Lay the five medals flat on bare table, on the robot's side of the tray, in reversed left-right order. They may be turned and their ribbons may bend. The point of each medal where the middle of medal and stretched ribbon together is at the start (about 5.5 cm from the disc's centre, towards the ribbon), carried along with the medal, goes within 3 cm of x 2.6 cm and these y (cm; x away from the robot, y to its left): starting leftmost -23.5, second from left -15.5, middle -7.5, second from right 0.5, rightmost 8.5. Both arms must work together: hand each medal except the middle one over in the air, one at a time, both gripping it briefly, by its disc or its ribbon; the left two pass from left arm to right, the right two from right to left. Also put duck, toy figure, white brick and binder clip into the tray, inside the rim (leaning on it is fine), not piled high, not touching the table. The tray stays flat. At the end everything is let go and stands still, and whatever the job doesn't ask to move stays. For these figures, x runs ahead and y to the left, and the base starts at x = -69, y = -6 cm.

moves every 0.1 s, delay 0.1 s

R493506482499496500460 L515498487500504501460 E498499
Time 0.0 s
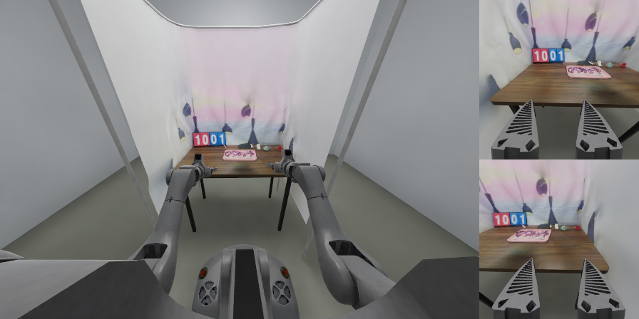C527 R560610443497542591600502502119e553593284 L446616441498546589600501502119e437593284 E500527

R485513463498491499460 L531496474500508503460
R482521453496489498460 L536498467500510504460
R482522452496489498466 L534499466499509504466
R482521452496489498474 L534499466499509504475
R482522451496489498494 L535498467500510504494
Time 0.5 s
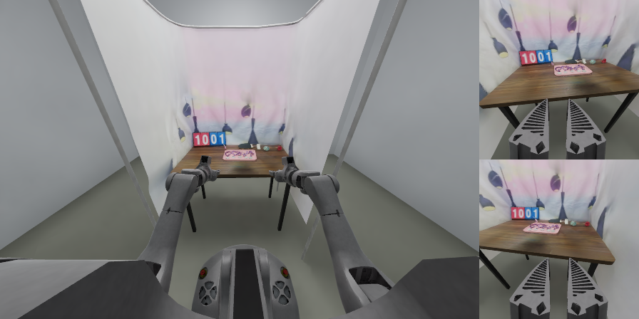C527 R552616423483546587598501519039e560599271 L464613427509546588599506486039e436596276 E500527

R482522451496489498500 L534499467500509504500
R481522451496489499500 L534499466499509504500
R481521452496489499500 L535498466499510504500
R482520452496489498500 L534497467500510504500
R484519453496489498500 L534497467500509504500
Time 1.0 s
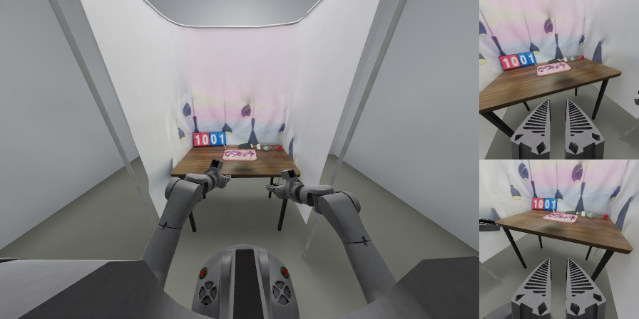C527 R543625400468551580593500537039e570602255 L484611411522547585594512469040e433597270 E500527

R484519452496489498500 L535497467500509504500
R492512471498494499500 L519499481500505502500
R499505490 L503501494
L498501499
hold
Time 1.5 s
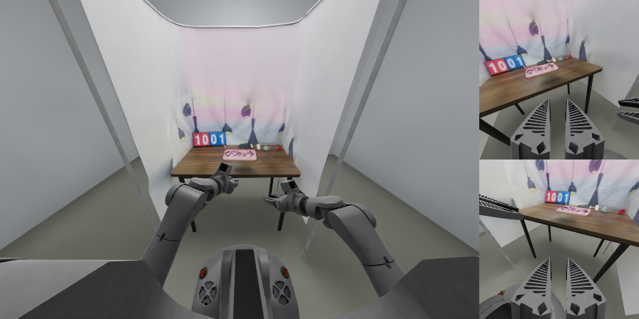C527 R538630388461554575589500546039e575602246 L493610403527548583591515462040e431597268 E500527

hold
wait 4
B505501500
B510501501
B515501501
B519502500
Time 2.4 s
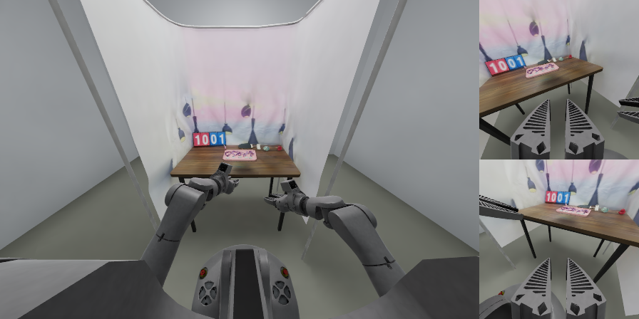C527 R539630389461554575589500546039e575602247 L492610403527548584591515462040e431597269 E500527

B521502500
B522502500
B522503500
B522503500
B522503500
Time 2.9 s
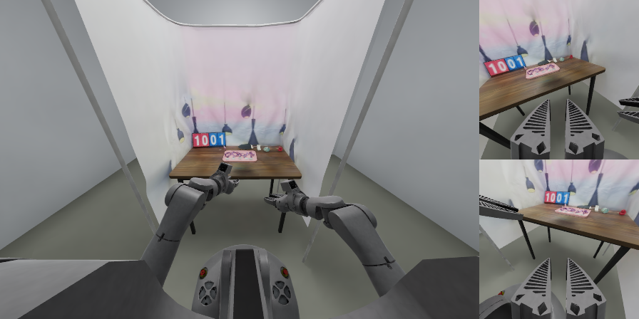C528 R535632386460554574588500547039e573604244 L489612400526548584592515463040e429600264 E500527

B522503500
B522503500
B522503500
B522503500
B522503500
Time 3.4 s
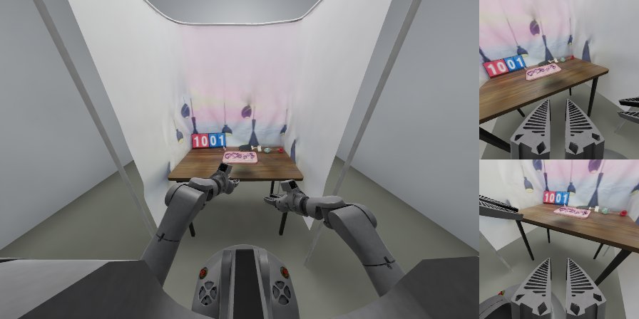C528 R538631390461554575589500546039e574603247 L491611404527548583591515462040e430599269 E500527

B522503500
B522503501
B522503500
B522503500
B522503500
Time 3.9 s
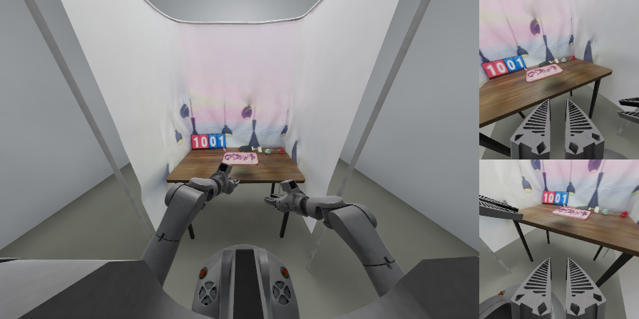C527 R539632391461554575589500546039e575603248 L493612405527548583591515461040e431599270 E500527

B522504500
B522504500
B522504500
B522503501
B522503501
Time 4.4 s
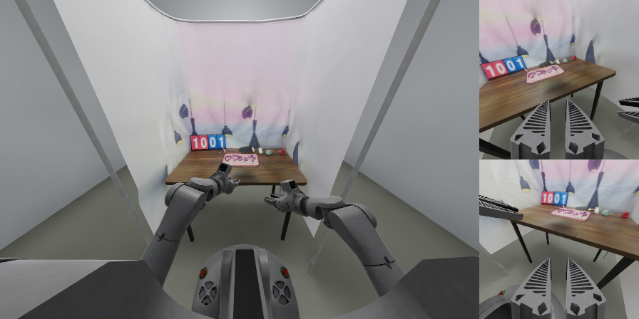C527 R538632389461554575589500546039e574604247 L491612403527548584591515462040e430600268 E500527

B522503500
B522503500
B522503500
B522503500
B522503500
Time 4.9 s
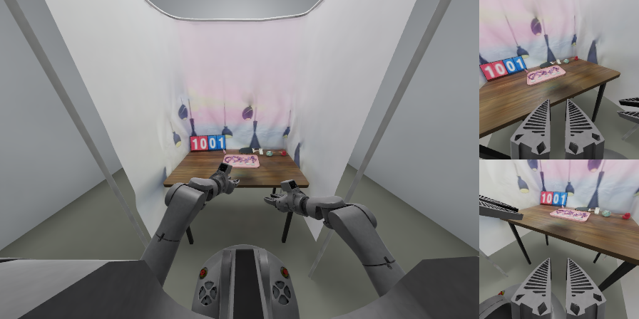C528 R543632392462554575589500545039e578604250 L497612407528548583591515461040e434600272 E500527

B522503500
B522503500
B522503500
B522503500
B522503501
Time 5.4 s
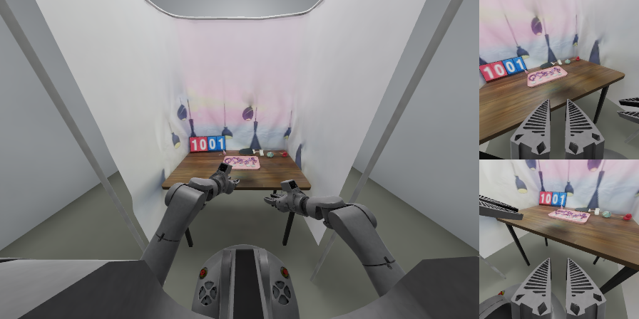C528 R536631389461554575589500546039e573602247 L490611403527548584591515462040e429598268 E500527

B522503501
B522503500
B522504500
B522504500
B522504500
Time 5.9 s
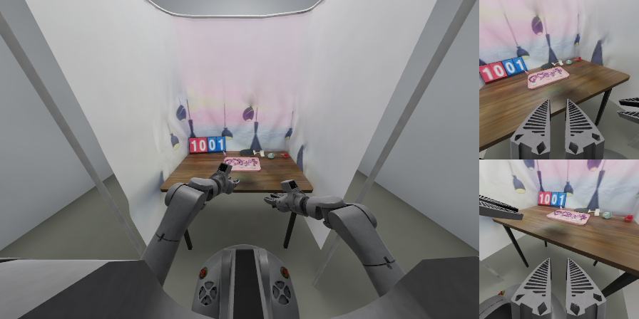C528 R538631388461554574589500546039e576602245 L492611401527548584591515462040e431598266 E500527

B523503500
B523503500
B523503500
B522503500
B522503500
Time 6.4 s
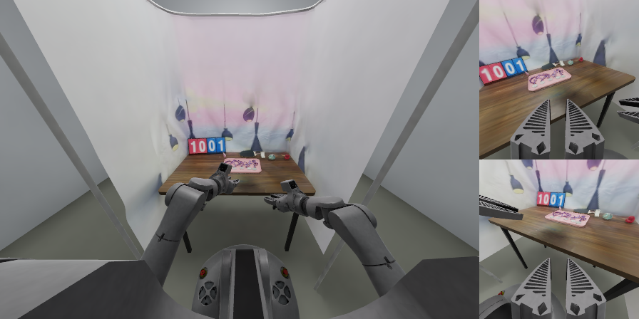C528 R537633387461554575589500546039e574604244 L490613401527548584591515462040e429600266 E500527

B522503501
B522503500
B522503500
B522503500
B522503501
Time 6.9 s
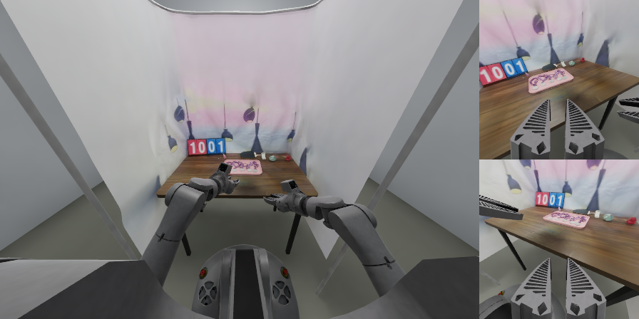C527 R537630389461554575589500546039e573601247 L491610404527548583591515461040e429597269 E500527

B522503500
B522503500
B522503500
B522504501
B522504500
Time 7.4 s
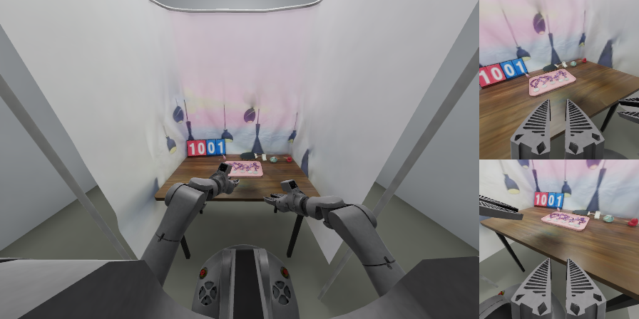C528 R537633384461554575589500546039e574604241 L491613398527548584591515462040e430600263 E500527

B522504500
B522503500
B522503500
B522503500
B522503500
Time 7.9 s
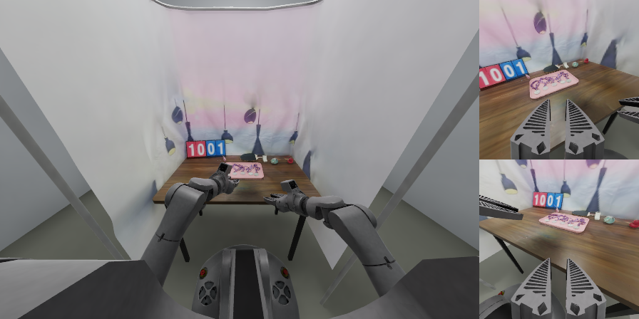C528 R538631389462554575589500545039e573602246 L491611404528548583591515461040e429598269 E500527

B522503501
B522503501
B522503500
B522503500
B522503500
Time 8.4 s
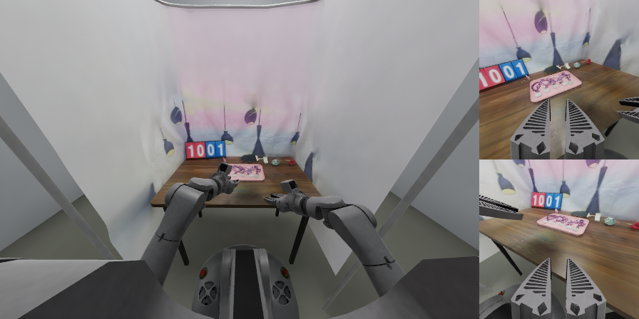C528 R537628387461554575589500546039e573599244 L490608401527548583591515462040e429595266 E500527

B522503500
B522503500
B522503500
B522503500
B522503500
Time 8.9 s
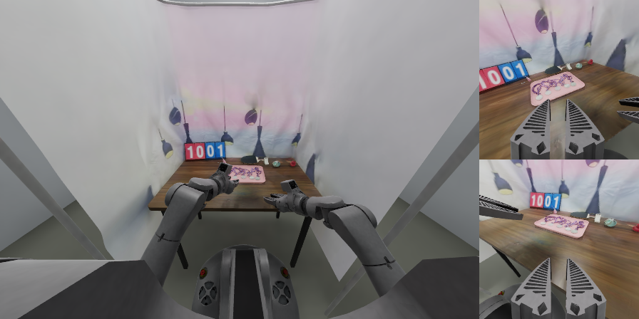C528 R537631392461554574589500546039e574602249 L490611406527548584591515462040e430598270 E500527

B522503501
B523504500
B523504500
B523504500
B522503500
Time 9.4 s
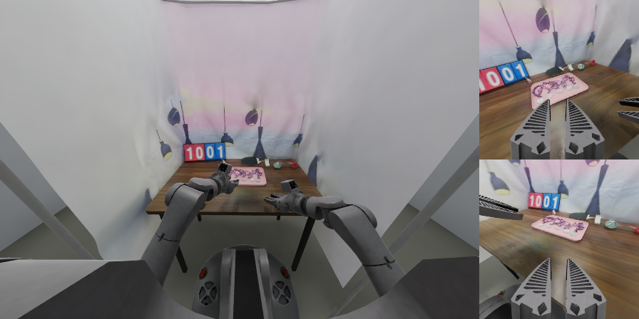C527 R538631386461554575589500546039e574603244 L492611400527548583591515461040e430599266 E500527

B522503501
B522503500
B522503500
B522503500
B522503500
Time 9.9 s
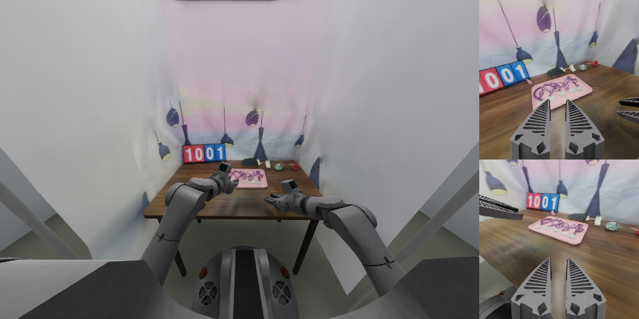C527 R536629391461554575589500546039e572601249 L489609406527548584591515462040e428597270 E500527

B522503500
B522503501
B522503500
B522503500
B522503500
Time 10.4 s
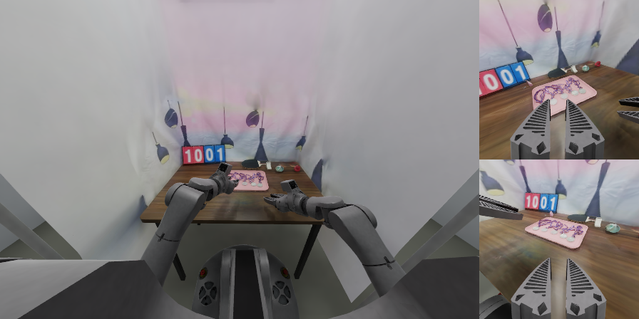C528 R537632389461554575589500546039e574604246 L491612403527548584591515462040e430600268 E500527

B522503500
B522503500
B522504500
B522504500
B522504500
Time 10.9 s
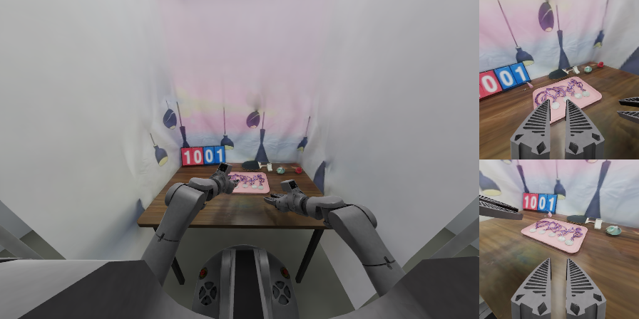C528 R538628387461554575589500546039e575599245 L492608402527548584591515462040e431595266 E500527

B522503501
B522503501
B522503500
B522503500
B522503500
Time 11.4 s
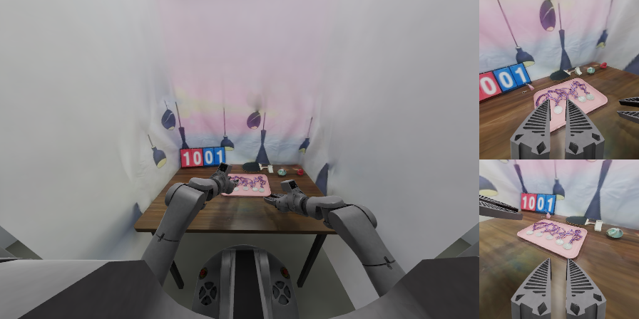C528 R537630391461554575589500546039e574601248 L491610405527548583591515462040e429597270 E500527

B522503500
B522503500
B522503500
B522503500
B522503501
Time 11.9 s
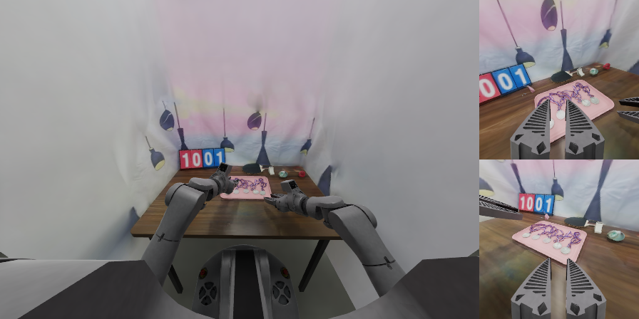C528 R540630389461554575589500546039e577602247 L494610403527548584591515462040e433598268 E500527

B522503501
B522503500
B523503500
B523503500
B523504500
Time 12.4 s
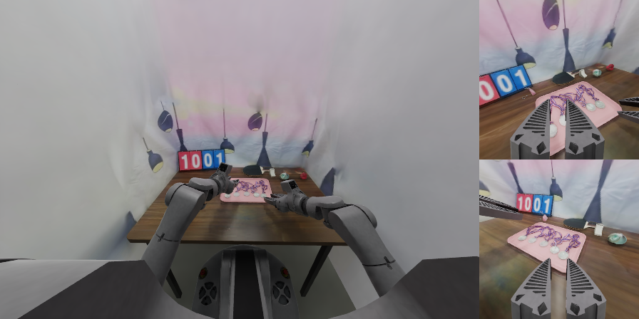C528 R540629391460554574588500547039e578600249 L494609405526548584592515463040e434596270 E500527

B522504500
B522504500
B522503500
B522503500
B522503500
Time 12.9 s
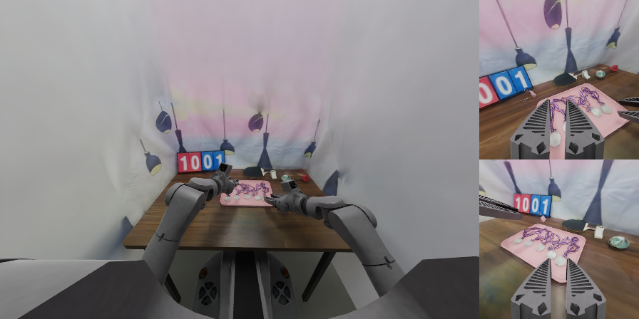C528 R537633388461554575589500546039e573604246 L491613403527548583591515462040e429600268 E500527

B522503500
B517503500
B512502500
B507502501
hold
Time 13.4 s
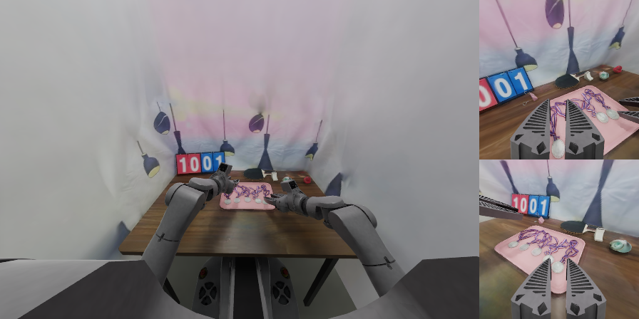C527 R538628387461554575589500546039e574600244 L492608402527548583591515461040e430596267 E500527

hold
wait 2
R499502500500500500508
R498504501500501500508
R497506502500501500505
R496507501
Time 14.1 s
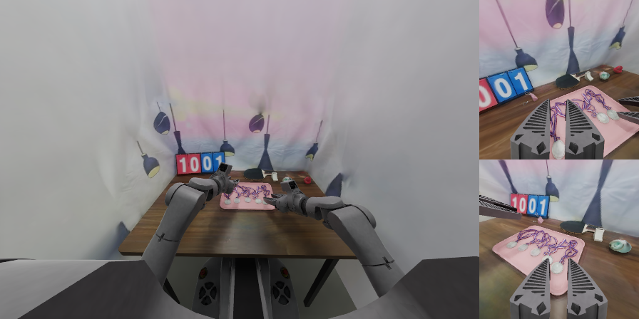C527 R538629387462554575589500545046e573600244 L492608401527548583591515461040e430596267 E500527

R497507502
R496507502
R496506502
R496505502500501500500
R496505503
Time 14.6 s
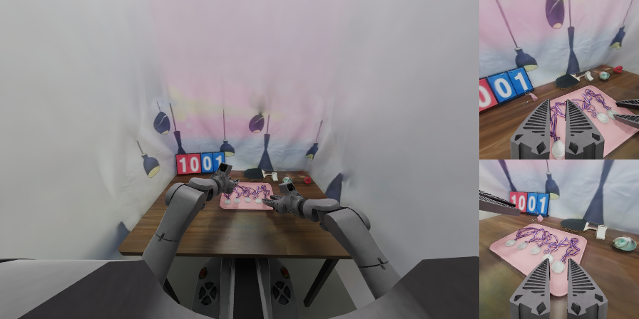C527 R537633388463554575590500544046e572600244 L492608401527548583591515461040e430596267 E500527

R496505503
R498503502
R498503501
R498505501
R498507500
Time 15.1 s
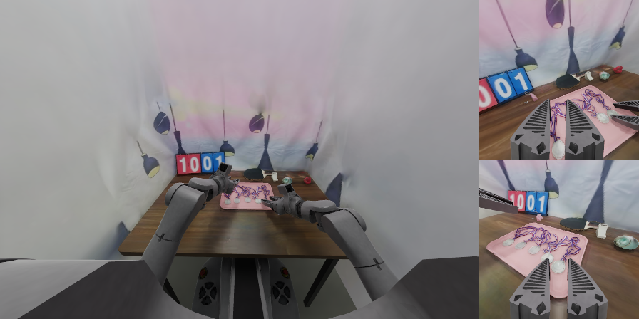C527 R536635389463554575590501544046e571600244 L492608401527548583591515461040e430596267 E500527

R498508499
R498508499
R498508499
R498508499
R499509498
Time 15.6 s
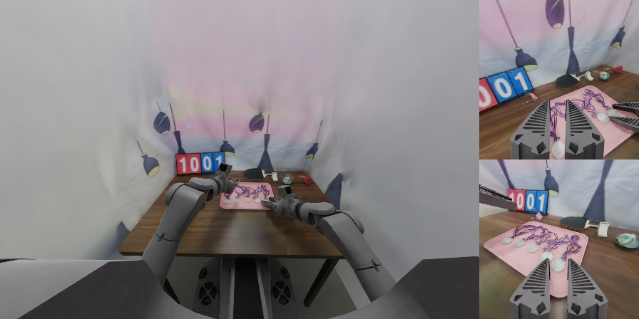C527 R536637390463553576590500544046e571600243 L492608401527548583591515461040e430596267 E500527

R500500500500500500500
R500500500
R500500500
hold
hold
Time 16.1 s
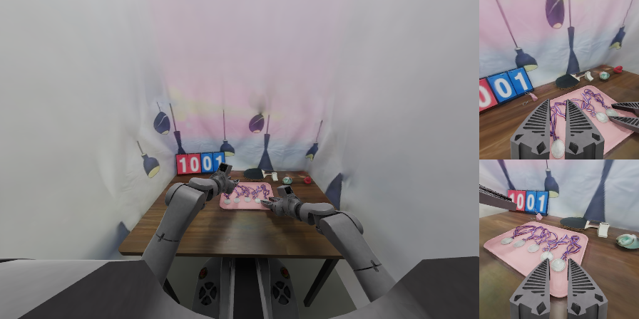C527 R536637390463553576590500544046e571600243 L492608401527548583591515461040e430596267 E500527

hold
hold
R500500499499500500480
R500500499499500499480
R500500500499500499491
R499501500500500500496
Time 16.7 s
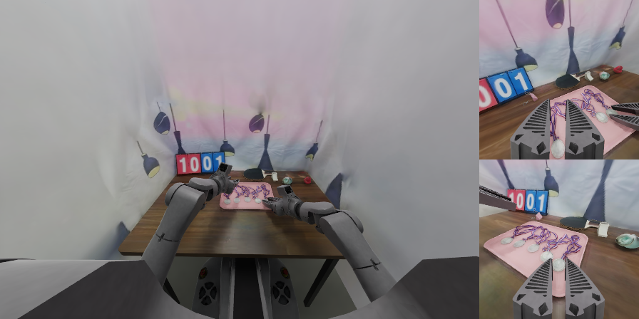C527 R536637390463554576590500544031e571600244 L492608401527548583591515461040e430596267 E500527

hold
hold
R500500499500500500506
hold
R499486500502500501500 L507501502500500500523
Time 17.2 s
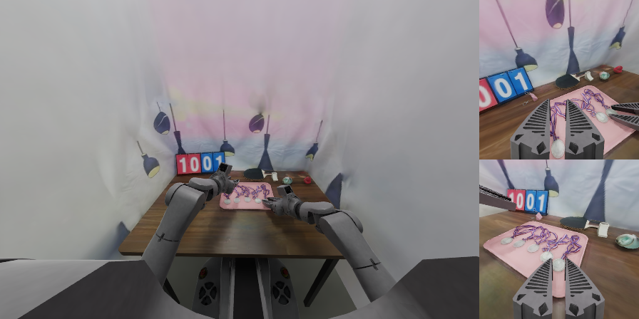C527 R536637390463554576590500544031e571600243 L492608401527548583591515461040e431596267 E500527

R499472500505500502500 L514501504500500500523
R489468502509500503500 L518500506500500500513
R477471503511500502500 L518499507
R465482504512500501500 L517500507
R460489505512500500500 L517500507
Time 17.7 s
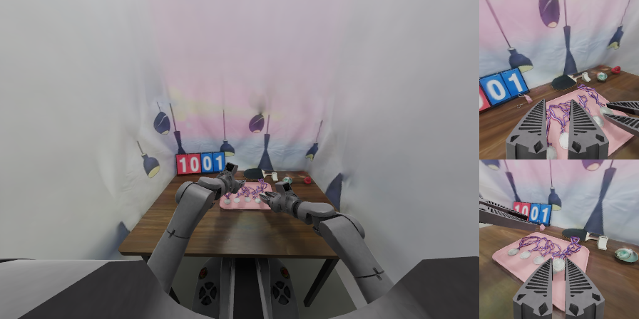C527 R528624391462541583590495544031e568600238 L500610403528549583591515461061e435596270 E500527

R458495504511499499500 L517499508
R458494505511499499500 L518498508
R458494505511500499500 L518498508
R458493506511500499500 L518498507
R476494505507500500500 L511497505
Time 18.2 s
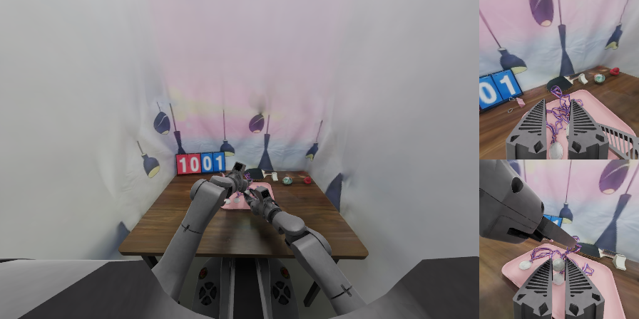C527 R506623393462526589589485543031e561600234 L508610406528549583591515461061e440595274 E500527

R493495503 L504497503
R500497502 L500498502
R500497502 L500498501
R500497502 L500498501
R500496502 L500498501
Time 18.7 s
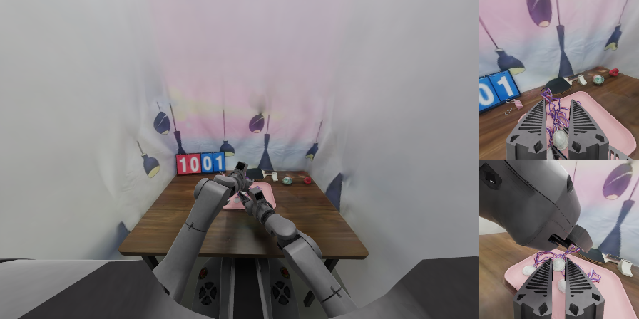C527 R504622393462524589589484542031e559600234 L509610406528548583591515461061e442595275 E500527

R500498501
hold
hold
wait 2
L500506505501500499500
L501512510502500499500
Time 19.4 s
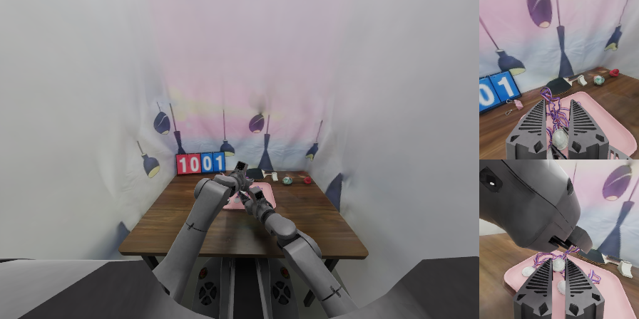C527 R504622394462523589589484542031e559600234 L510610408528547584591515461061e442595274 E500527

L500518511502500499500
L500519511502500498500
L500513505
L500507500
L500504499499500500460
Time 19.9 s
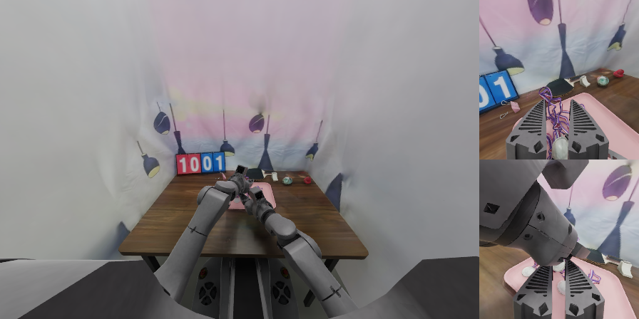C527 R504622394462523589589484542031e559600234 L510615412528544585591515462061e441596273 E500527

L499503499499500500460
L500502499500500500460
L500503498500501500481
L498502499500500500490
L497502500499499500494
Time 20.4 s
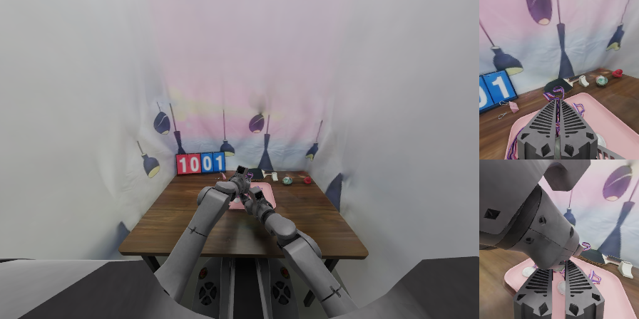C527 R503622394462523589589484542031e559600234 L511615412529544585591514461006e441596273 E500527

L497502500499499500495
L497502500500500500495
L497501500
L497501500
L497501500
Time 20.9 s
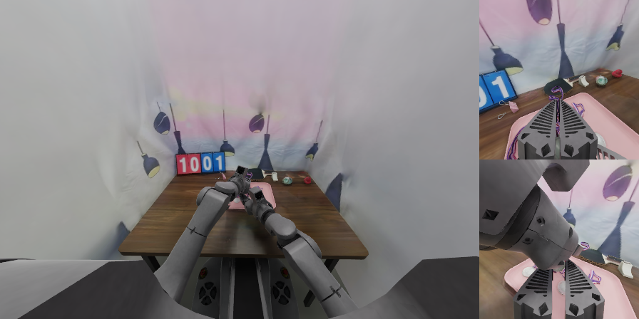C527 R503622394462523589589484542031e559600234 L511615411530544585591514461005e441596272 E500527

L497501500
L497501500
L497501500
L498501500
L498501500
L498501500
R501500500500500499514 L498501500
R501500500500500499511 L498501500
R500500500500500500506 L498501500
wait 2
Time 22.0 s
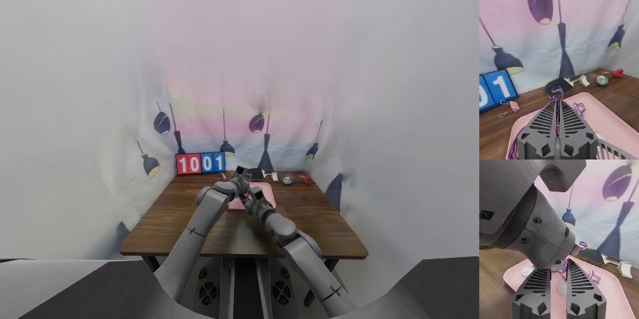C527 R504622394462523590589484542041e560600234 L510616412529544585591514461005e440596272 E500527

hold
R504497488
R509494477
R515500483496499500510 L482501497
R516508493493499499510 L464501495499499500496
R518508498492499499506 L462504479497499500496
R517505500492499500500 L469506464496499499496
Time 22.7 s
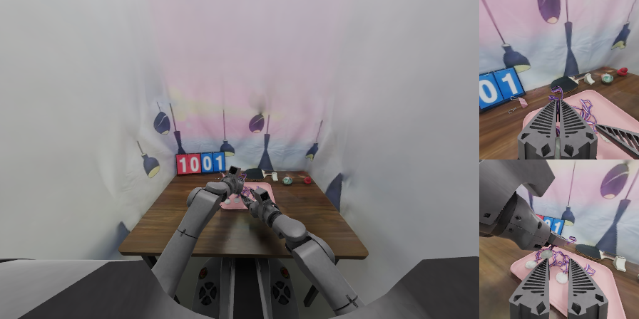C527 R510622388461530587588487545050e563599231 L498616409528545585592514463005e435596266 E500527

R517504501493499499500 L476510452495499498496
R517504501493498499500 L482512446495499498496
R517505501493498500500 L485512444494499497496
R517504501493499500500 L485512443494499497496
R517504500493499499500 L485512444494498498496
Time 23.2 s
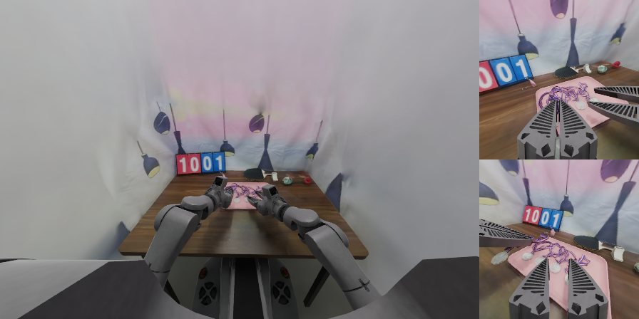C527 R517625388458541581587493548050e567600237 L486619384527551582593508465005e429597245 E500527

R517504501493499499500 L486513443493498498496
R517504501493498499500 L485512444493498497496
R517504501493498499500 L485512444494499497496
R518504501493499499500 L490520455493499499496
R518504501493499500500 L494526466492500500496
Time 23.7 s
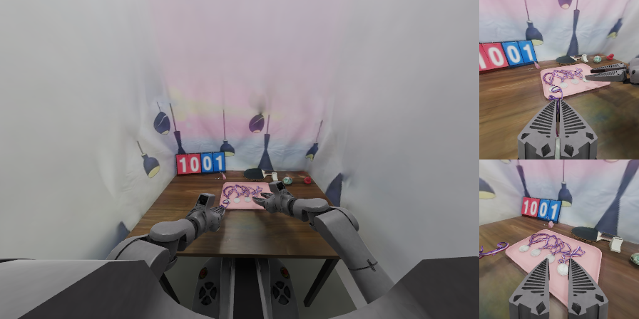C527 R525628388457552574586498552050e571600245 L478626359525558577595501468005e426594224 E500527

R512501502495499500500 L497527482493500501496
R506500502 L500526493493500501496
L501516499496500501496
L502503502
L502499501
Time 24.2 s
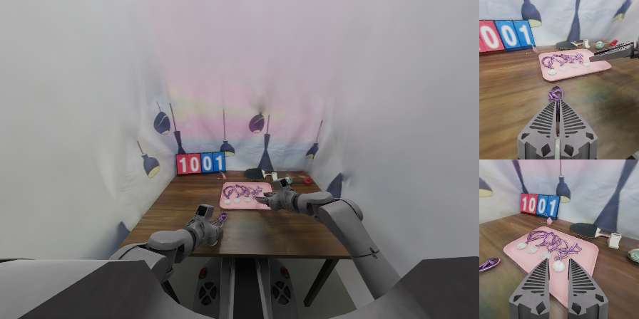C527 R528628388456555571585500553050e573600249 L477635354524566571595500468005e426593221 E500527

L501499501
L501499502
L501499501
L501499501
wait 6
R494511507501504500500 L500500500500500500540
R489522515501507501500 L500500500500500500540
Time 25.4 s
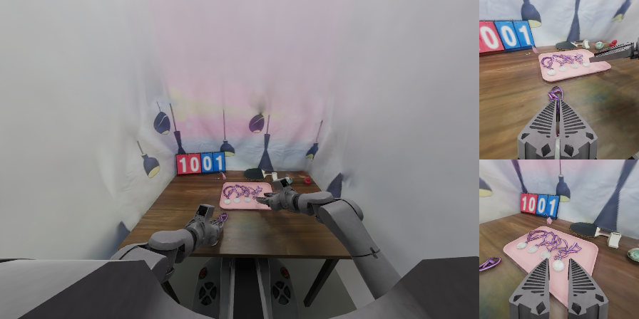C527 R529630390458555573587499550050e572600249 L477635354524565572595500468015e426593221 E500527

R487520509501504501500 L500500500500500500534
R494514503 L500500500500500500512
R497509500 L500500500500500500505
R497507498
R497503498
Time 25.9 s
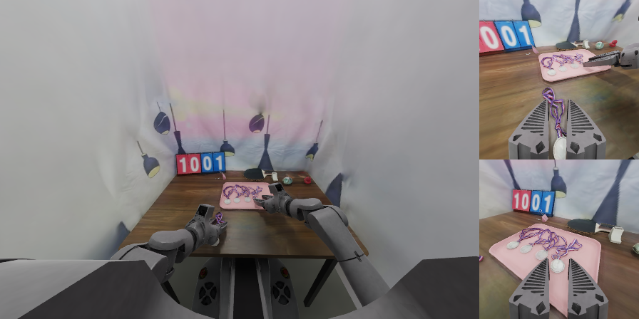C527 R526636392460554575588500547050e567600248 L477635355524565572595500468048e426593221 E500527

R497502498
R497501499
R497501499
R497501499
R497500499
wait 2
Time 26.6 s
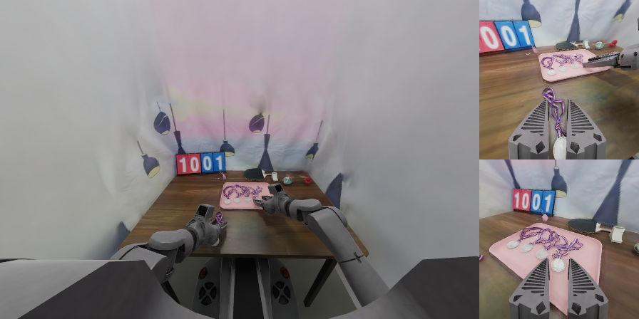C527 R526637392461554575588500547050e567600247 L477635355524565572595500468048e426593221 E500527

hold
R499500499499499500477
R499500499499499501477
R501500500499500500490
R502500501500500500495
R502500501
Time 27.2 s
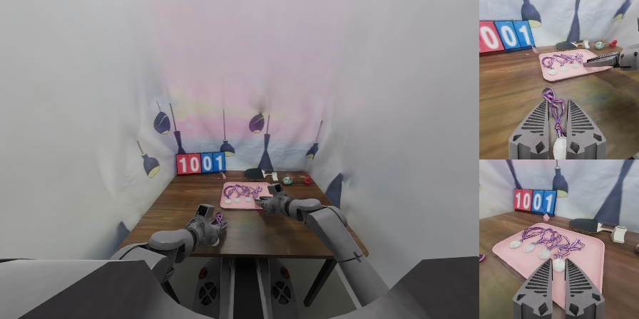C527 R525637392460554574588500548031e568600247 L477635355524565572595500468048e426593221 E500527

hold
R501500500500500500506
hold
R506485500503500502500 L501482501504500499500
R512470501506500503500 L501465503507500497500
R493468498511500502500 L501463519508502499500
R474473496514501501500 L505469534508503501500
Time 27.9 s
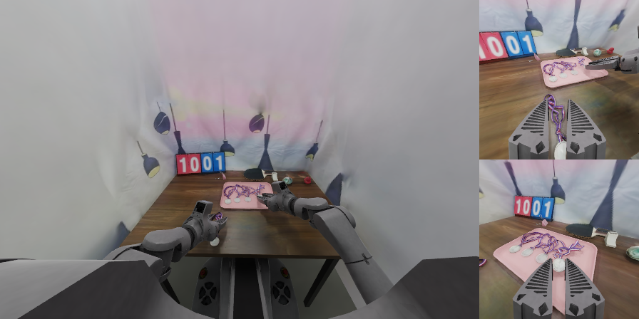C527 R528628393459547579588498547031e567600244 L478625357526559576594501467048e425593224 E500527

R457483492514501501500 L506474549508504503500
R451490493514501500500 L506479554506505503500
R449494492514501499500 L505479558506505504500
R450494493514501499500 L506478558507505504500
R469496495508500500500 L510479557507504504500
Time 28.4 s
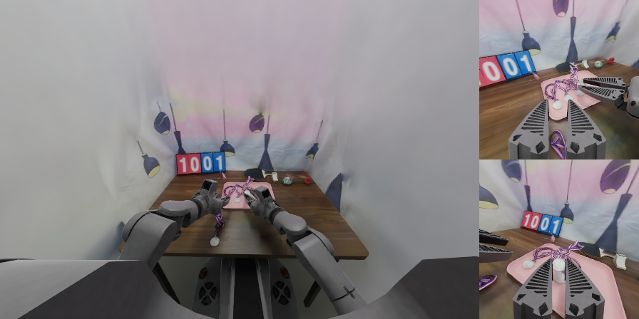C527 R505622390462526589589485543031e561599233 L481615383529552580591510461048e423595247 E500527

R489499498 L514479556506504503500
R498498499 L526481548505503503500
R498498499 L538484540505503502500
R498498499 L548489528503501501500
R498498499 L551493519
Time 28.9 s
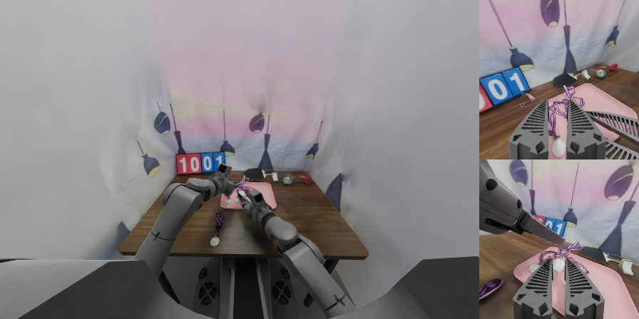C527 R503622390461524589589484543031e559599231 L497609404531548582588517456048e427594268 E500527

R498498499 L532495509
R498499499 L508496504
R498499500 L497500501
L497501501
L498501501
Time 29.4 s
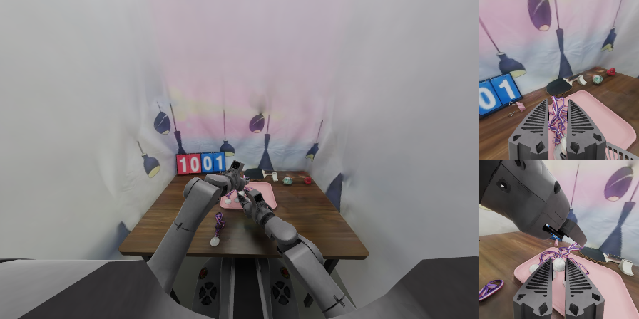C527 R502622389461524589589484543031e559599231 L506608406532547582589516457048e435594275 E500527

L498501500
L498500500
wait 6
L501505503500501500500
L503511507500502501500
L504513509501503501500
L506513509501504501500
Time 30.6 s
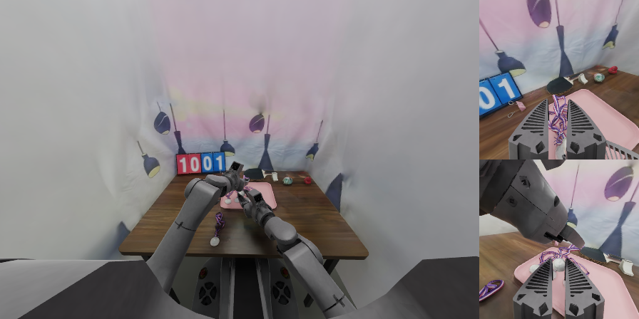C527 R502622390461524589589484543031e559599231 L506611408532547582588518456048e434594275 E500527

L506514508500503501500
L506513508500503501500
L505507504
L503502501
L504500500500501499460
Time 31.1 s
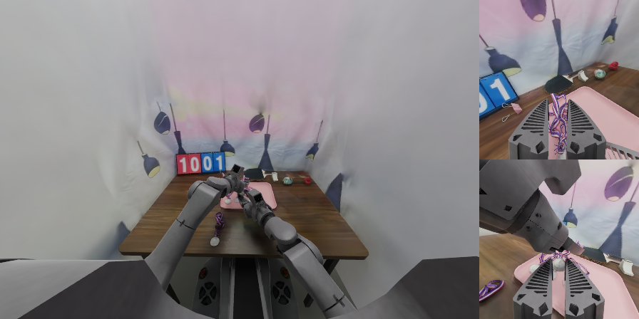C527 R502622390461524589589484543031e559599231 L506616411534548581586519453048e432593277 E500527

L504500499500501499460
L503500499500501499470
L501500500500500500490
L500501500500500500490
L500501500500500500490
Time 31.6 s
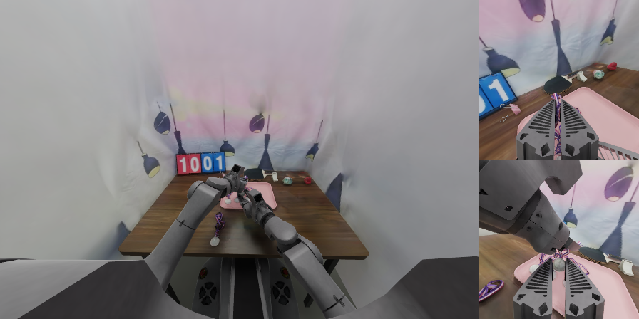C527 R502622390461524589589484543031e559599231 L507616411535547581586519452011e432593277 E500527

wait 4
R500500500500500500514
R500500500500500500511
R500500500500500500506
hold
hold
hold
R505497488
R510494477
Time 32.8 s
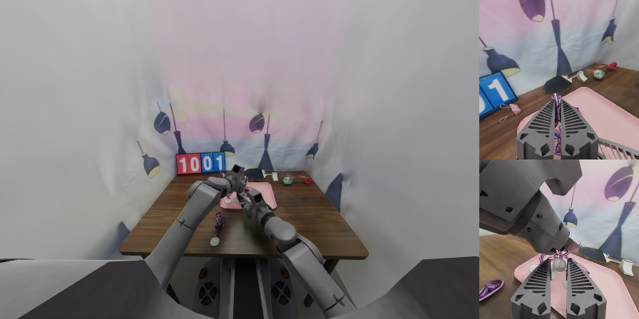C527 R502621388461523589589484543041e559599230 L507616411535547581586519452011e430592276 E500527

R512500485497500499510 L482500500
R510507497493499499510 L464500500
R509507504492498499506 L456501493499500500490
R509504507493498500500 L458502486
R509504507493499500500 L476507468497499498490
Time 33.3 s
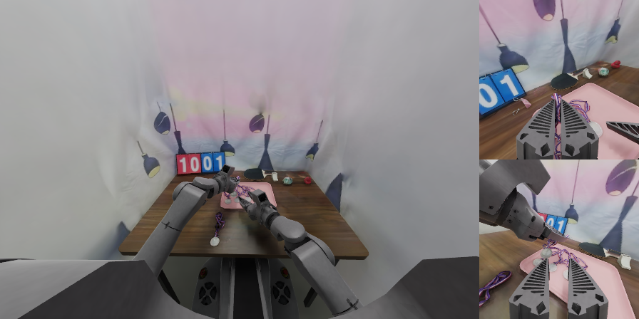C527 R506623385459532585588488547050e561599230 L492616409535548581586517452011e424593269 E500527

R509504506493499499500 L494510452496498497490
R509503507493498499500 L506514443495498496490
R509503507493498500500 L509513443494498496490
R509503507493499500500 L511513443494498496490
R508503507493499499500 L510512444495498496490
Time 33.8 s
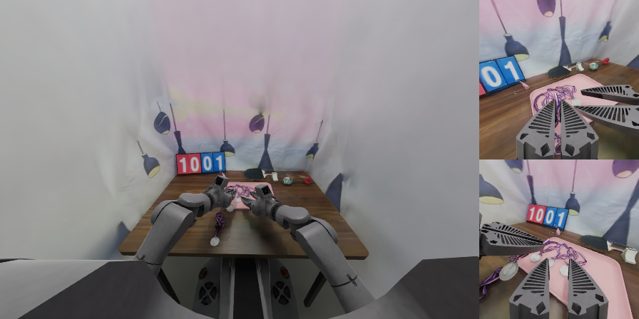C527 R509626388457543579586494551050e563600240 L493620385535551578588509454011e423595250 E500527

R508503507493498499500 L511513443494498496490
R509503507493498500500 L509514443494497497490
R510505507493499500500 L506520456494498499490
R509505507493499499500 L504527468493499500490
R507502504496499499500 L501527485493499502490
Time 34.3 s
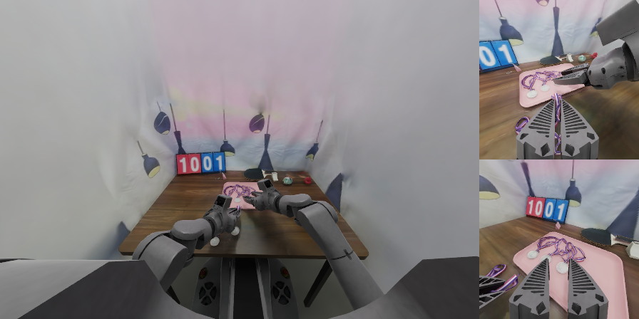C527 R511629390455553571584499554050e564601250 L498629361536557574590501456011e426596232 E500527

R505499503 L499527494493499503490
R503500500 L497514501497499502490
R503501500 L497503502
R503501500 L498499502
R502501500 L498500502
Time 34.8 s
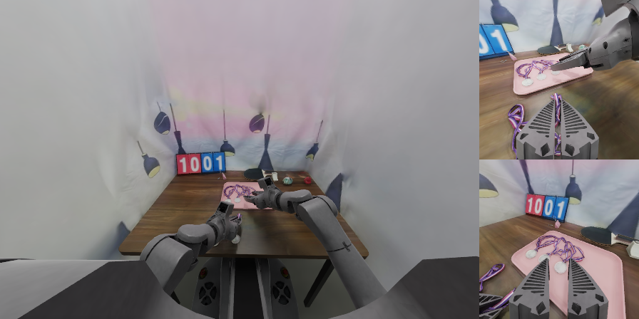C527 R512628391455554571584499554050e565600253 L498636359534562570590500456011e427596232 E500527

L498500502
L498499502
hold
hold
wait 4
R499510507 L500500500500500500539
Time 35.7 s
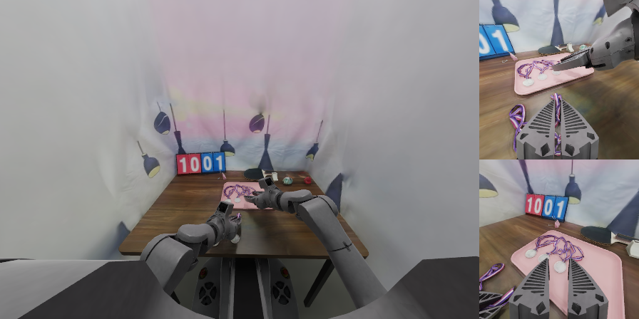C527 R513628391455554571584500554050e565600253 L497636360534562571590500457011e427596232 E500527

R497520514500500501500 L500500500500500500539
R496518510 L500500500500500500529
R496512503 L500500500500500500507
R496507500
R495506498
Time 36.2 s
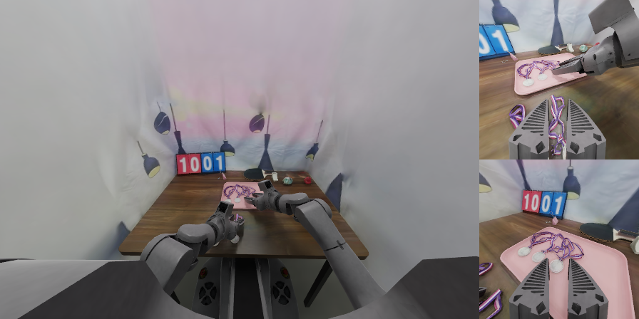C527 R513636395455554571584500554050e564600254 L497636360534562571590500457048e427596232 E500527

R495503498
R496502497
R496501498
R496500498
R496500498
R496500498
R497500499
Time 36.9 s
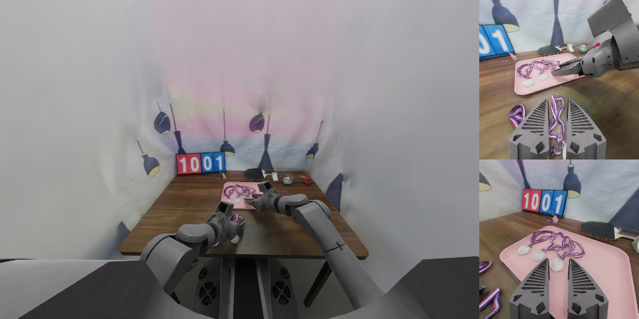C527 R513637395455554571584500554050e564600254 L497636360534562571590500457048e427596232 E500527

R498500499
hold
hold
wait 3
R500500500499500500477
R500500500499499500477
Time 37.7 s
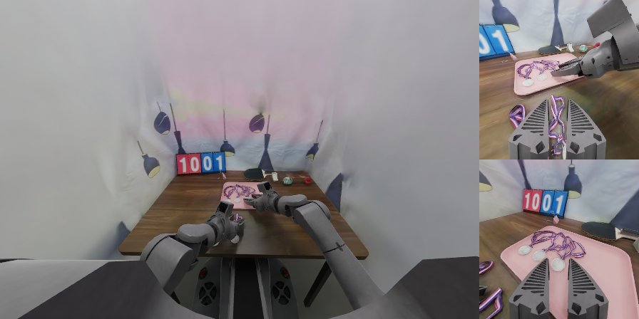C527 R512637394454554571584500554038e564600254 L497636360534562571590500457048e427596232 E500527

R500500500500499500490
R501500501500500500495
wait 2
R500500500500500500506
hold
R509487500502500501500 L500486500503500499500
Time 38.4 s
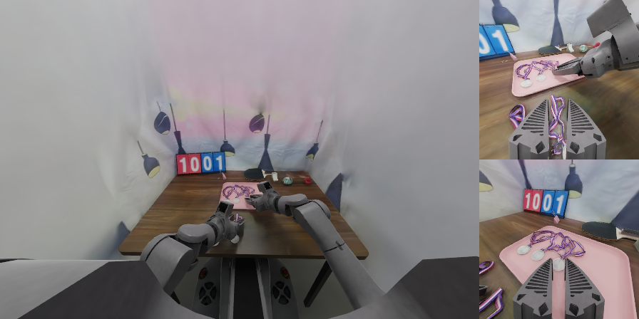C527 R512637394454554570584501555031e565600253 L497636360534562571590500457048e426596232 E500527

R517473500505500503500 L500472500505500497500
R519471487506500503500 L488470506506500497500
R514476473505500503500 L480474511505501497500
R506489457 L473486519503501498500
R499499447 L470495525502502499500
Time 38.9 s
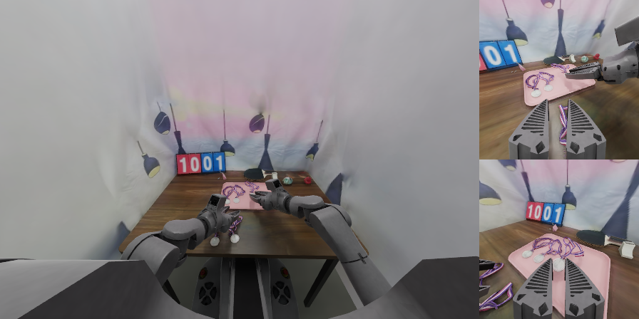C527 R518625386451546574584501555031e569599241 L489624365536555575590500457048e422594233 E500527

R498503443 L475503535501504500466
R500503444500499499500 L483507541500506500466
R500503444 L489508546500507500483
R500503444 L493508548500507501500
R500504443 L496502530500504501500
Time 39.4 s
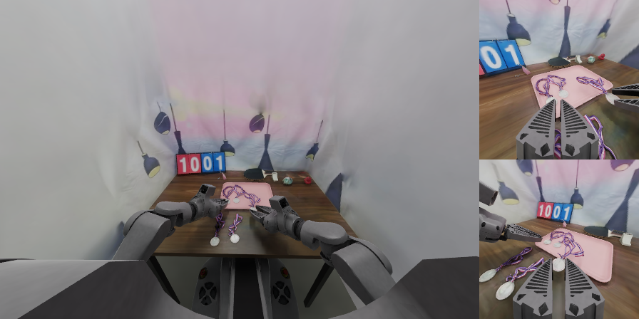C527 R516625359450546574583501556031e571593215 L481629384543556571586500449012e415593245 E500527

R500505443 L499497512
R500514455497500498500 L502499500
R501522466495499497500 L502501498
R499524482495499497500 L502500498
R499525492495500496500 L502500498
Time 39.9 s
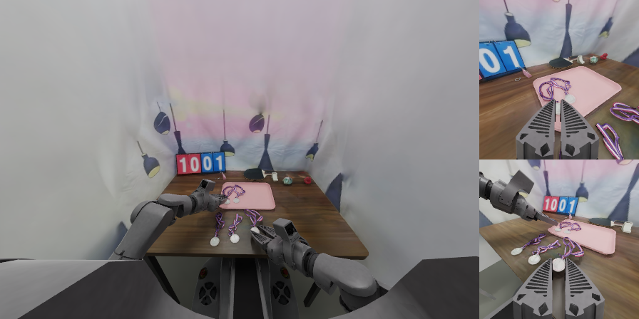C527 R515633339451551571583501556031e573583197 L480628388543555571585500448012e413592251 E500527

R501515499497500497500
R501503501
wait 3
L500502501
L500505502500499500500
L501506503
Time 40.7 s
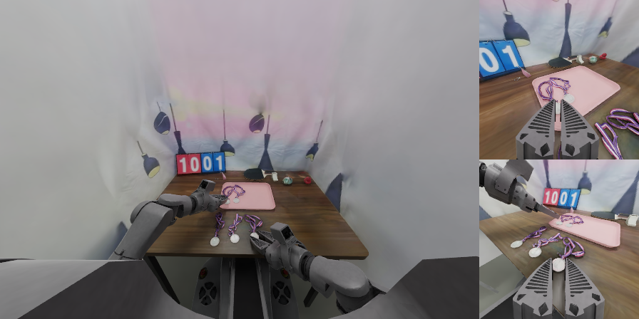C527 R515637339453554569583501556031e574584198 L481629387544556571585500448012e414592251 E500527

L500506504501498500500
L499506505
L500506504500498500500
L499506504
L499505505501498500500
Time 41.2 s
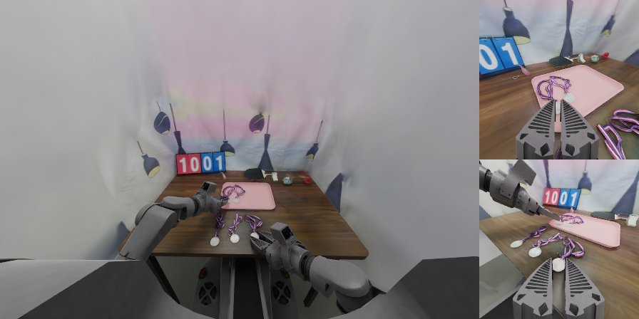C527 R515637339453555569583501556031e574584198 L482632388542556571586499449012e415592251 E500527

L498504505
L499506503
L498507502
L498507501
L499508501
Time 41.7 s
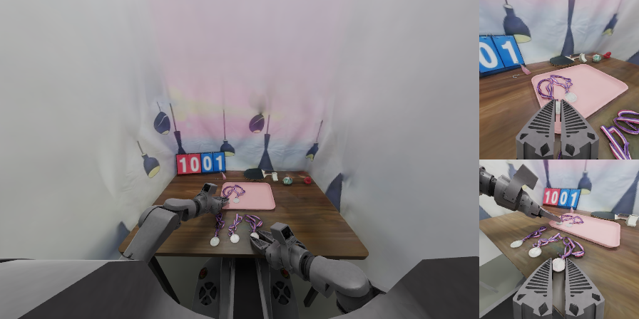C527 R515637339453554569583501556031e574584198 L482634390542555572587500450012e416593251 E500527

L499508501
L498507501
L498507501
L500500500
L500500500500500500500
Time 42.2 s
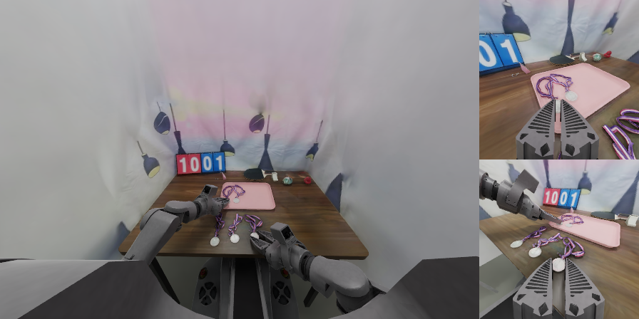C527 R515637339453554569583501556031e574584198 L482636390542554573587500450013e416593250 E500527

hold
hold
L498501501
L498501501
L501501500500503500500
L504501500500505500500
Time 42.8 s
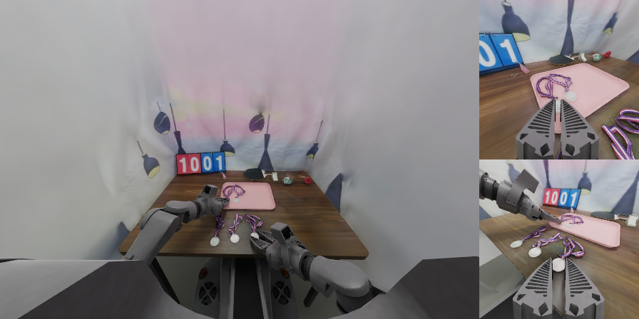C527 R516637339453554569583501556031e574584198 L482636390543554572586500449013e416593251 E500527

L505500500500505500500
L507500499500506500500
L508500499500507500500
L507500499500506500500
L504500500500503500500
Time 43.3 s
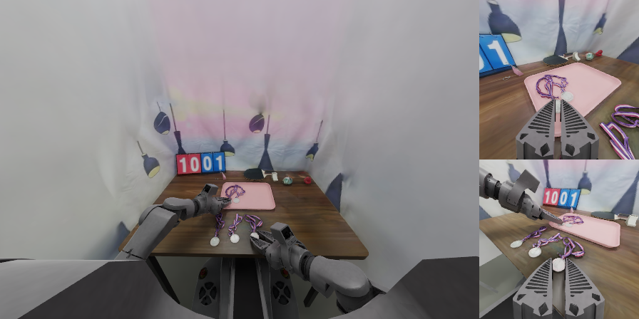C527 R516637339453554569583501556031e574584198 L485636390550554568580500440013e412591254 E500527

L503500500
L502500499
L502500499
L500500500
hold
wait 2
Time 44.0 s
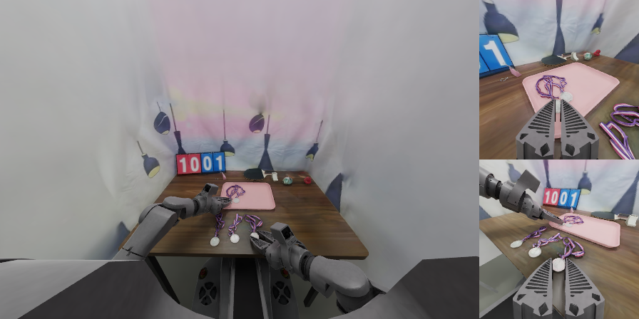C527 R516637339453554569583500556031e574584198 L485636390551554567580500440013e411590255 E500527

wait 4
L500495500
L500490500
L495488494500499501500
L490488488500498501500
L493495489499499501538
L498500495499500501538
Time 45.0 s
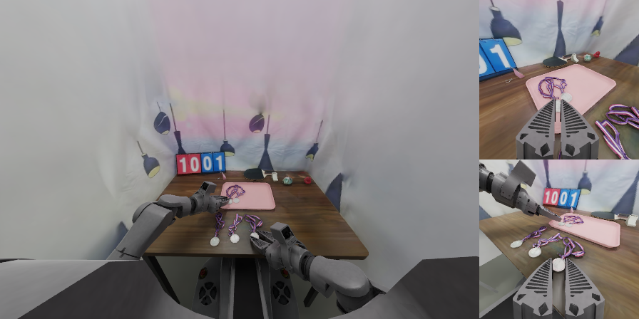C527 R516637339453554569583500556031e574584198 L483632387549555567581500441029e410590253 E500527

L499499499500500500521
L501498500501500500505
hold
hold
hold
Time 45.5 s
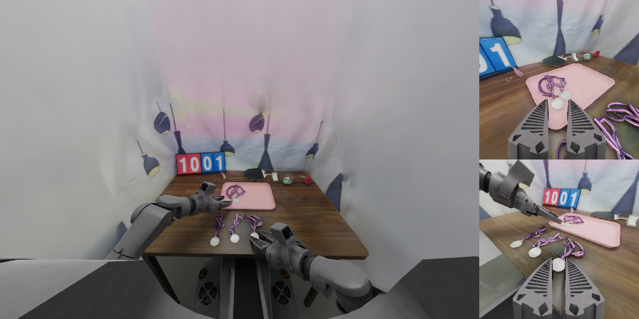C527 R516637339453554569583500556031e574584198 L483632387549555567580500441050e410590252 E500527

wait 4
L501501502500499500500
L502502504
L503502505499498500500
L502502507
L502502506500498500500
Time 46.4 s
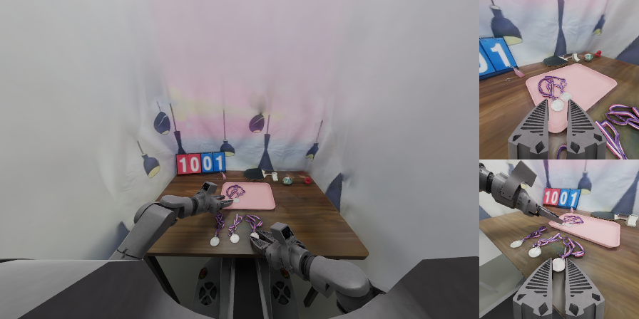C527 R516637339453554569583500556031e574584198 L484632388548555568582500442050e412590253 E500527

L501502506500497500500
L503502506
L502502504
L499504502
L499506501
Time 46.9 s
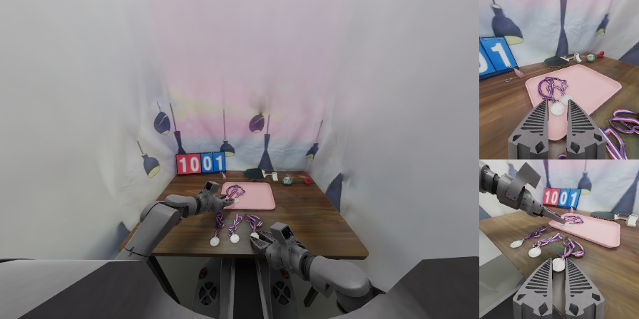C527 R516637339453554569583500556031e574584198 L485633390546555569583500444050e414592255 E500527

L499507501
L499508500
L499508500
L499508500
L499508500
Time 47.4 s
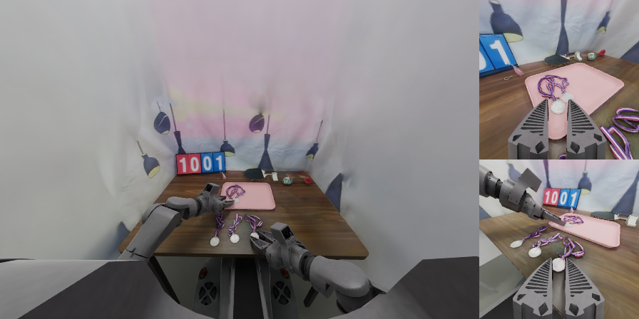C527 R516637339453554569583500556031e574584198 L485636391546555569583500444050e414592254 E500527

L499508499
L500500500
L500500500500500500500
hold
hold
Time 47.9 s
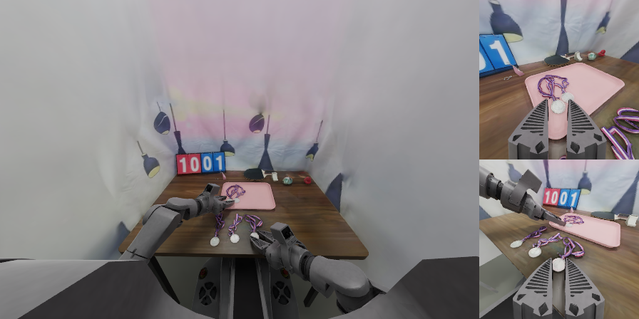C527 R516637339453554569583500556031e574584198 L485636391547554570583501444050e414592254 E500527

L499502500
hold
hold
hold
R500500500500500500515 L500501500499500500477
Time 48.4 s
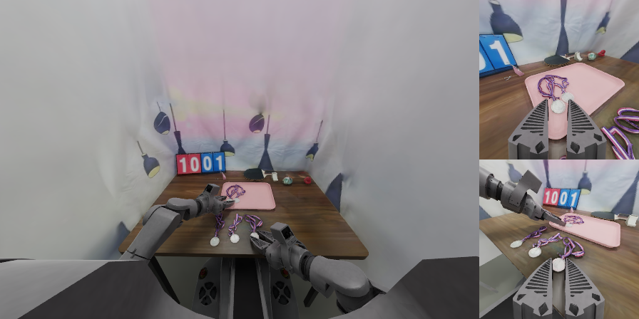C527 R516637339453554569583500556031e574584198 L485636391547554570583501444050e414592254 E500527

R500500501500500500515 L500501500498499500477
R500500501500500500510 L499501500499499500489
L499500499499500500495
L499500499500500500495
L500501499500500500495
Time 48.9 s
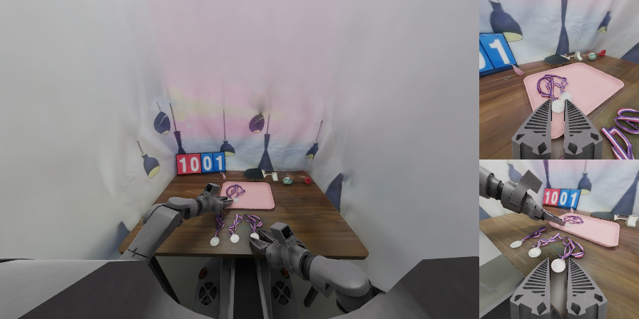C527 R516636339453554569583500556044e574584198 L485636391547555570583500444032e415592254 E500527

L500501500500500500505
L500500500
hold
R500485500503500502500 L501483500503500498500
R500469501506500504500 L502466500507499496500
R500464516506502503481 L521465497514496497500
R501470531505503501481 L538473494518493498500
R502475546504504499492 L549482490520492498500
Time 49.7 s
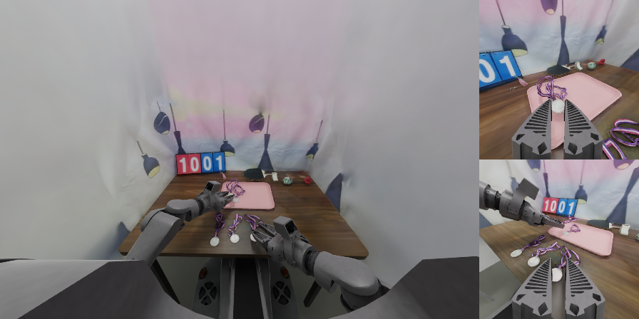C527 R517626345453548574584499554024e572586202 L492625391543541580586507450032e419594247 E500527

R502480554504505498500 L549486490522490499500
R503481558504506497500 L530494492512494499500
R503482557503505496500 L509498496503498499500
R504481557503505496500 L499497501
R504481558504505497500 L500498501
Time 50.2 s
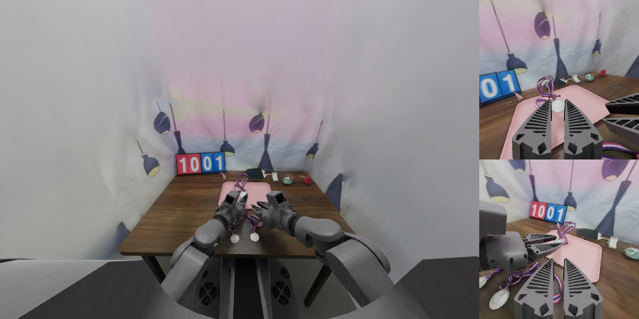C527 R519618371463548579588492546025e566597226 L504622388536525590590516460032e429598238 E500527

R498482557504505497500 L501498501
R493482556503505497500 L501498501
R476484546502504498500 L500498500
R462487538502503498500 L500498500
R451491525
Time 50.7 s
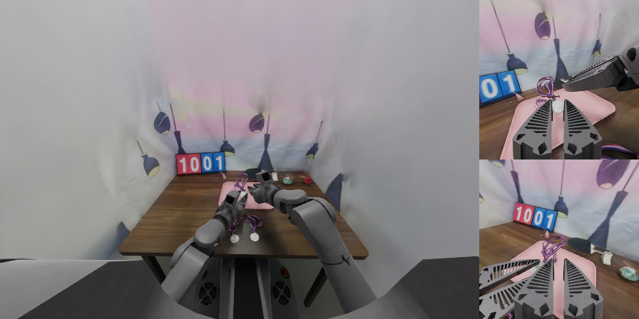C527 R511613395471547584591486539025e556600249 L504621388536525590590516460029e429598238 E500527

R447494517
R467496508
R488495503
R499497501
hold
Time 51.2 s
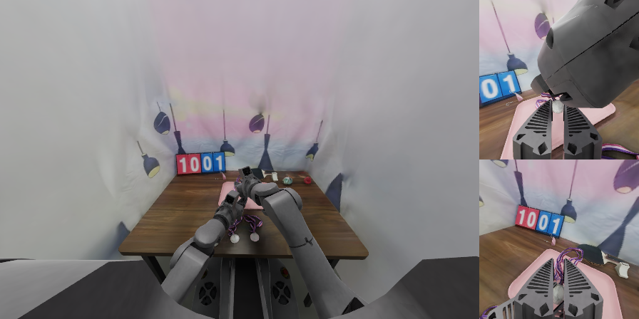C527 R498612399471546584591486539025e546598256 L504621388536525590590516460029e429598238 E500527

hold
hold
hold
R498499500
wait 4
R498505504500499500500
R496510507501498499500
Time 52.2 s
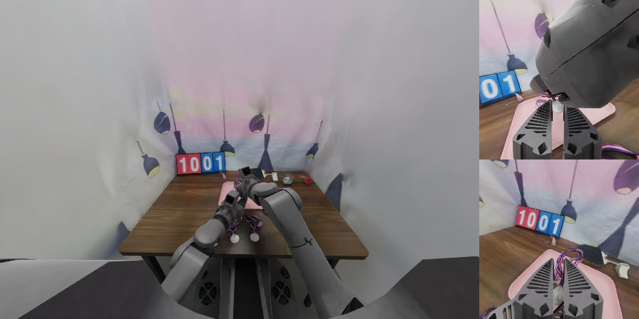C527 R497612400471546584591485539025e547598256 L504621388536525590590516460029e429598238 E500527

R495512509501497499500
R495513509500497499500
R498508506
R501502503
R501500501500500500475
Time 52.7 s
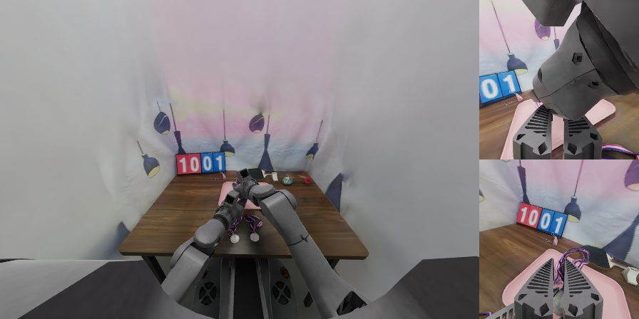C527 R495616403469545584589483542025e548598258 L504621388536525590590516460029e429598238 E500527

R502501500500500500475
R502501500500500500492
hold
hold
hold
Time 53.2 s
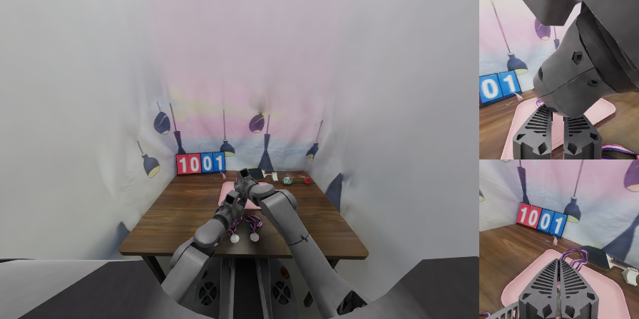C527 R495616403469545584589483542002e548598258 L504621388536525590590516460029e429598238 E500527

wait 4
L500500500500500500514
L500500500500500500513
L500500500500500500508
hold
hold
hold
L495497489
L491494478
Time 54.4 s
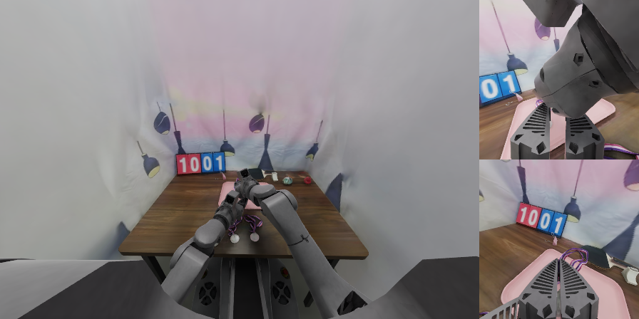C527 R496616403469545584589483542002e549599258 L504620387536524590590516460040e428597237 E500527

R517500498 L491500484497501500511
R535500497 L493506496494502500511
R543503487498501501498 L494506503493502500506
R541505478497501501498 L495504505494502500500
R538507467496502501498 L495504505494502500500
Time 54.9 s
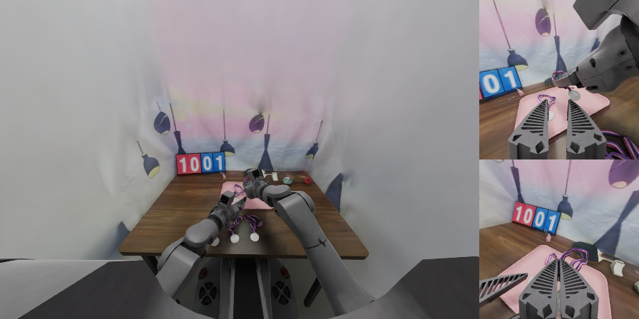C527 R511616399470546583590485541002e556600252 L500622384538532587589512456050e426596236 E500527

R536509461496503502498 L495504505494502501500
R533510457496503503498 L495503505494502501500
R532511456495502503498 L494502506494503500500
R533510456495502502498 L494503506494503500500
R533510457495503502498 L495503505494502500500
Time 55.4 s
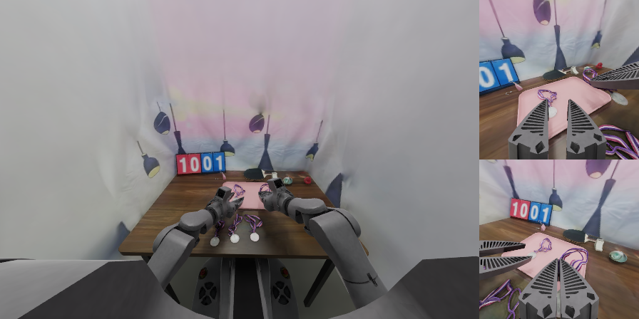C527 R530619380472551582593492537002e563599235 L497625386541542581587508452050e424596243 E500527

R532510457495503503498 L495503505493502500500
R532510456495503503498 L495503505493502500500
R531509457495502502498 L494502506494502500500
R531509458495502502498 L495503505494502500500
R523517468494502501498 L494504505494502501500
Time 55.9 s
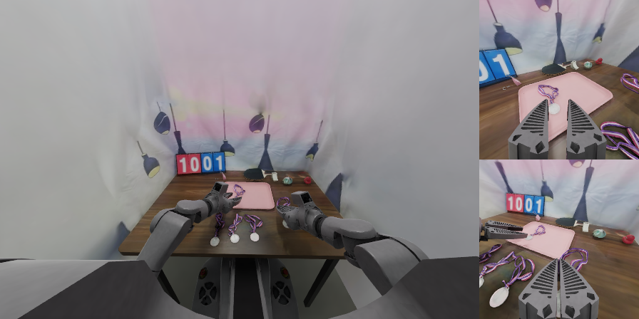C527 R548623360475556579595498532002e567595218 L494627388544551574585503448050e422595251 E500527

R514525477493501501498 L494504505494502500500
R506526488493501500498 L496502504496501500500
R502527494494500498498 L499500502
R499515500497500499498
R500504501 L502501499
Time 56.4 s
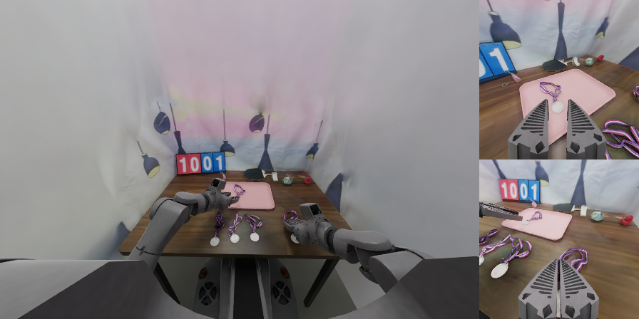C527 R552634353476564573595500531002e568593213 L492628390544555571585501447050e420594257 E500527

L502501499
R498500501 L502501499
R498500501
R498500501
hold
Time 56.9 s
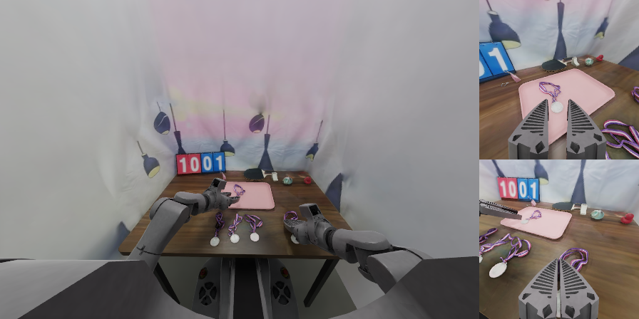C527 R552635354476564573595501531002e568593213 L493628390544555571585500447050e421595257 E500527

hold
hold
R500499500500500500524 L503510508500498500500
R500499500500500500524 L506520515500495500500
R500500500500500500518 L503517513501496500500
L501511506
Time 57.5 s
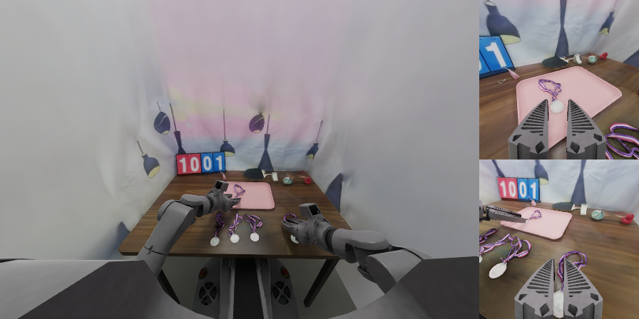C527 R552635354476564573595501531024e568593213 L495634393542556572586500450050e423595258 E500527

L498507502
L498505501
L498502501
L498500501
hold
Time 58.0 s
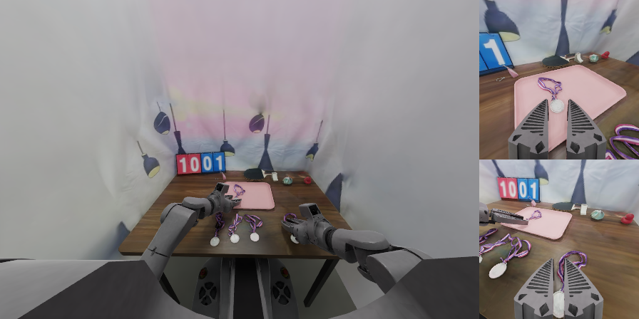C527 R552635354476564573595501531025e568593213 L494636393542555572586500450050e424596257 E500527

hold
hold
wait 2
L499500500500499500477
L500500500500499500477
L500501500500499500490
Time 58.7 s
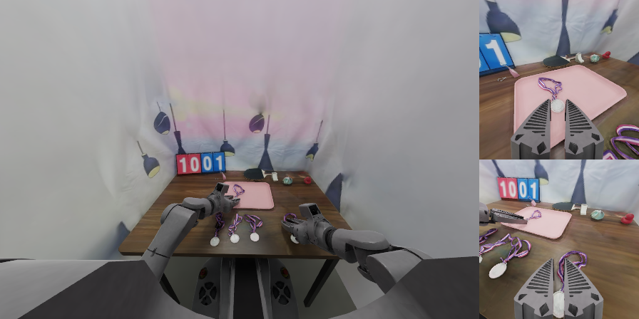C527 R552635354476564573595501531025e568593213 L494636394541555573587500451030e424596257 E500527

hold
hold
hold
R499483501504500501500 L501485499503500498500
R498467502507499502500 L502468499507500497500
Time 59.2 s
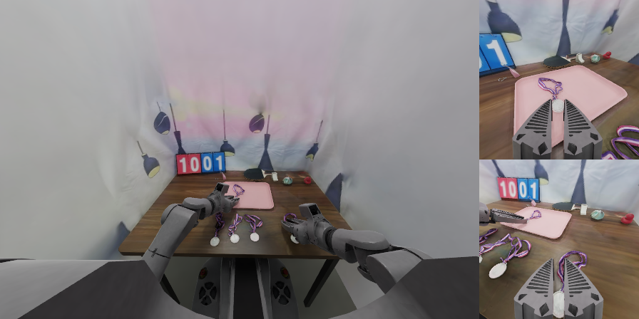C527 R552632354476563574595500531025e568594214 L494635393541554574587500451030e425596254 E500527

R490464515508499501512 L516465491514502498500
R480469527508498500512 L528472483518503500500
R473475539508498499506 L536484475520503502500
R472481544508498497500 L538489472522503503500
R471483546507497497500 L523498481513502501500
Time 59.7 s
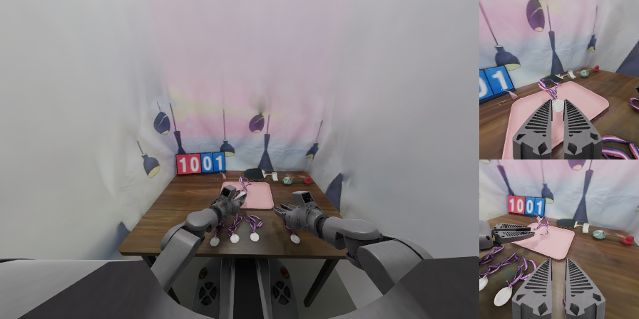C527 R541619367474553581594496534035e566596222 L508621386544529585585518450030e424596243 E500527

R471482548507497497500 L506502492503501500500
R472482548507498497500
R471482547507498498500
R467482545507498498500
R463483543506498498500
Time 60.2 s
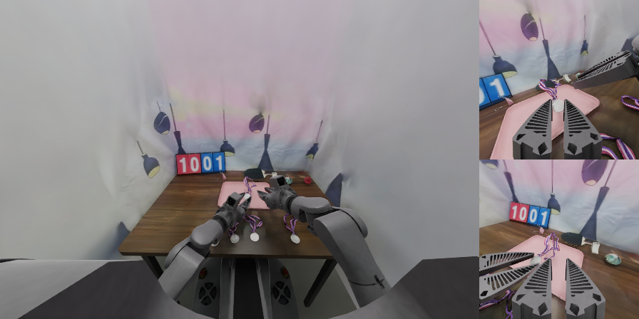C527 R525613388472546584592488537035e562600241 L509622384545526585584519450030e424596239 E500527

R457487535504498499500
R453489529503499500500
R471492517
R491494508
R501497503
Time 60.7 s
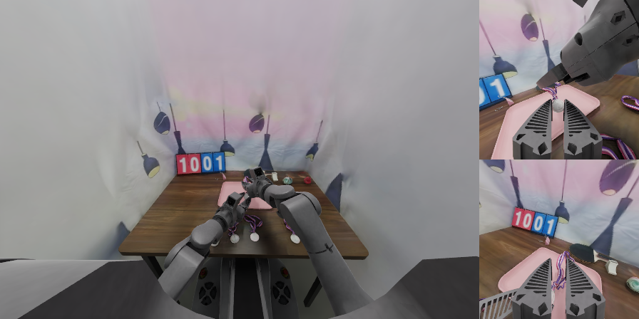C527 R509610399471543585591486538035e554600253 L509622384545526585584519450030e424596239 E500527

R501498502
R501498501
R501498501
hold
R499506506
R498512511500500498500
R498516512499499498500
R496515512
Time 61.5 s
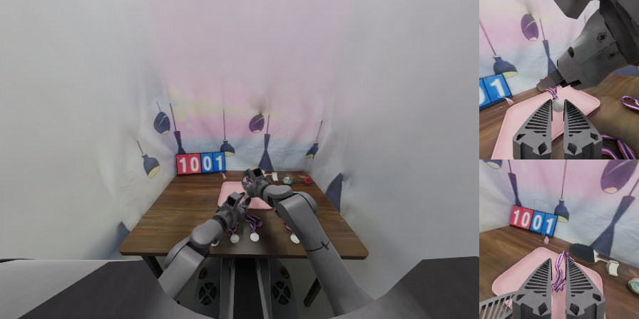C527 R509614403471543585591484539035e554600255 L509622384545526586584519450030e424596239 E500527

R497510507
R499504502
R499500500499500500464
R499500500499500500464
R499501499500500500484
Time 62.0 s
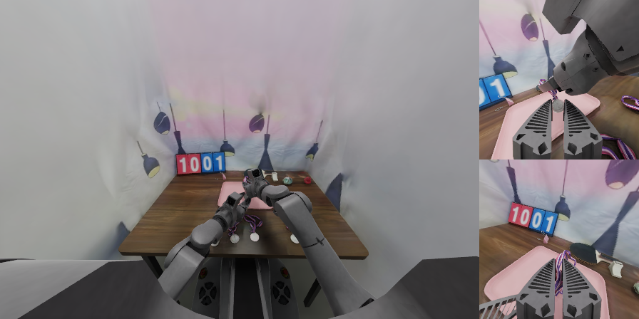C527 R508616405471544585591484539004e554600256 L509621384545526586584519450030e424596239 E500527

R499501499
R499502499
hold
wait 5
L500500500500500500513
L500500500500500500513
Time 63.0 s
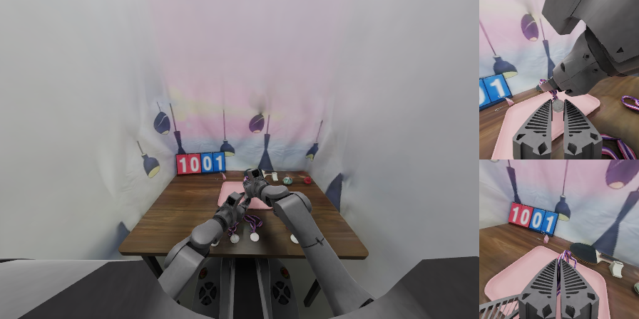C527 R508616405471544585591484539004e554600256 L509621384545526586584519450034e424596239 E500527

L500500500500500500508
hold
hold
hold
L495497489
L489494479
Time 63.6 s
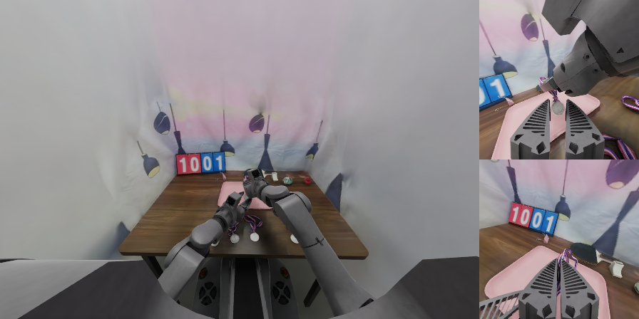C527 R508616405471544585591484539004e555600256 L508620383545526586584520450041e423596238 E500527

R519500497 L478498484497499502500
R537500495499500500496 L470501495493499503500
R542503481497500501496 L466501508492497503495
R535508466495500501496 L465500515492495503495
R527513453494500502496 L469499530493491500500
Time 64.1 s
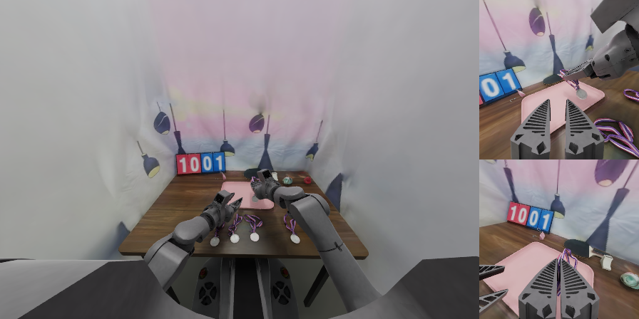C527 R521617398470546583591487540004e562600249 L493621382539537584586519452036e421594238 E500527

R521514447494500502496 L474500542494489498500
R517515444493500502496 L478501552496486496500
R517515444492500503496 L481501556496485495500
R517515445492500503496 L485501556496485495500
R517515445493500502496 L485500557497485495500
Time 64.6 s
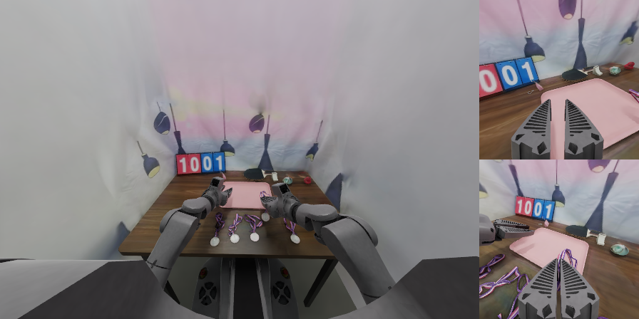C527 R530623372467553578591495541004e567599231 L481623406521544588596510472036e432597255 E500527

R514522456492500501496 L484500558497485495500
R509528468492500499496 L484500557496485495500
R506528484493500498496 L485499557496485495500
R505527494493500497496 L486499557497486495500
R502516499496500498496 L495496536499492497500
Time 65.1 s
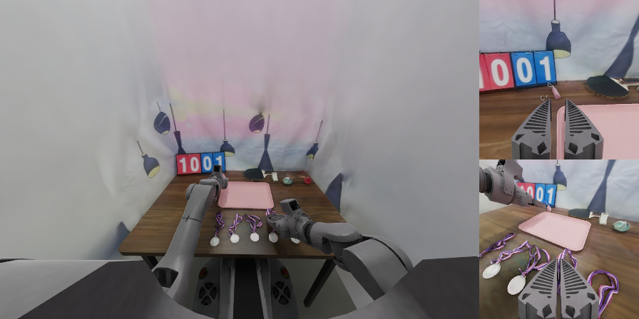C527 R533636358468564570591500542004e570596220 L470626434500549587600501499036e446595277 E500527

R502503502 L503493514
R502499502 L502497502
R502499502
R502499502
hold
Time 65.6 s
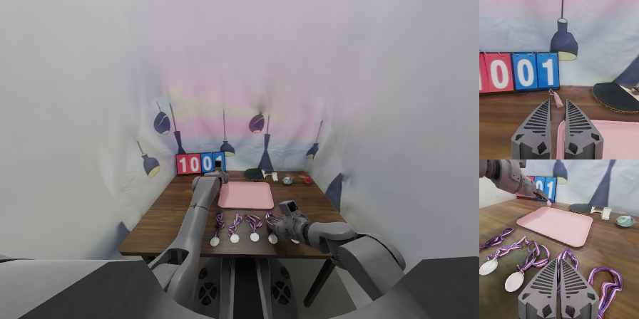C527 R534636358468564570591500542004e570596221 L471625437499549587600500501036e449592283 E500527

hold
hold
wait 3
R500500500500500500530 L500507509504500499509
R500500500500500500530 L500514517508500499508
R500499500500500500522 L499520519505500500505
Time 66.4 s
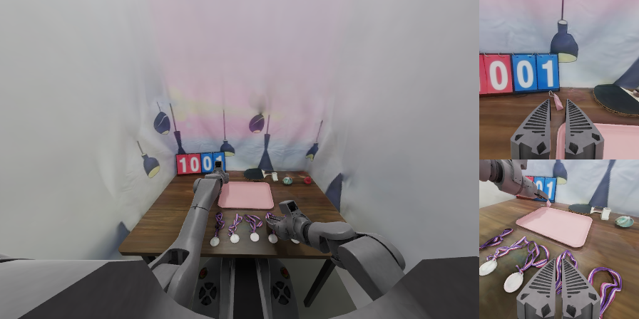C527 R534636358468564570591499542029e570596222 L471626441499544590600500501042e449591284 E500527

L500522520
R500482500502500501500 L500514519
R500464500504500502500 L500509516e491490517
R504462513505501503517 L500505510e491493512
R508468526505502503517 L496502507
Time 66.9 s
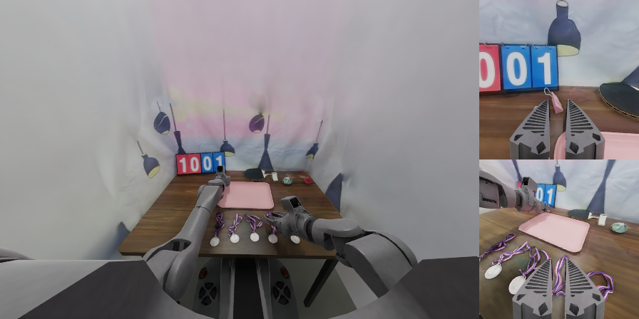C527 R535627360467561572591499541040e570597225 L472635448499543590600500501042e447588289 E500527

R514482540505504502510 L498501504
R517495549503505502500 L500500502
R518499553503505502500 L500499501500500499495
R518497555503505501500 L500499501500500499495
R518498554503505501500 L500499501500500499491
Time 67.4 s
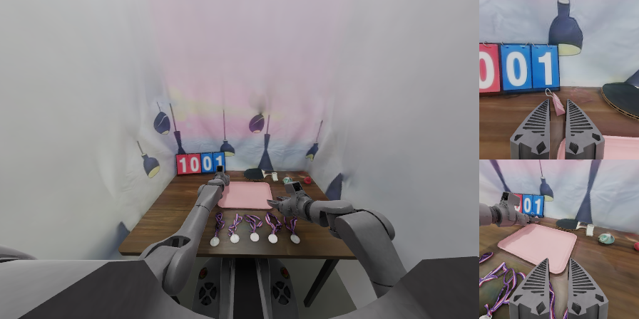C527 R543624382472557578594499534049e568600241 L471635449499543590600500501037e446587291 E500527

R519497555504505501500 L499500500500500500491
R519497555504505501500 L500500500500500500491
R520497555503505501500 L500500500500500500491
R521497555503505501500 L500500500500500500491e494499501
R521497555503505501500 L500500500500500500491e493499501
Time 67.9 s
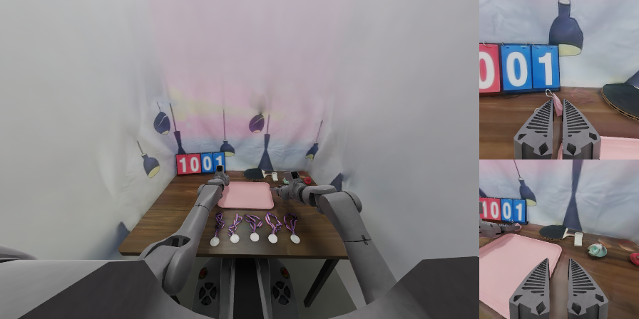C527 R553625408478553582596500527049e566599261 L472635449500543590600499501019e446587291 E500527

R520497554503505501500 L497500501500500501491
R520496554503505501500 L500500500500500500493
R520496555503505501500 L501500499500500500494
R520496555504506501500 L501500499500500500495
R512495534503504501500 L501501499500500500495
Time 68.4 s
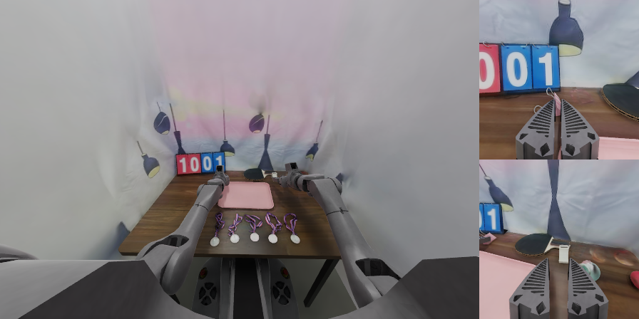C527 R563626434484549586598500518049e564594278 L471635449499543590600500501014e445587292 E500527

R504495512 L500501500500500500506
R501497502
hold
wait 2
R498495509489500499509 L500485493502500500500
R496491517479500497509 L501469487503501500500
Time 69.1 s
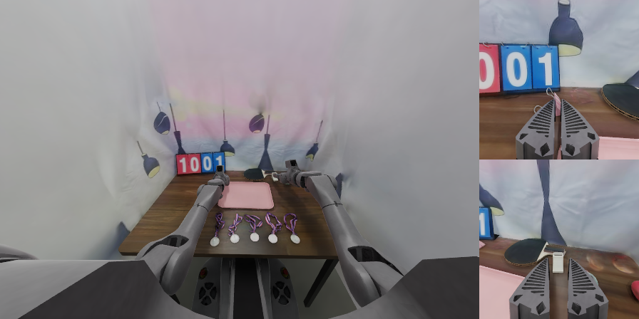C527 R564627438485554583599501516053e563590286 L471632449499542591600500501014e445588289 E500527

R495490520486499497505 L509473472502502500500
R499499517497500498500 L517483459501503500500
R498519512 L523496450500504500500
R495525512 L523502447500504500500
R495521511 L523505446499504500500
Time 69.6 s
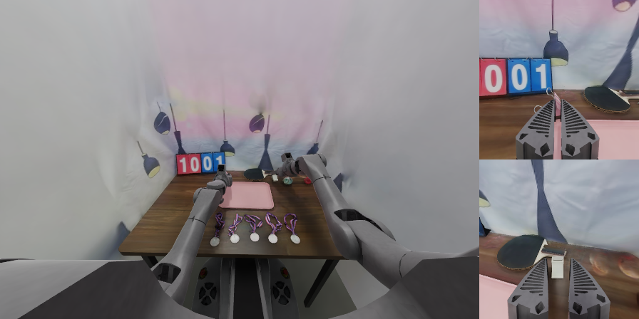C527 R562630446487564576599501517057e562580300 L481623430505539592600499495014e444595273 E500527

R496516509 L524504446499505501500
R497510506 L524503446499505501500
R497506503 L523504446499504501500
R498503501 L516514459499503501500
R498502501 L510523471498502501500
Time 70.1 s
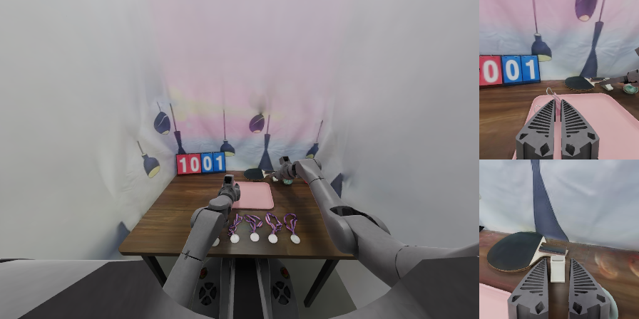C527 R562635448487564576599501517057e561578302 L494625405512540591599499487014e444600255 E500527

R498501500500499500495 L503524486498501501500
R498501500500499500495 L500524495497500500500
R498501500500499500491 L498514500
R498500500500500499491 L500503501
R499500500500500500491 L501497502
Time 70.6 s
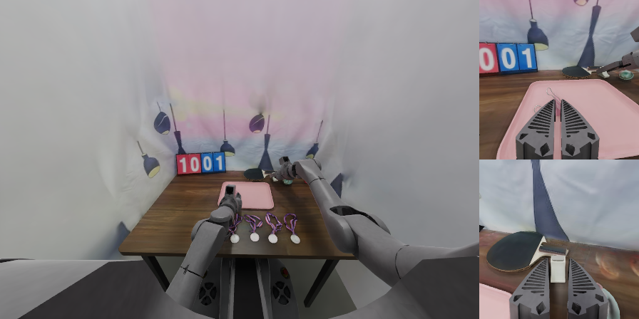C527 R562636449487564576599500517044e561578302 L494634401512543589599500486014e443600251 E500527

R499500499500500500491 L500497501
R499501499500500500491 L500498501
R500501499500500500491
R500502499499500500491
R500501499499500500495
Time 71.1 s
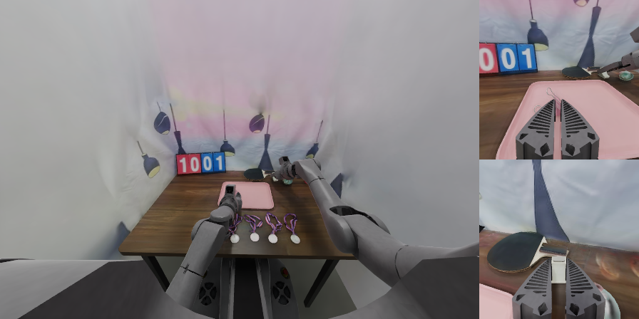C527 R561635449486563576599501517035e561578302 L494634402513543589599499486014e443600251 E500527

R500501499500500500495
R500501499500500500495
R500501499500500500506
hold
hold
R500485494505500501500 L500499500501500500520
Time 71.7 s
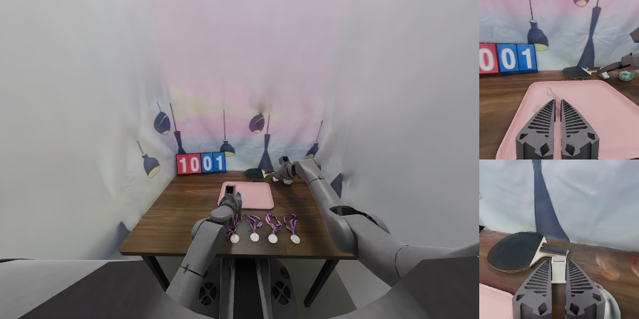C527 R561635449486563576599501517035e560580300 L494634402513543589599499486014e443600251 E500527

R499470489510500502500 L500499500501500500520
R486473481510499502500 L500502498500500501513
R470483476507498501500 L500503498
R456493474503498501500 L497491486501500500500
R449498473501497501500 L495480474503500500500
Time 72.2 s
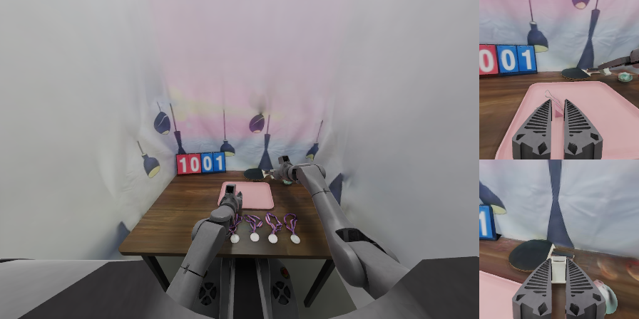C527 R551625440484553583598500519035e558589288 L494631401513541590599499486032e442600248 E500527

R448499473501497501500 L493475468504500500500
R450499474 L490475467503500500500
R449499474501498501500 L477478469501501501500
R449498475501497501500 L466482472499502501500
R450499475500497500500 L460484475497503501500
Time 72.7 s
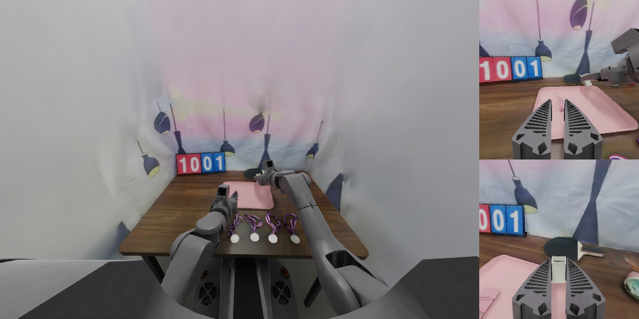C527 R525624427479552583597500524035e547593277 L485618386514538592599500485032e436598235 E500527

R450499475500497500500 L459485476496503501500
R464508481498498500500 L459486477496504501500
R477518487496499500500 L459486477496504501500
R490522495495500499500 L477492485497502501500
R497522499494500498500 L496498494
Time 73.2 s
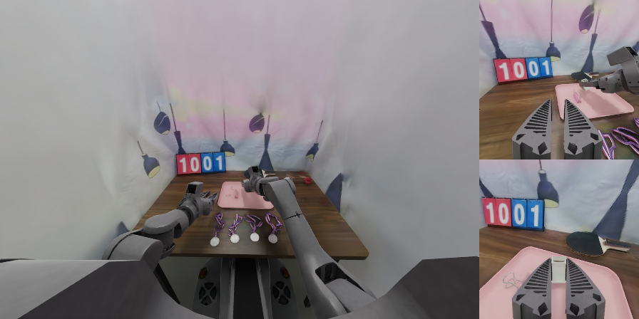C527 R508631418477556579596501528035e541593271 L465612377517544588598500481032e425594226 E500527

R501510502497500498500 L503500499
R501500503 L502499500
R501498502 L502499500
R501498502 L502499500
R501498502 L501499500
R501498501
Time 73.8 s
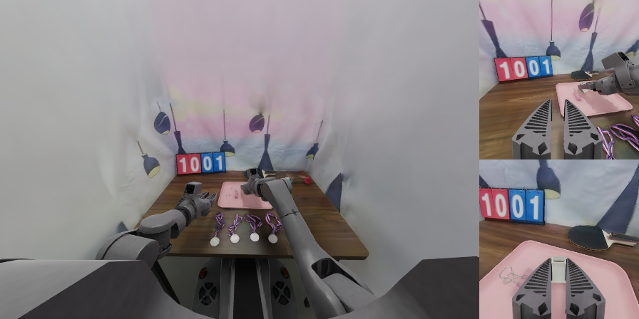C527 R508634418477559577596500528035e540592273 L465612376518544588598500480032e424594226 E500527

hold
hold
hold
R500499501500500501520
R500499501500500501520
R500498500500500500513
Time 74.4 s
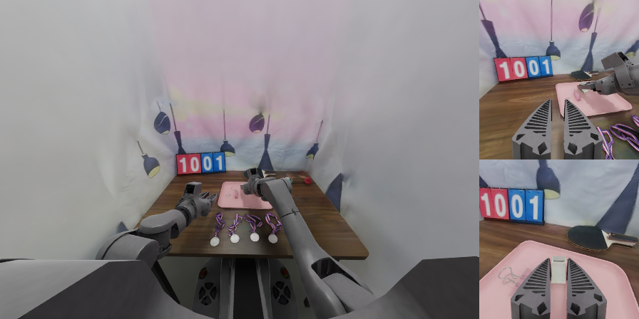C527 R508634418477559578596500528052e540593272 L465612376518544588598500480032e424594226 E500527

hold
R503484492503500501500
R506470483505500502500
R519474482505501501528
R531480487504501501528
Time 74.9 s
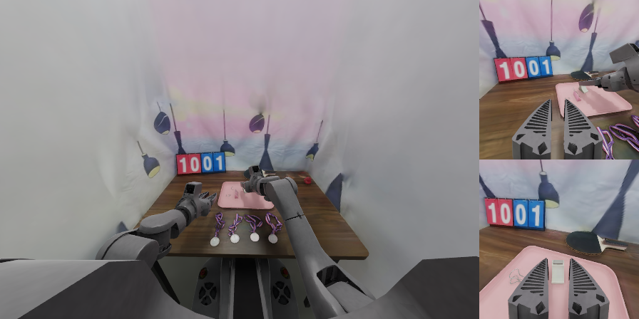C527 R511624415476554581596501527067e543594269 L465612376518544588598500480032e424594226 E500527

R546491497502502500515e527508495
R553500505501502500500
R558503509501503499500
R555501510
R553502510501502500500
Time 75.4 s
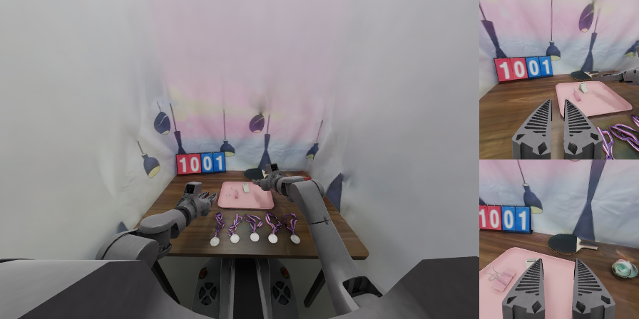C527 R536621417479551583597501524081e555597268 L465612376518544588598500480032e424594226 E500527

R555501511501503500500
R555501511502503500500
R554500511
R554501510501502500500
R555500511501503500500
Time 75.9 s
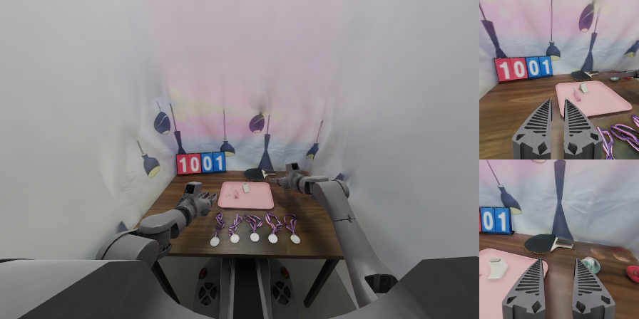C527 R563622422482549585598501520081e566597271 L465612376518544588598500480032e424594226 E500527

R555500511
R555499512502502500500
R535498508
R511499502
hold
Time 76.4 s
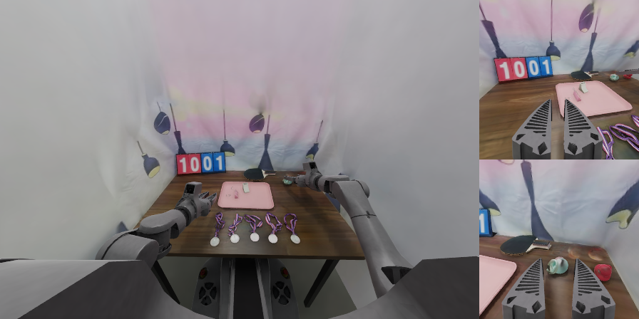C527 R582622426485548587599501517081e574595274 L465612376518544588598500480032e424594226 E500527

hold
R498508506497505499514
R496517512494510498514
R491523515495506499508
R493524515
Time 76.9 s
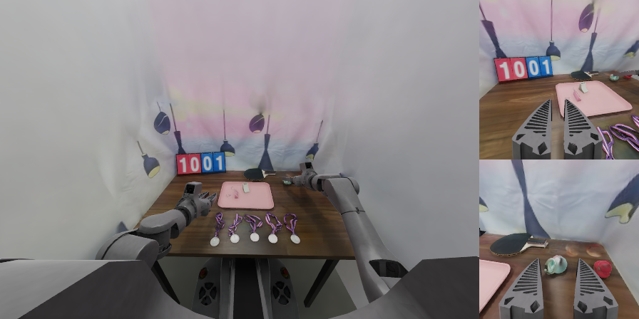C527 R581628429493552585600500509093e570594277 L465612376518544588598500480032e424594226 E500527

R499521512
R499516509
R499510507
R498506504
R498503502
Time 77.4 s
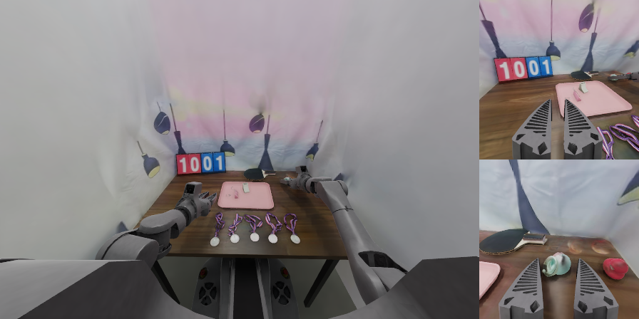C527 R581635434493553585600500508094e568593281 L465612376518544588598500480032e424594226 E500527

R499502501
R499501501500500500495
R499501501500500500495
R499500501500500500491
R500500500500500500491
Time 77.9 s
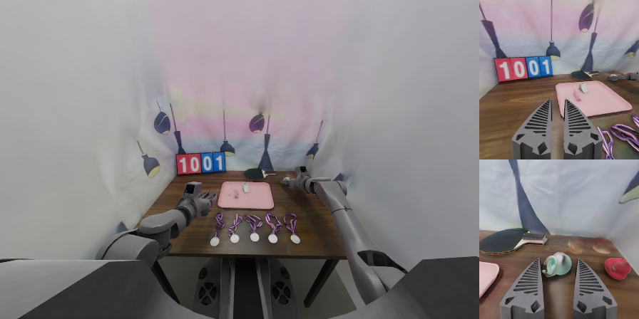C527 R581635434493553585600500508086e567593281 L465612376518544588598500480032e424594226 E500527

R500500500500500499491
R500500500500500500491
R499500500500500500491
R499500500500500500491
R500500500500500500491
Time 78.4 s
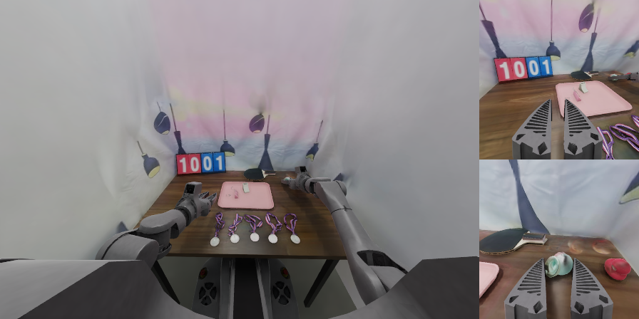C527 R581636434493553585600500508070e567593281 L465612376518544588598500480032e424594226 E500527

R500500500500500500491
R500500500500500500495
R500500500500500500495
R500500500500500500495
R500500500500500500506
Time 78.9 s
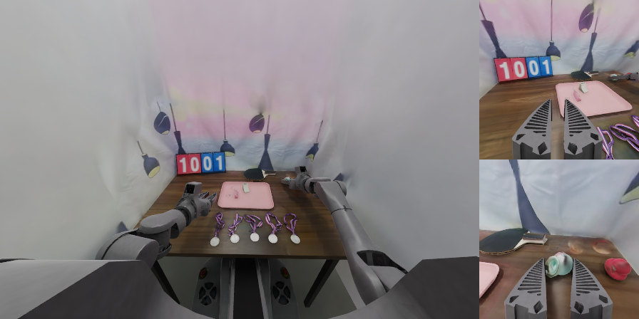C527 R581636434493553585600500508069e567593281 L465612376518544588598500480032e424594226 E500527

hold
hold
R499484494502500500500
R498468488503500500500
R481473482502499500500
R463484480
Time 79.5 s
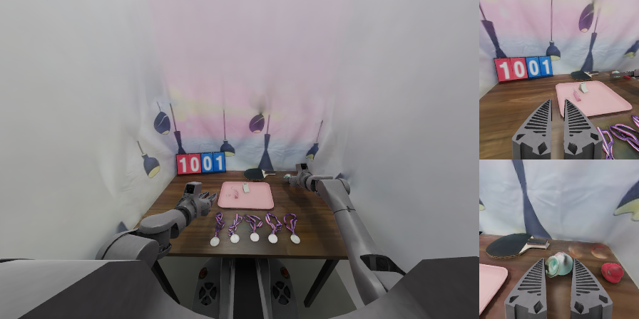C527 R578626431493550587600499509069e565594277 L465612376518544588598500480032e424594226 E500527

R447496479500498501500
R444500480
R443503480499498501500
R442502480
R444502480500498500500
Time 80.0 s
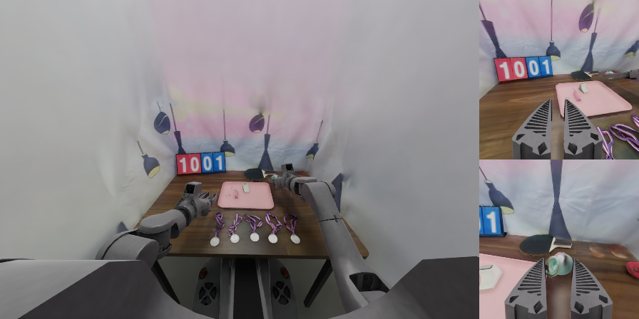C527 R550624422490549586599500512069e555597269 L465612376518544588598500480032e424594226 E500527

R443502480
R458512485498499500500
R470520489
R487526494497500500500
R495527496497500500500
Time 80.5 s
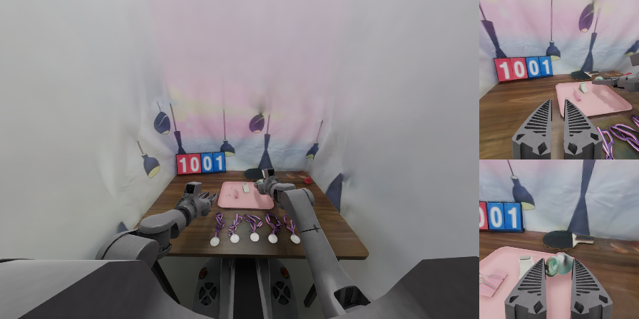C527 R531630416488551585599500514069e546597263 L465612376518544588598500480032e424594226 E500527

R500516499
R501506499
hold
hold
hold
R501500499500500500520
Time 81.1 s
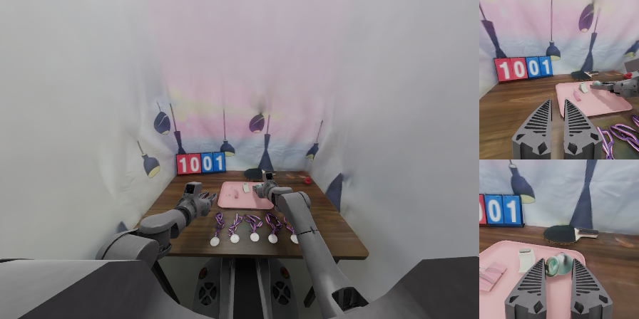C527 R530634416488552584599500514069e545597262 L465612376518544588598500480032e424594226 E500527

R501500499500500500520
R501499500500500500513
hold
R502484492502500500500
R504468484505500501500
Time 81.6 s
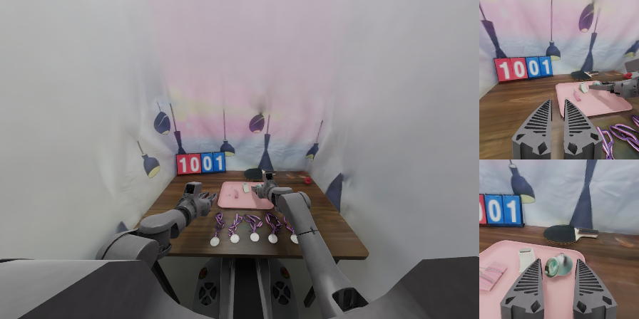C527 R531631415488551585599500514088e545597261 L465612376518544588598500480032e424594226 E500527

R519472486506504500495
R534481491505508500495
R548491501503512500491
R552497508503513499491
R553500511503514499491
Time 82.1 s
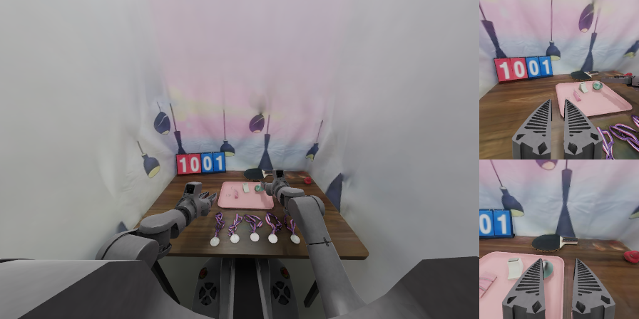C527 R549622413501544590600499499075e545598256 L465612376518544588598500480032e424594226 E500527

R554502510502514499491
R552501511502513500492
R553499512503513500500
R553499513503514499500
R552499513503514499500e505498518
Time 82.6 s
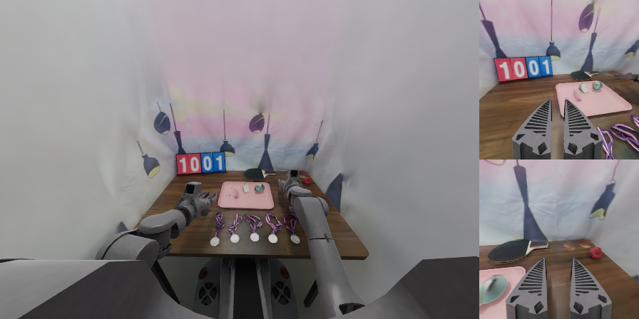C527 R577623418524540588597497474065e543596261 L465612376518544588598500480032e424594226 E500527

R552498513503514500500e508498521
R555498513503513499500
R548503512504515499500
R543510510504517499500
R530518508505518499500
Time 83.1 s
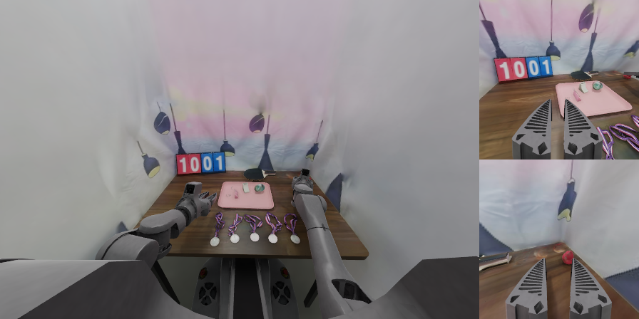C527 R603626422548535580586498449065e544594270 L465612376518544588598500480032e424594226 E500527

R523521506506519499500
R509513505504511500500e500492518
R500501505502503501500e505499506
R500497503
R499499501
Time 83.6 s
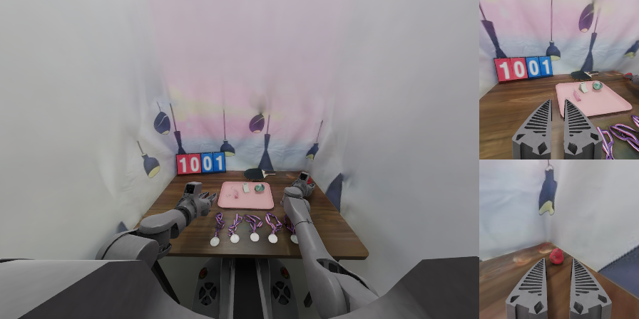C527 R609631423561531573576500435065e542590279 L465612376518544588598500480032e424594226 E500527

R499499501
R498499501
R498499501
R499499501
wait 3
R503502508500499499507
R506505516500499499507
R512507521500500500505
R519508522
R518505518e516491523
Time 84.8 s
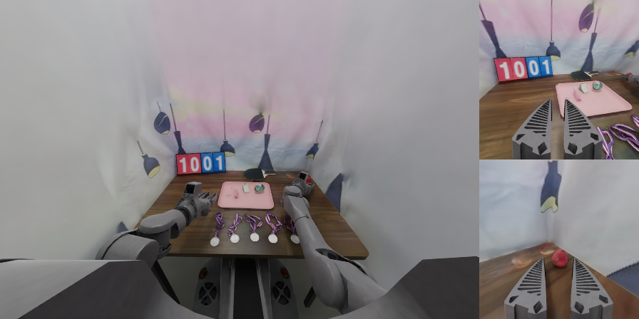C527 R612635431561531573577500436070e545588285 L465612376518544588598500480032e424594226 E500527

R515503514e514492518
R511501509
R506501506
R504500503
R504500501
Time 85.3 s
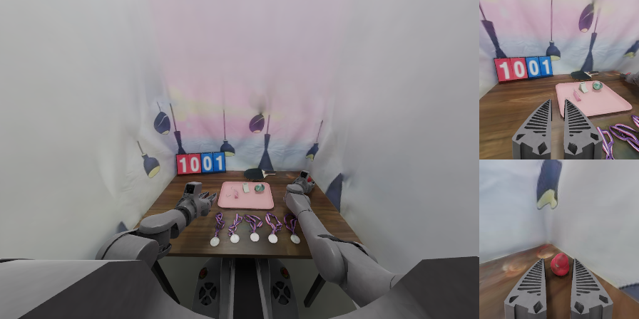C527 R616636435561530573577500436070e549585292 L465612376518544588598500480032e424594226 E500527

R503501500500500500495
R503501499500500500495
R503501499500500500491
R502501499500500500491
R502501499500501500491
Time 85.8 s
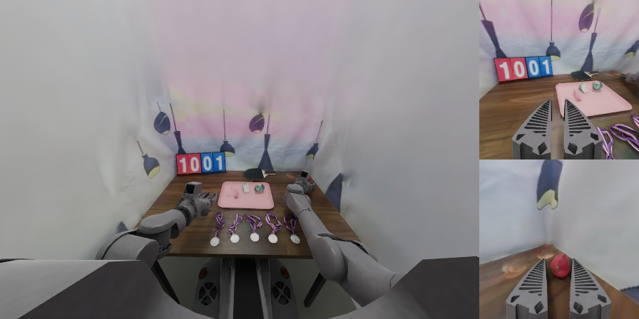C527 R616636436561530573577500436058e549585292 L465612376518544588598500480032e424594226 E500527

R501501499500500500491
R501500500500500500491
R500500500499500500491
R500501499499500500491
R500499500500500500491
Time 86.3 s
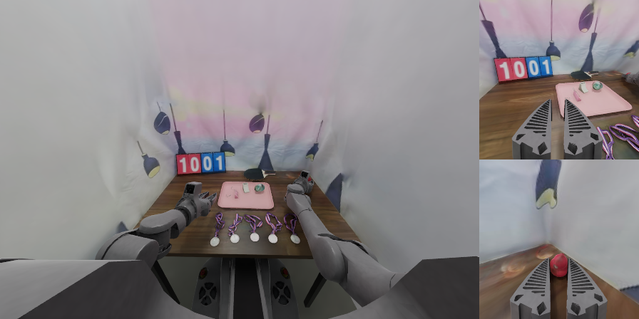C527 R617636436561531573577500436040e549585292 L465612376518544588598500480032e424594226 E500527

R500500500500500500491
R500500500500500500491
R500500500500500500495
R500500500500500500495
R500500500500500500495
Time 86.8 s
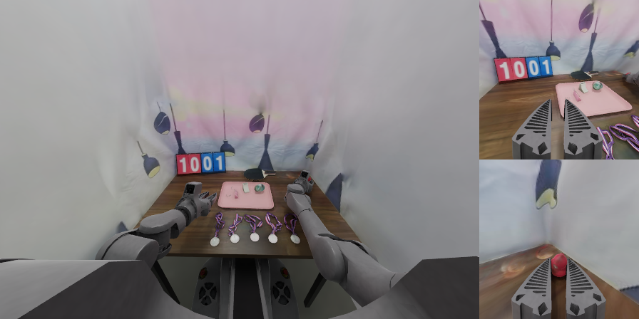C527 R617636436561531573577500436037e549586290 L465612376518544588598500480032e424594226 E500527

R500500500500500500506
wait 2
R491495493500499500500
R481490486500497500500
R473483483500490499500
R472476483499485499500
R464483477498484499500
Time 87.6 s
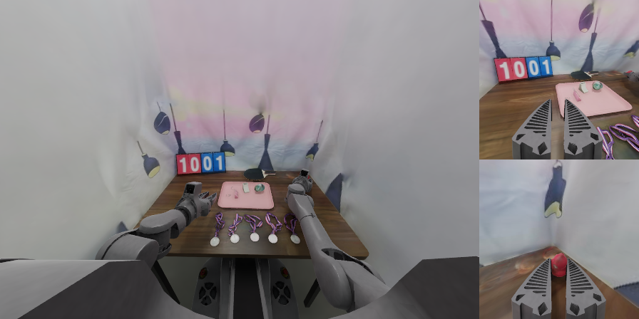C527 R609627431552529580584500445037e548592279 L465612376518544588598500480032e424594226 E500527

R453493474498485500500
R446502473498486500500
R444504473498486500500
R443506473497487501500
R444506473497487501500
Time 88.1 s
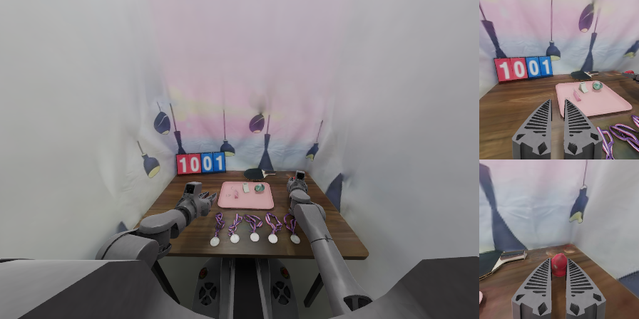C527 R584624419532531590594499467037e550598258 L465612376518544588598500480032e424594226 E500527

R443504473498487501500
R443504472498487501500
R443505473498486501500
R443505473497486500500
R443504473497487500500
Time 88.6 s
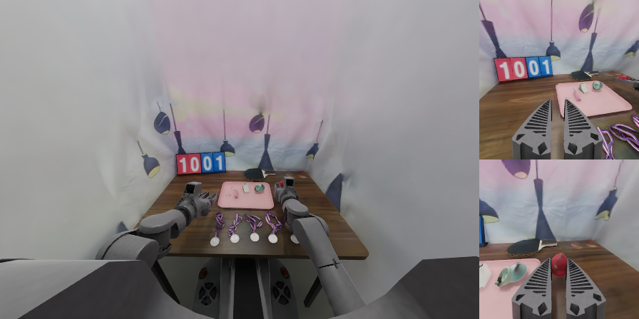C527 R556625407510534594599499490037e552600243 L465612376518544588598500480032e424594226 E500527

R443503473498487501500
R445503473498487501500
R444503472498487500500
R456512478497490500500
R470522484496493500500
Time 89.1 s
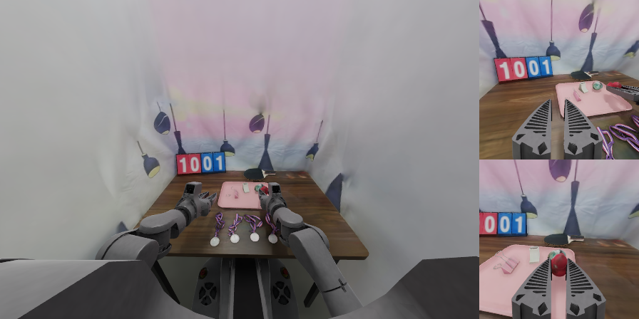C527 R530626396491536593599500510037e554599235 L465612376518544588598500480032e424594226 E500527

R484527491496496500500
R492526496497498500500
R495516498
R495505498
R495500499
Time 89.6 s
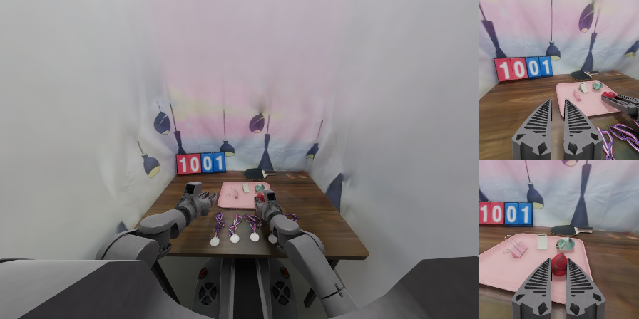C527 R528635394489540591599499513037e555599233 L465612376518544588598500480032e424594226 E500527

R495500499
R495500499
R495500499
R495499499
R497499499
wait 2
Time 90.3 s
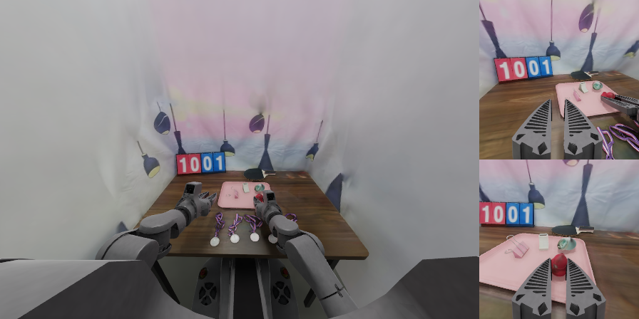C527 R526635393488540591599500513037e555599233 L465612376518544588598500480032e424594226 E500527

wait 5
R500501500500500500526
R500500500500500500526
R500500500500500500516
hold
R502489485502500500500
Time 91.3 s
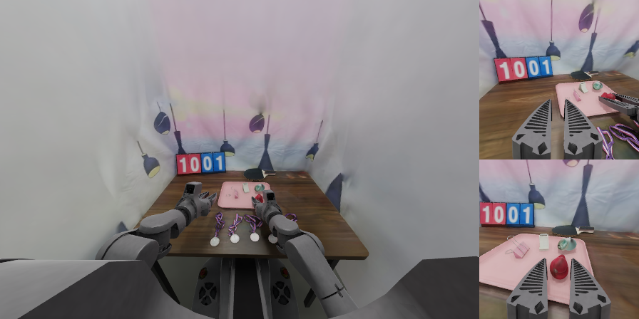C527 R526635393488540591599500514061e556599231 L465612376518544588598500480032e424594226 E500527

R504479471503500500500
R506476463504500500500
R507476463504500500500
R520474471500499500500
R532472479497497499500
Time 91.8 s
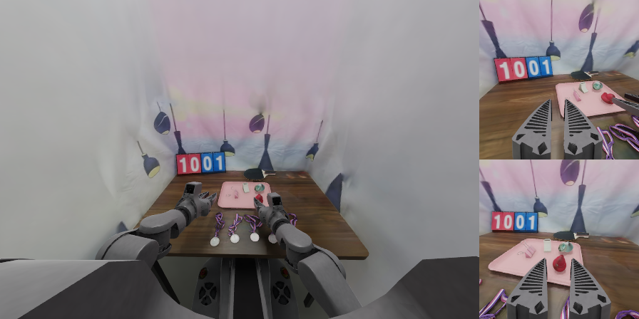C527 R529622379486536592599501515061e561596221 L465612376518544588598500480032e424594226 E500527

R544471490494495498500
R547473497492494498500
R529481502496497498500
R509491502
R501498501
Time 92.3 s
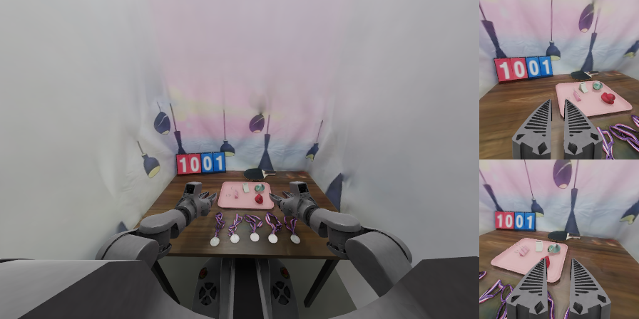C527 R545612376481543588598500521061e568597224 L465612376518544588598500480032e424594226 E500527

hold
hold
hold
hold
hold
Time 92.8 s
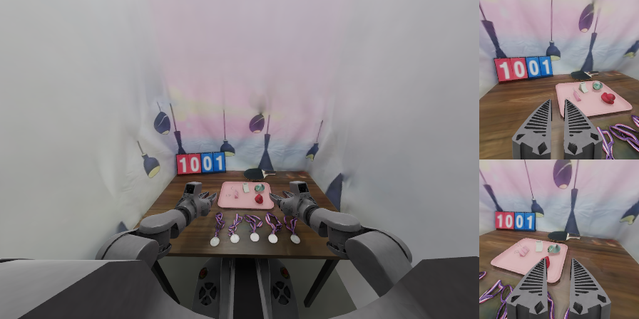C527 R545612376481543588598500521061e568597224 L465612376518544588598500480032e424594226 E500527

hold
hold
hold
hold
hold
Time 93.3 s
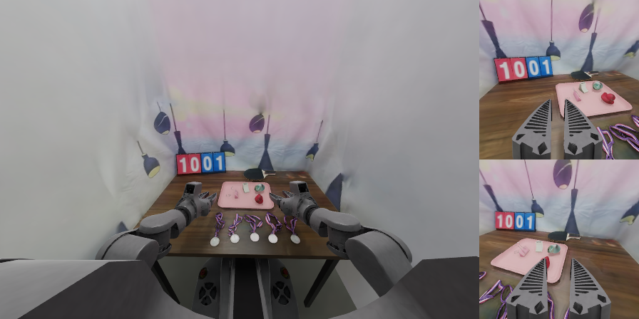C527 R545612376481543588598500521061e568597224 L465612376518544588598500480032e424594226 E500527

hold
hold
hold
hold
hold
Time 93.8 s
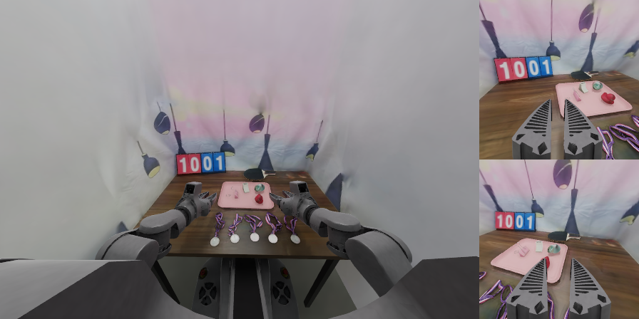C527 R545612376481543588598500521061e568597224 L465612376518544588598500480032e424594226 E500527

done
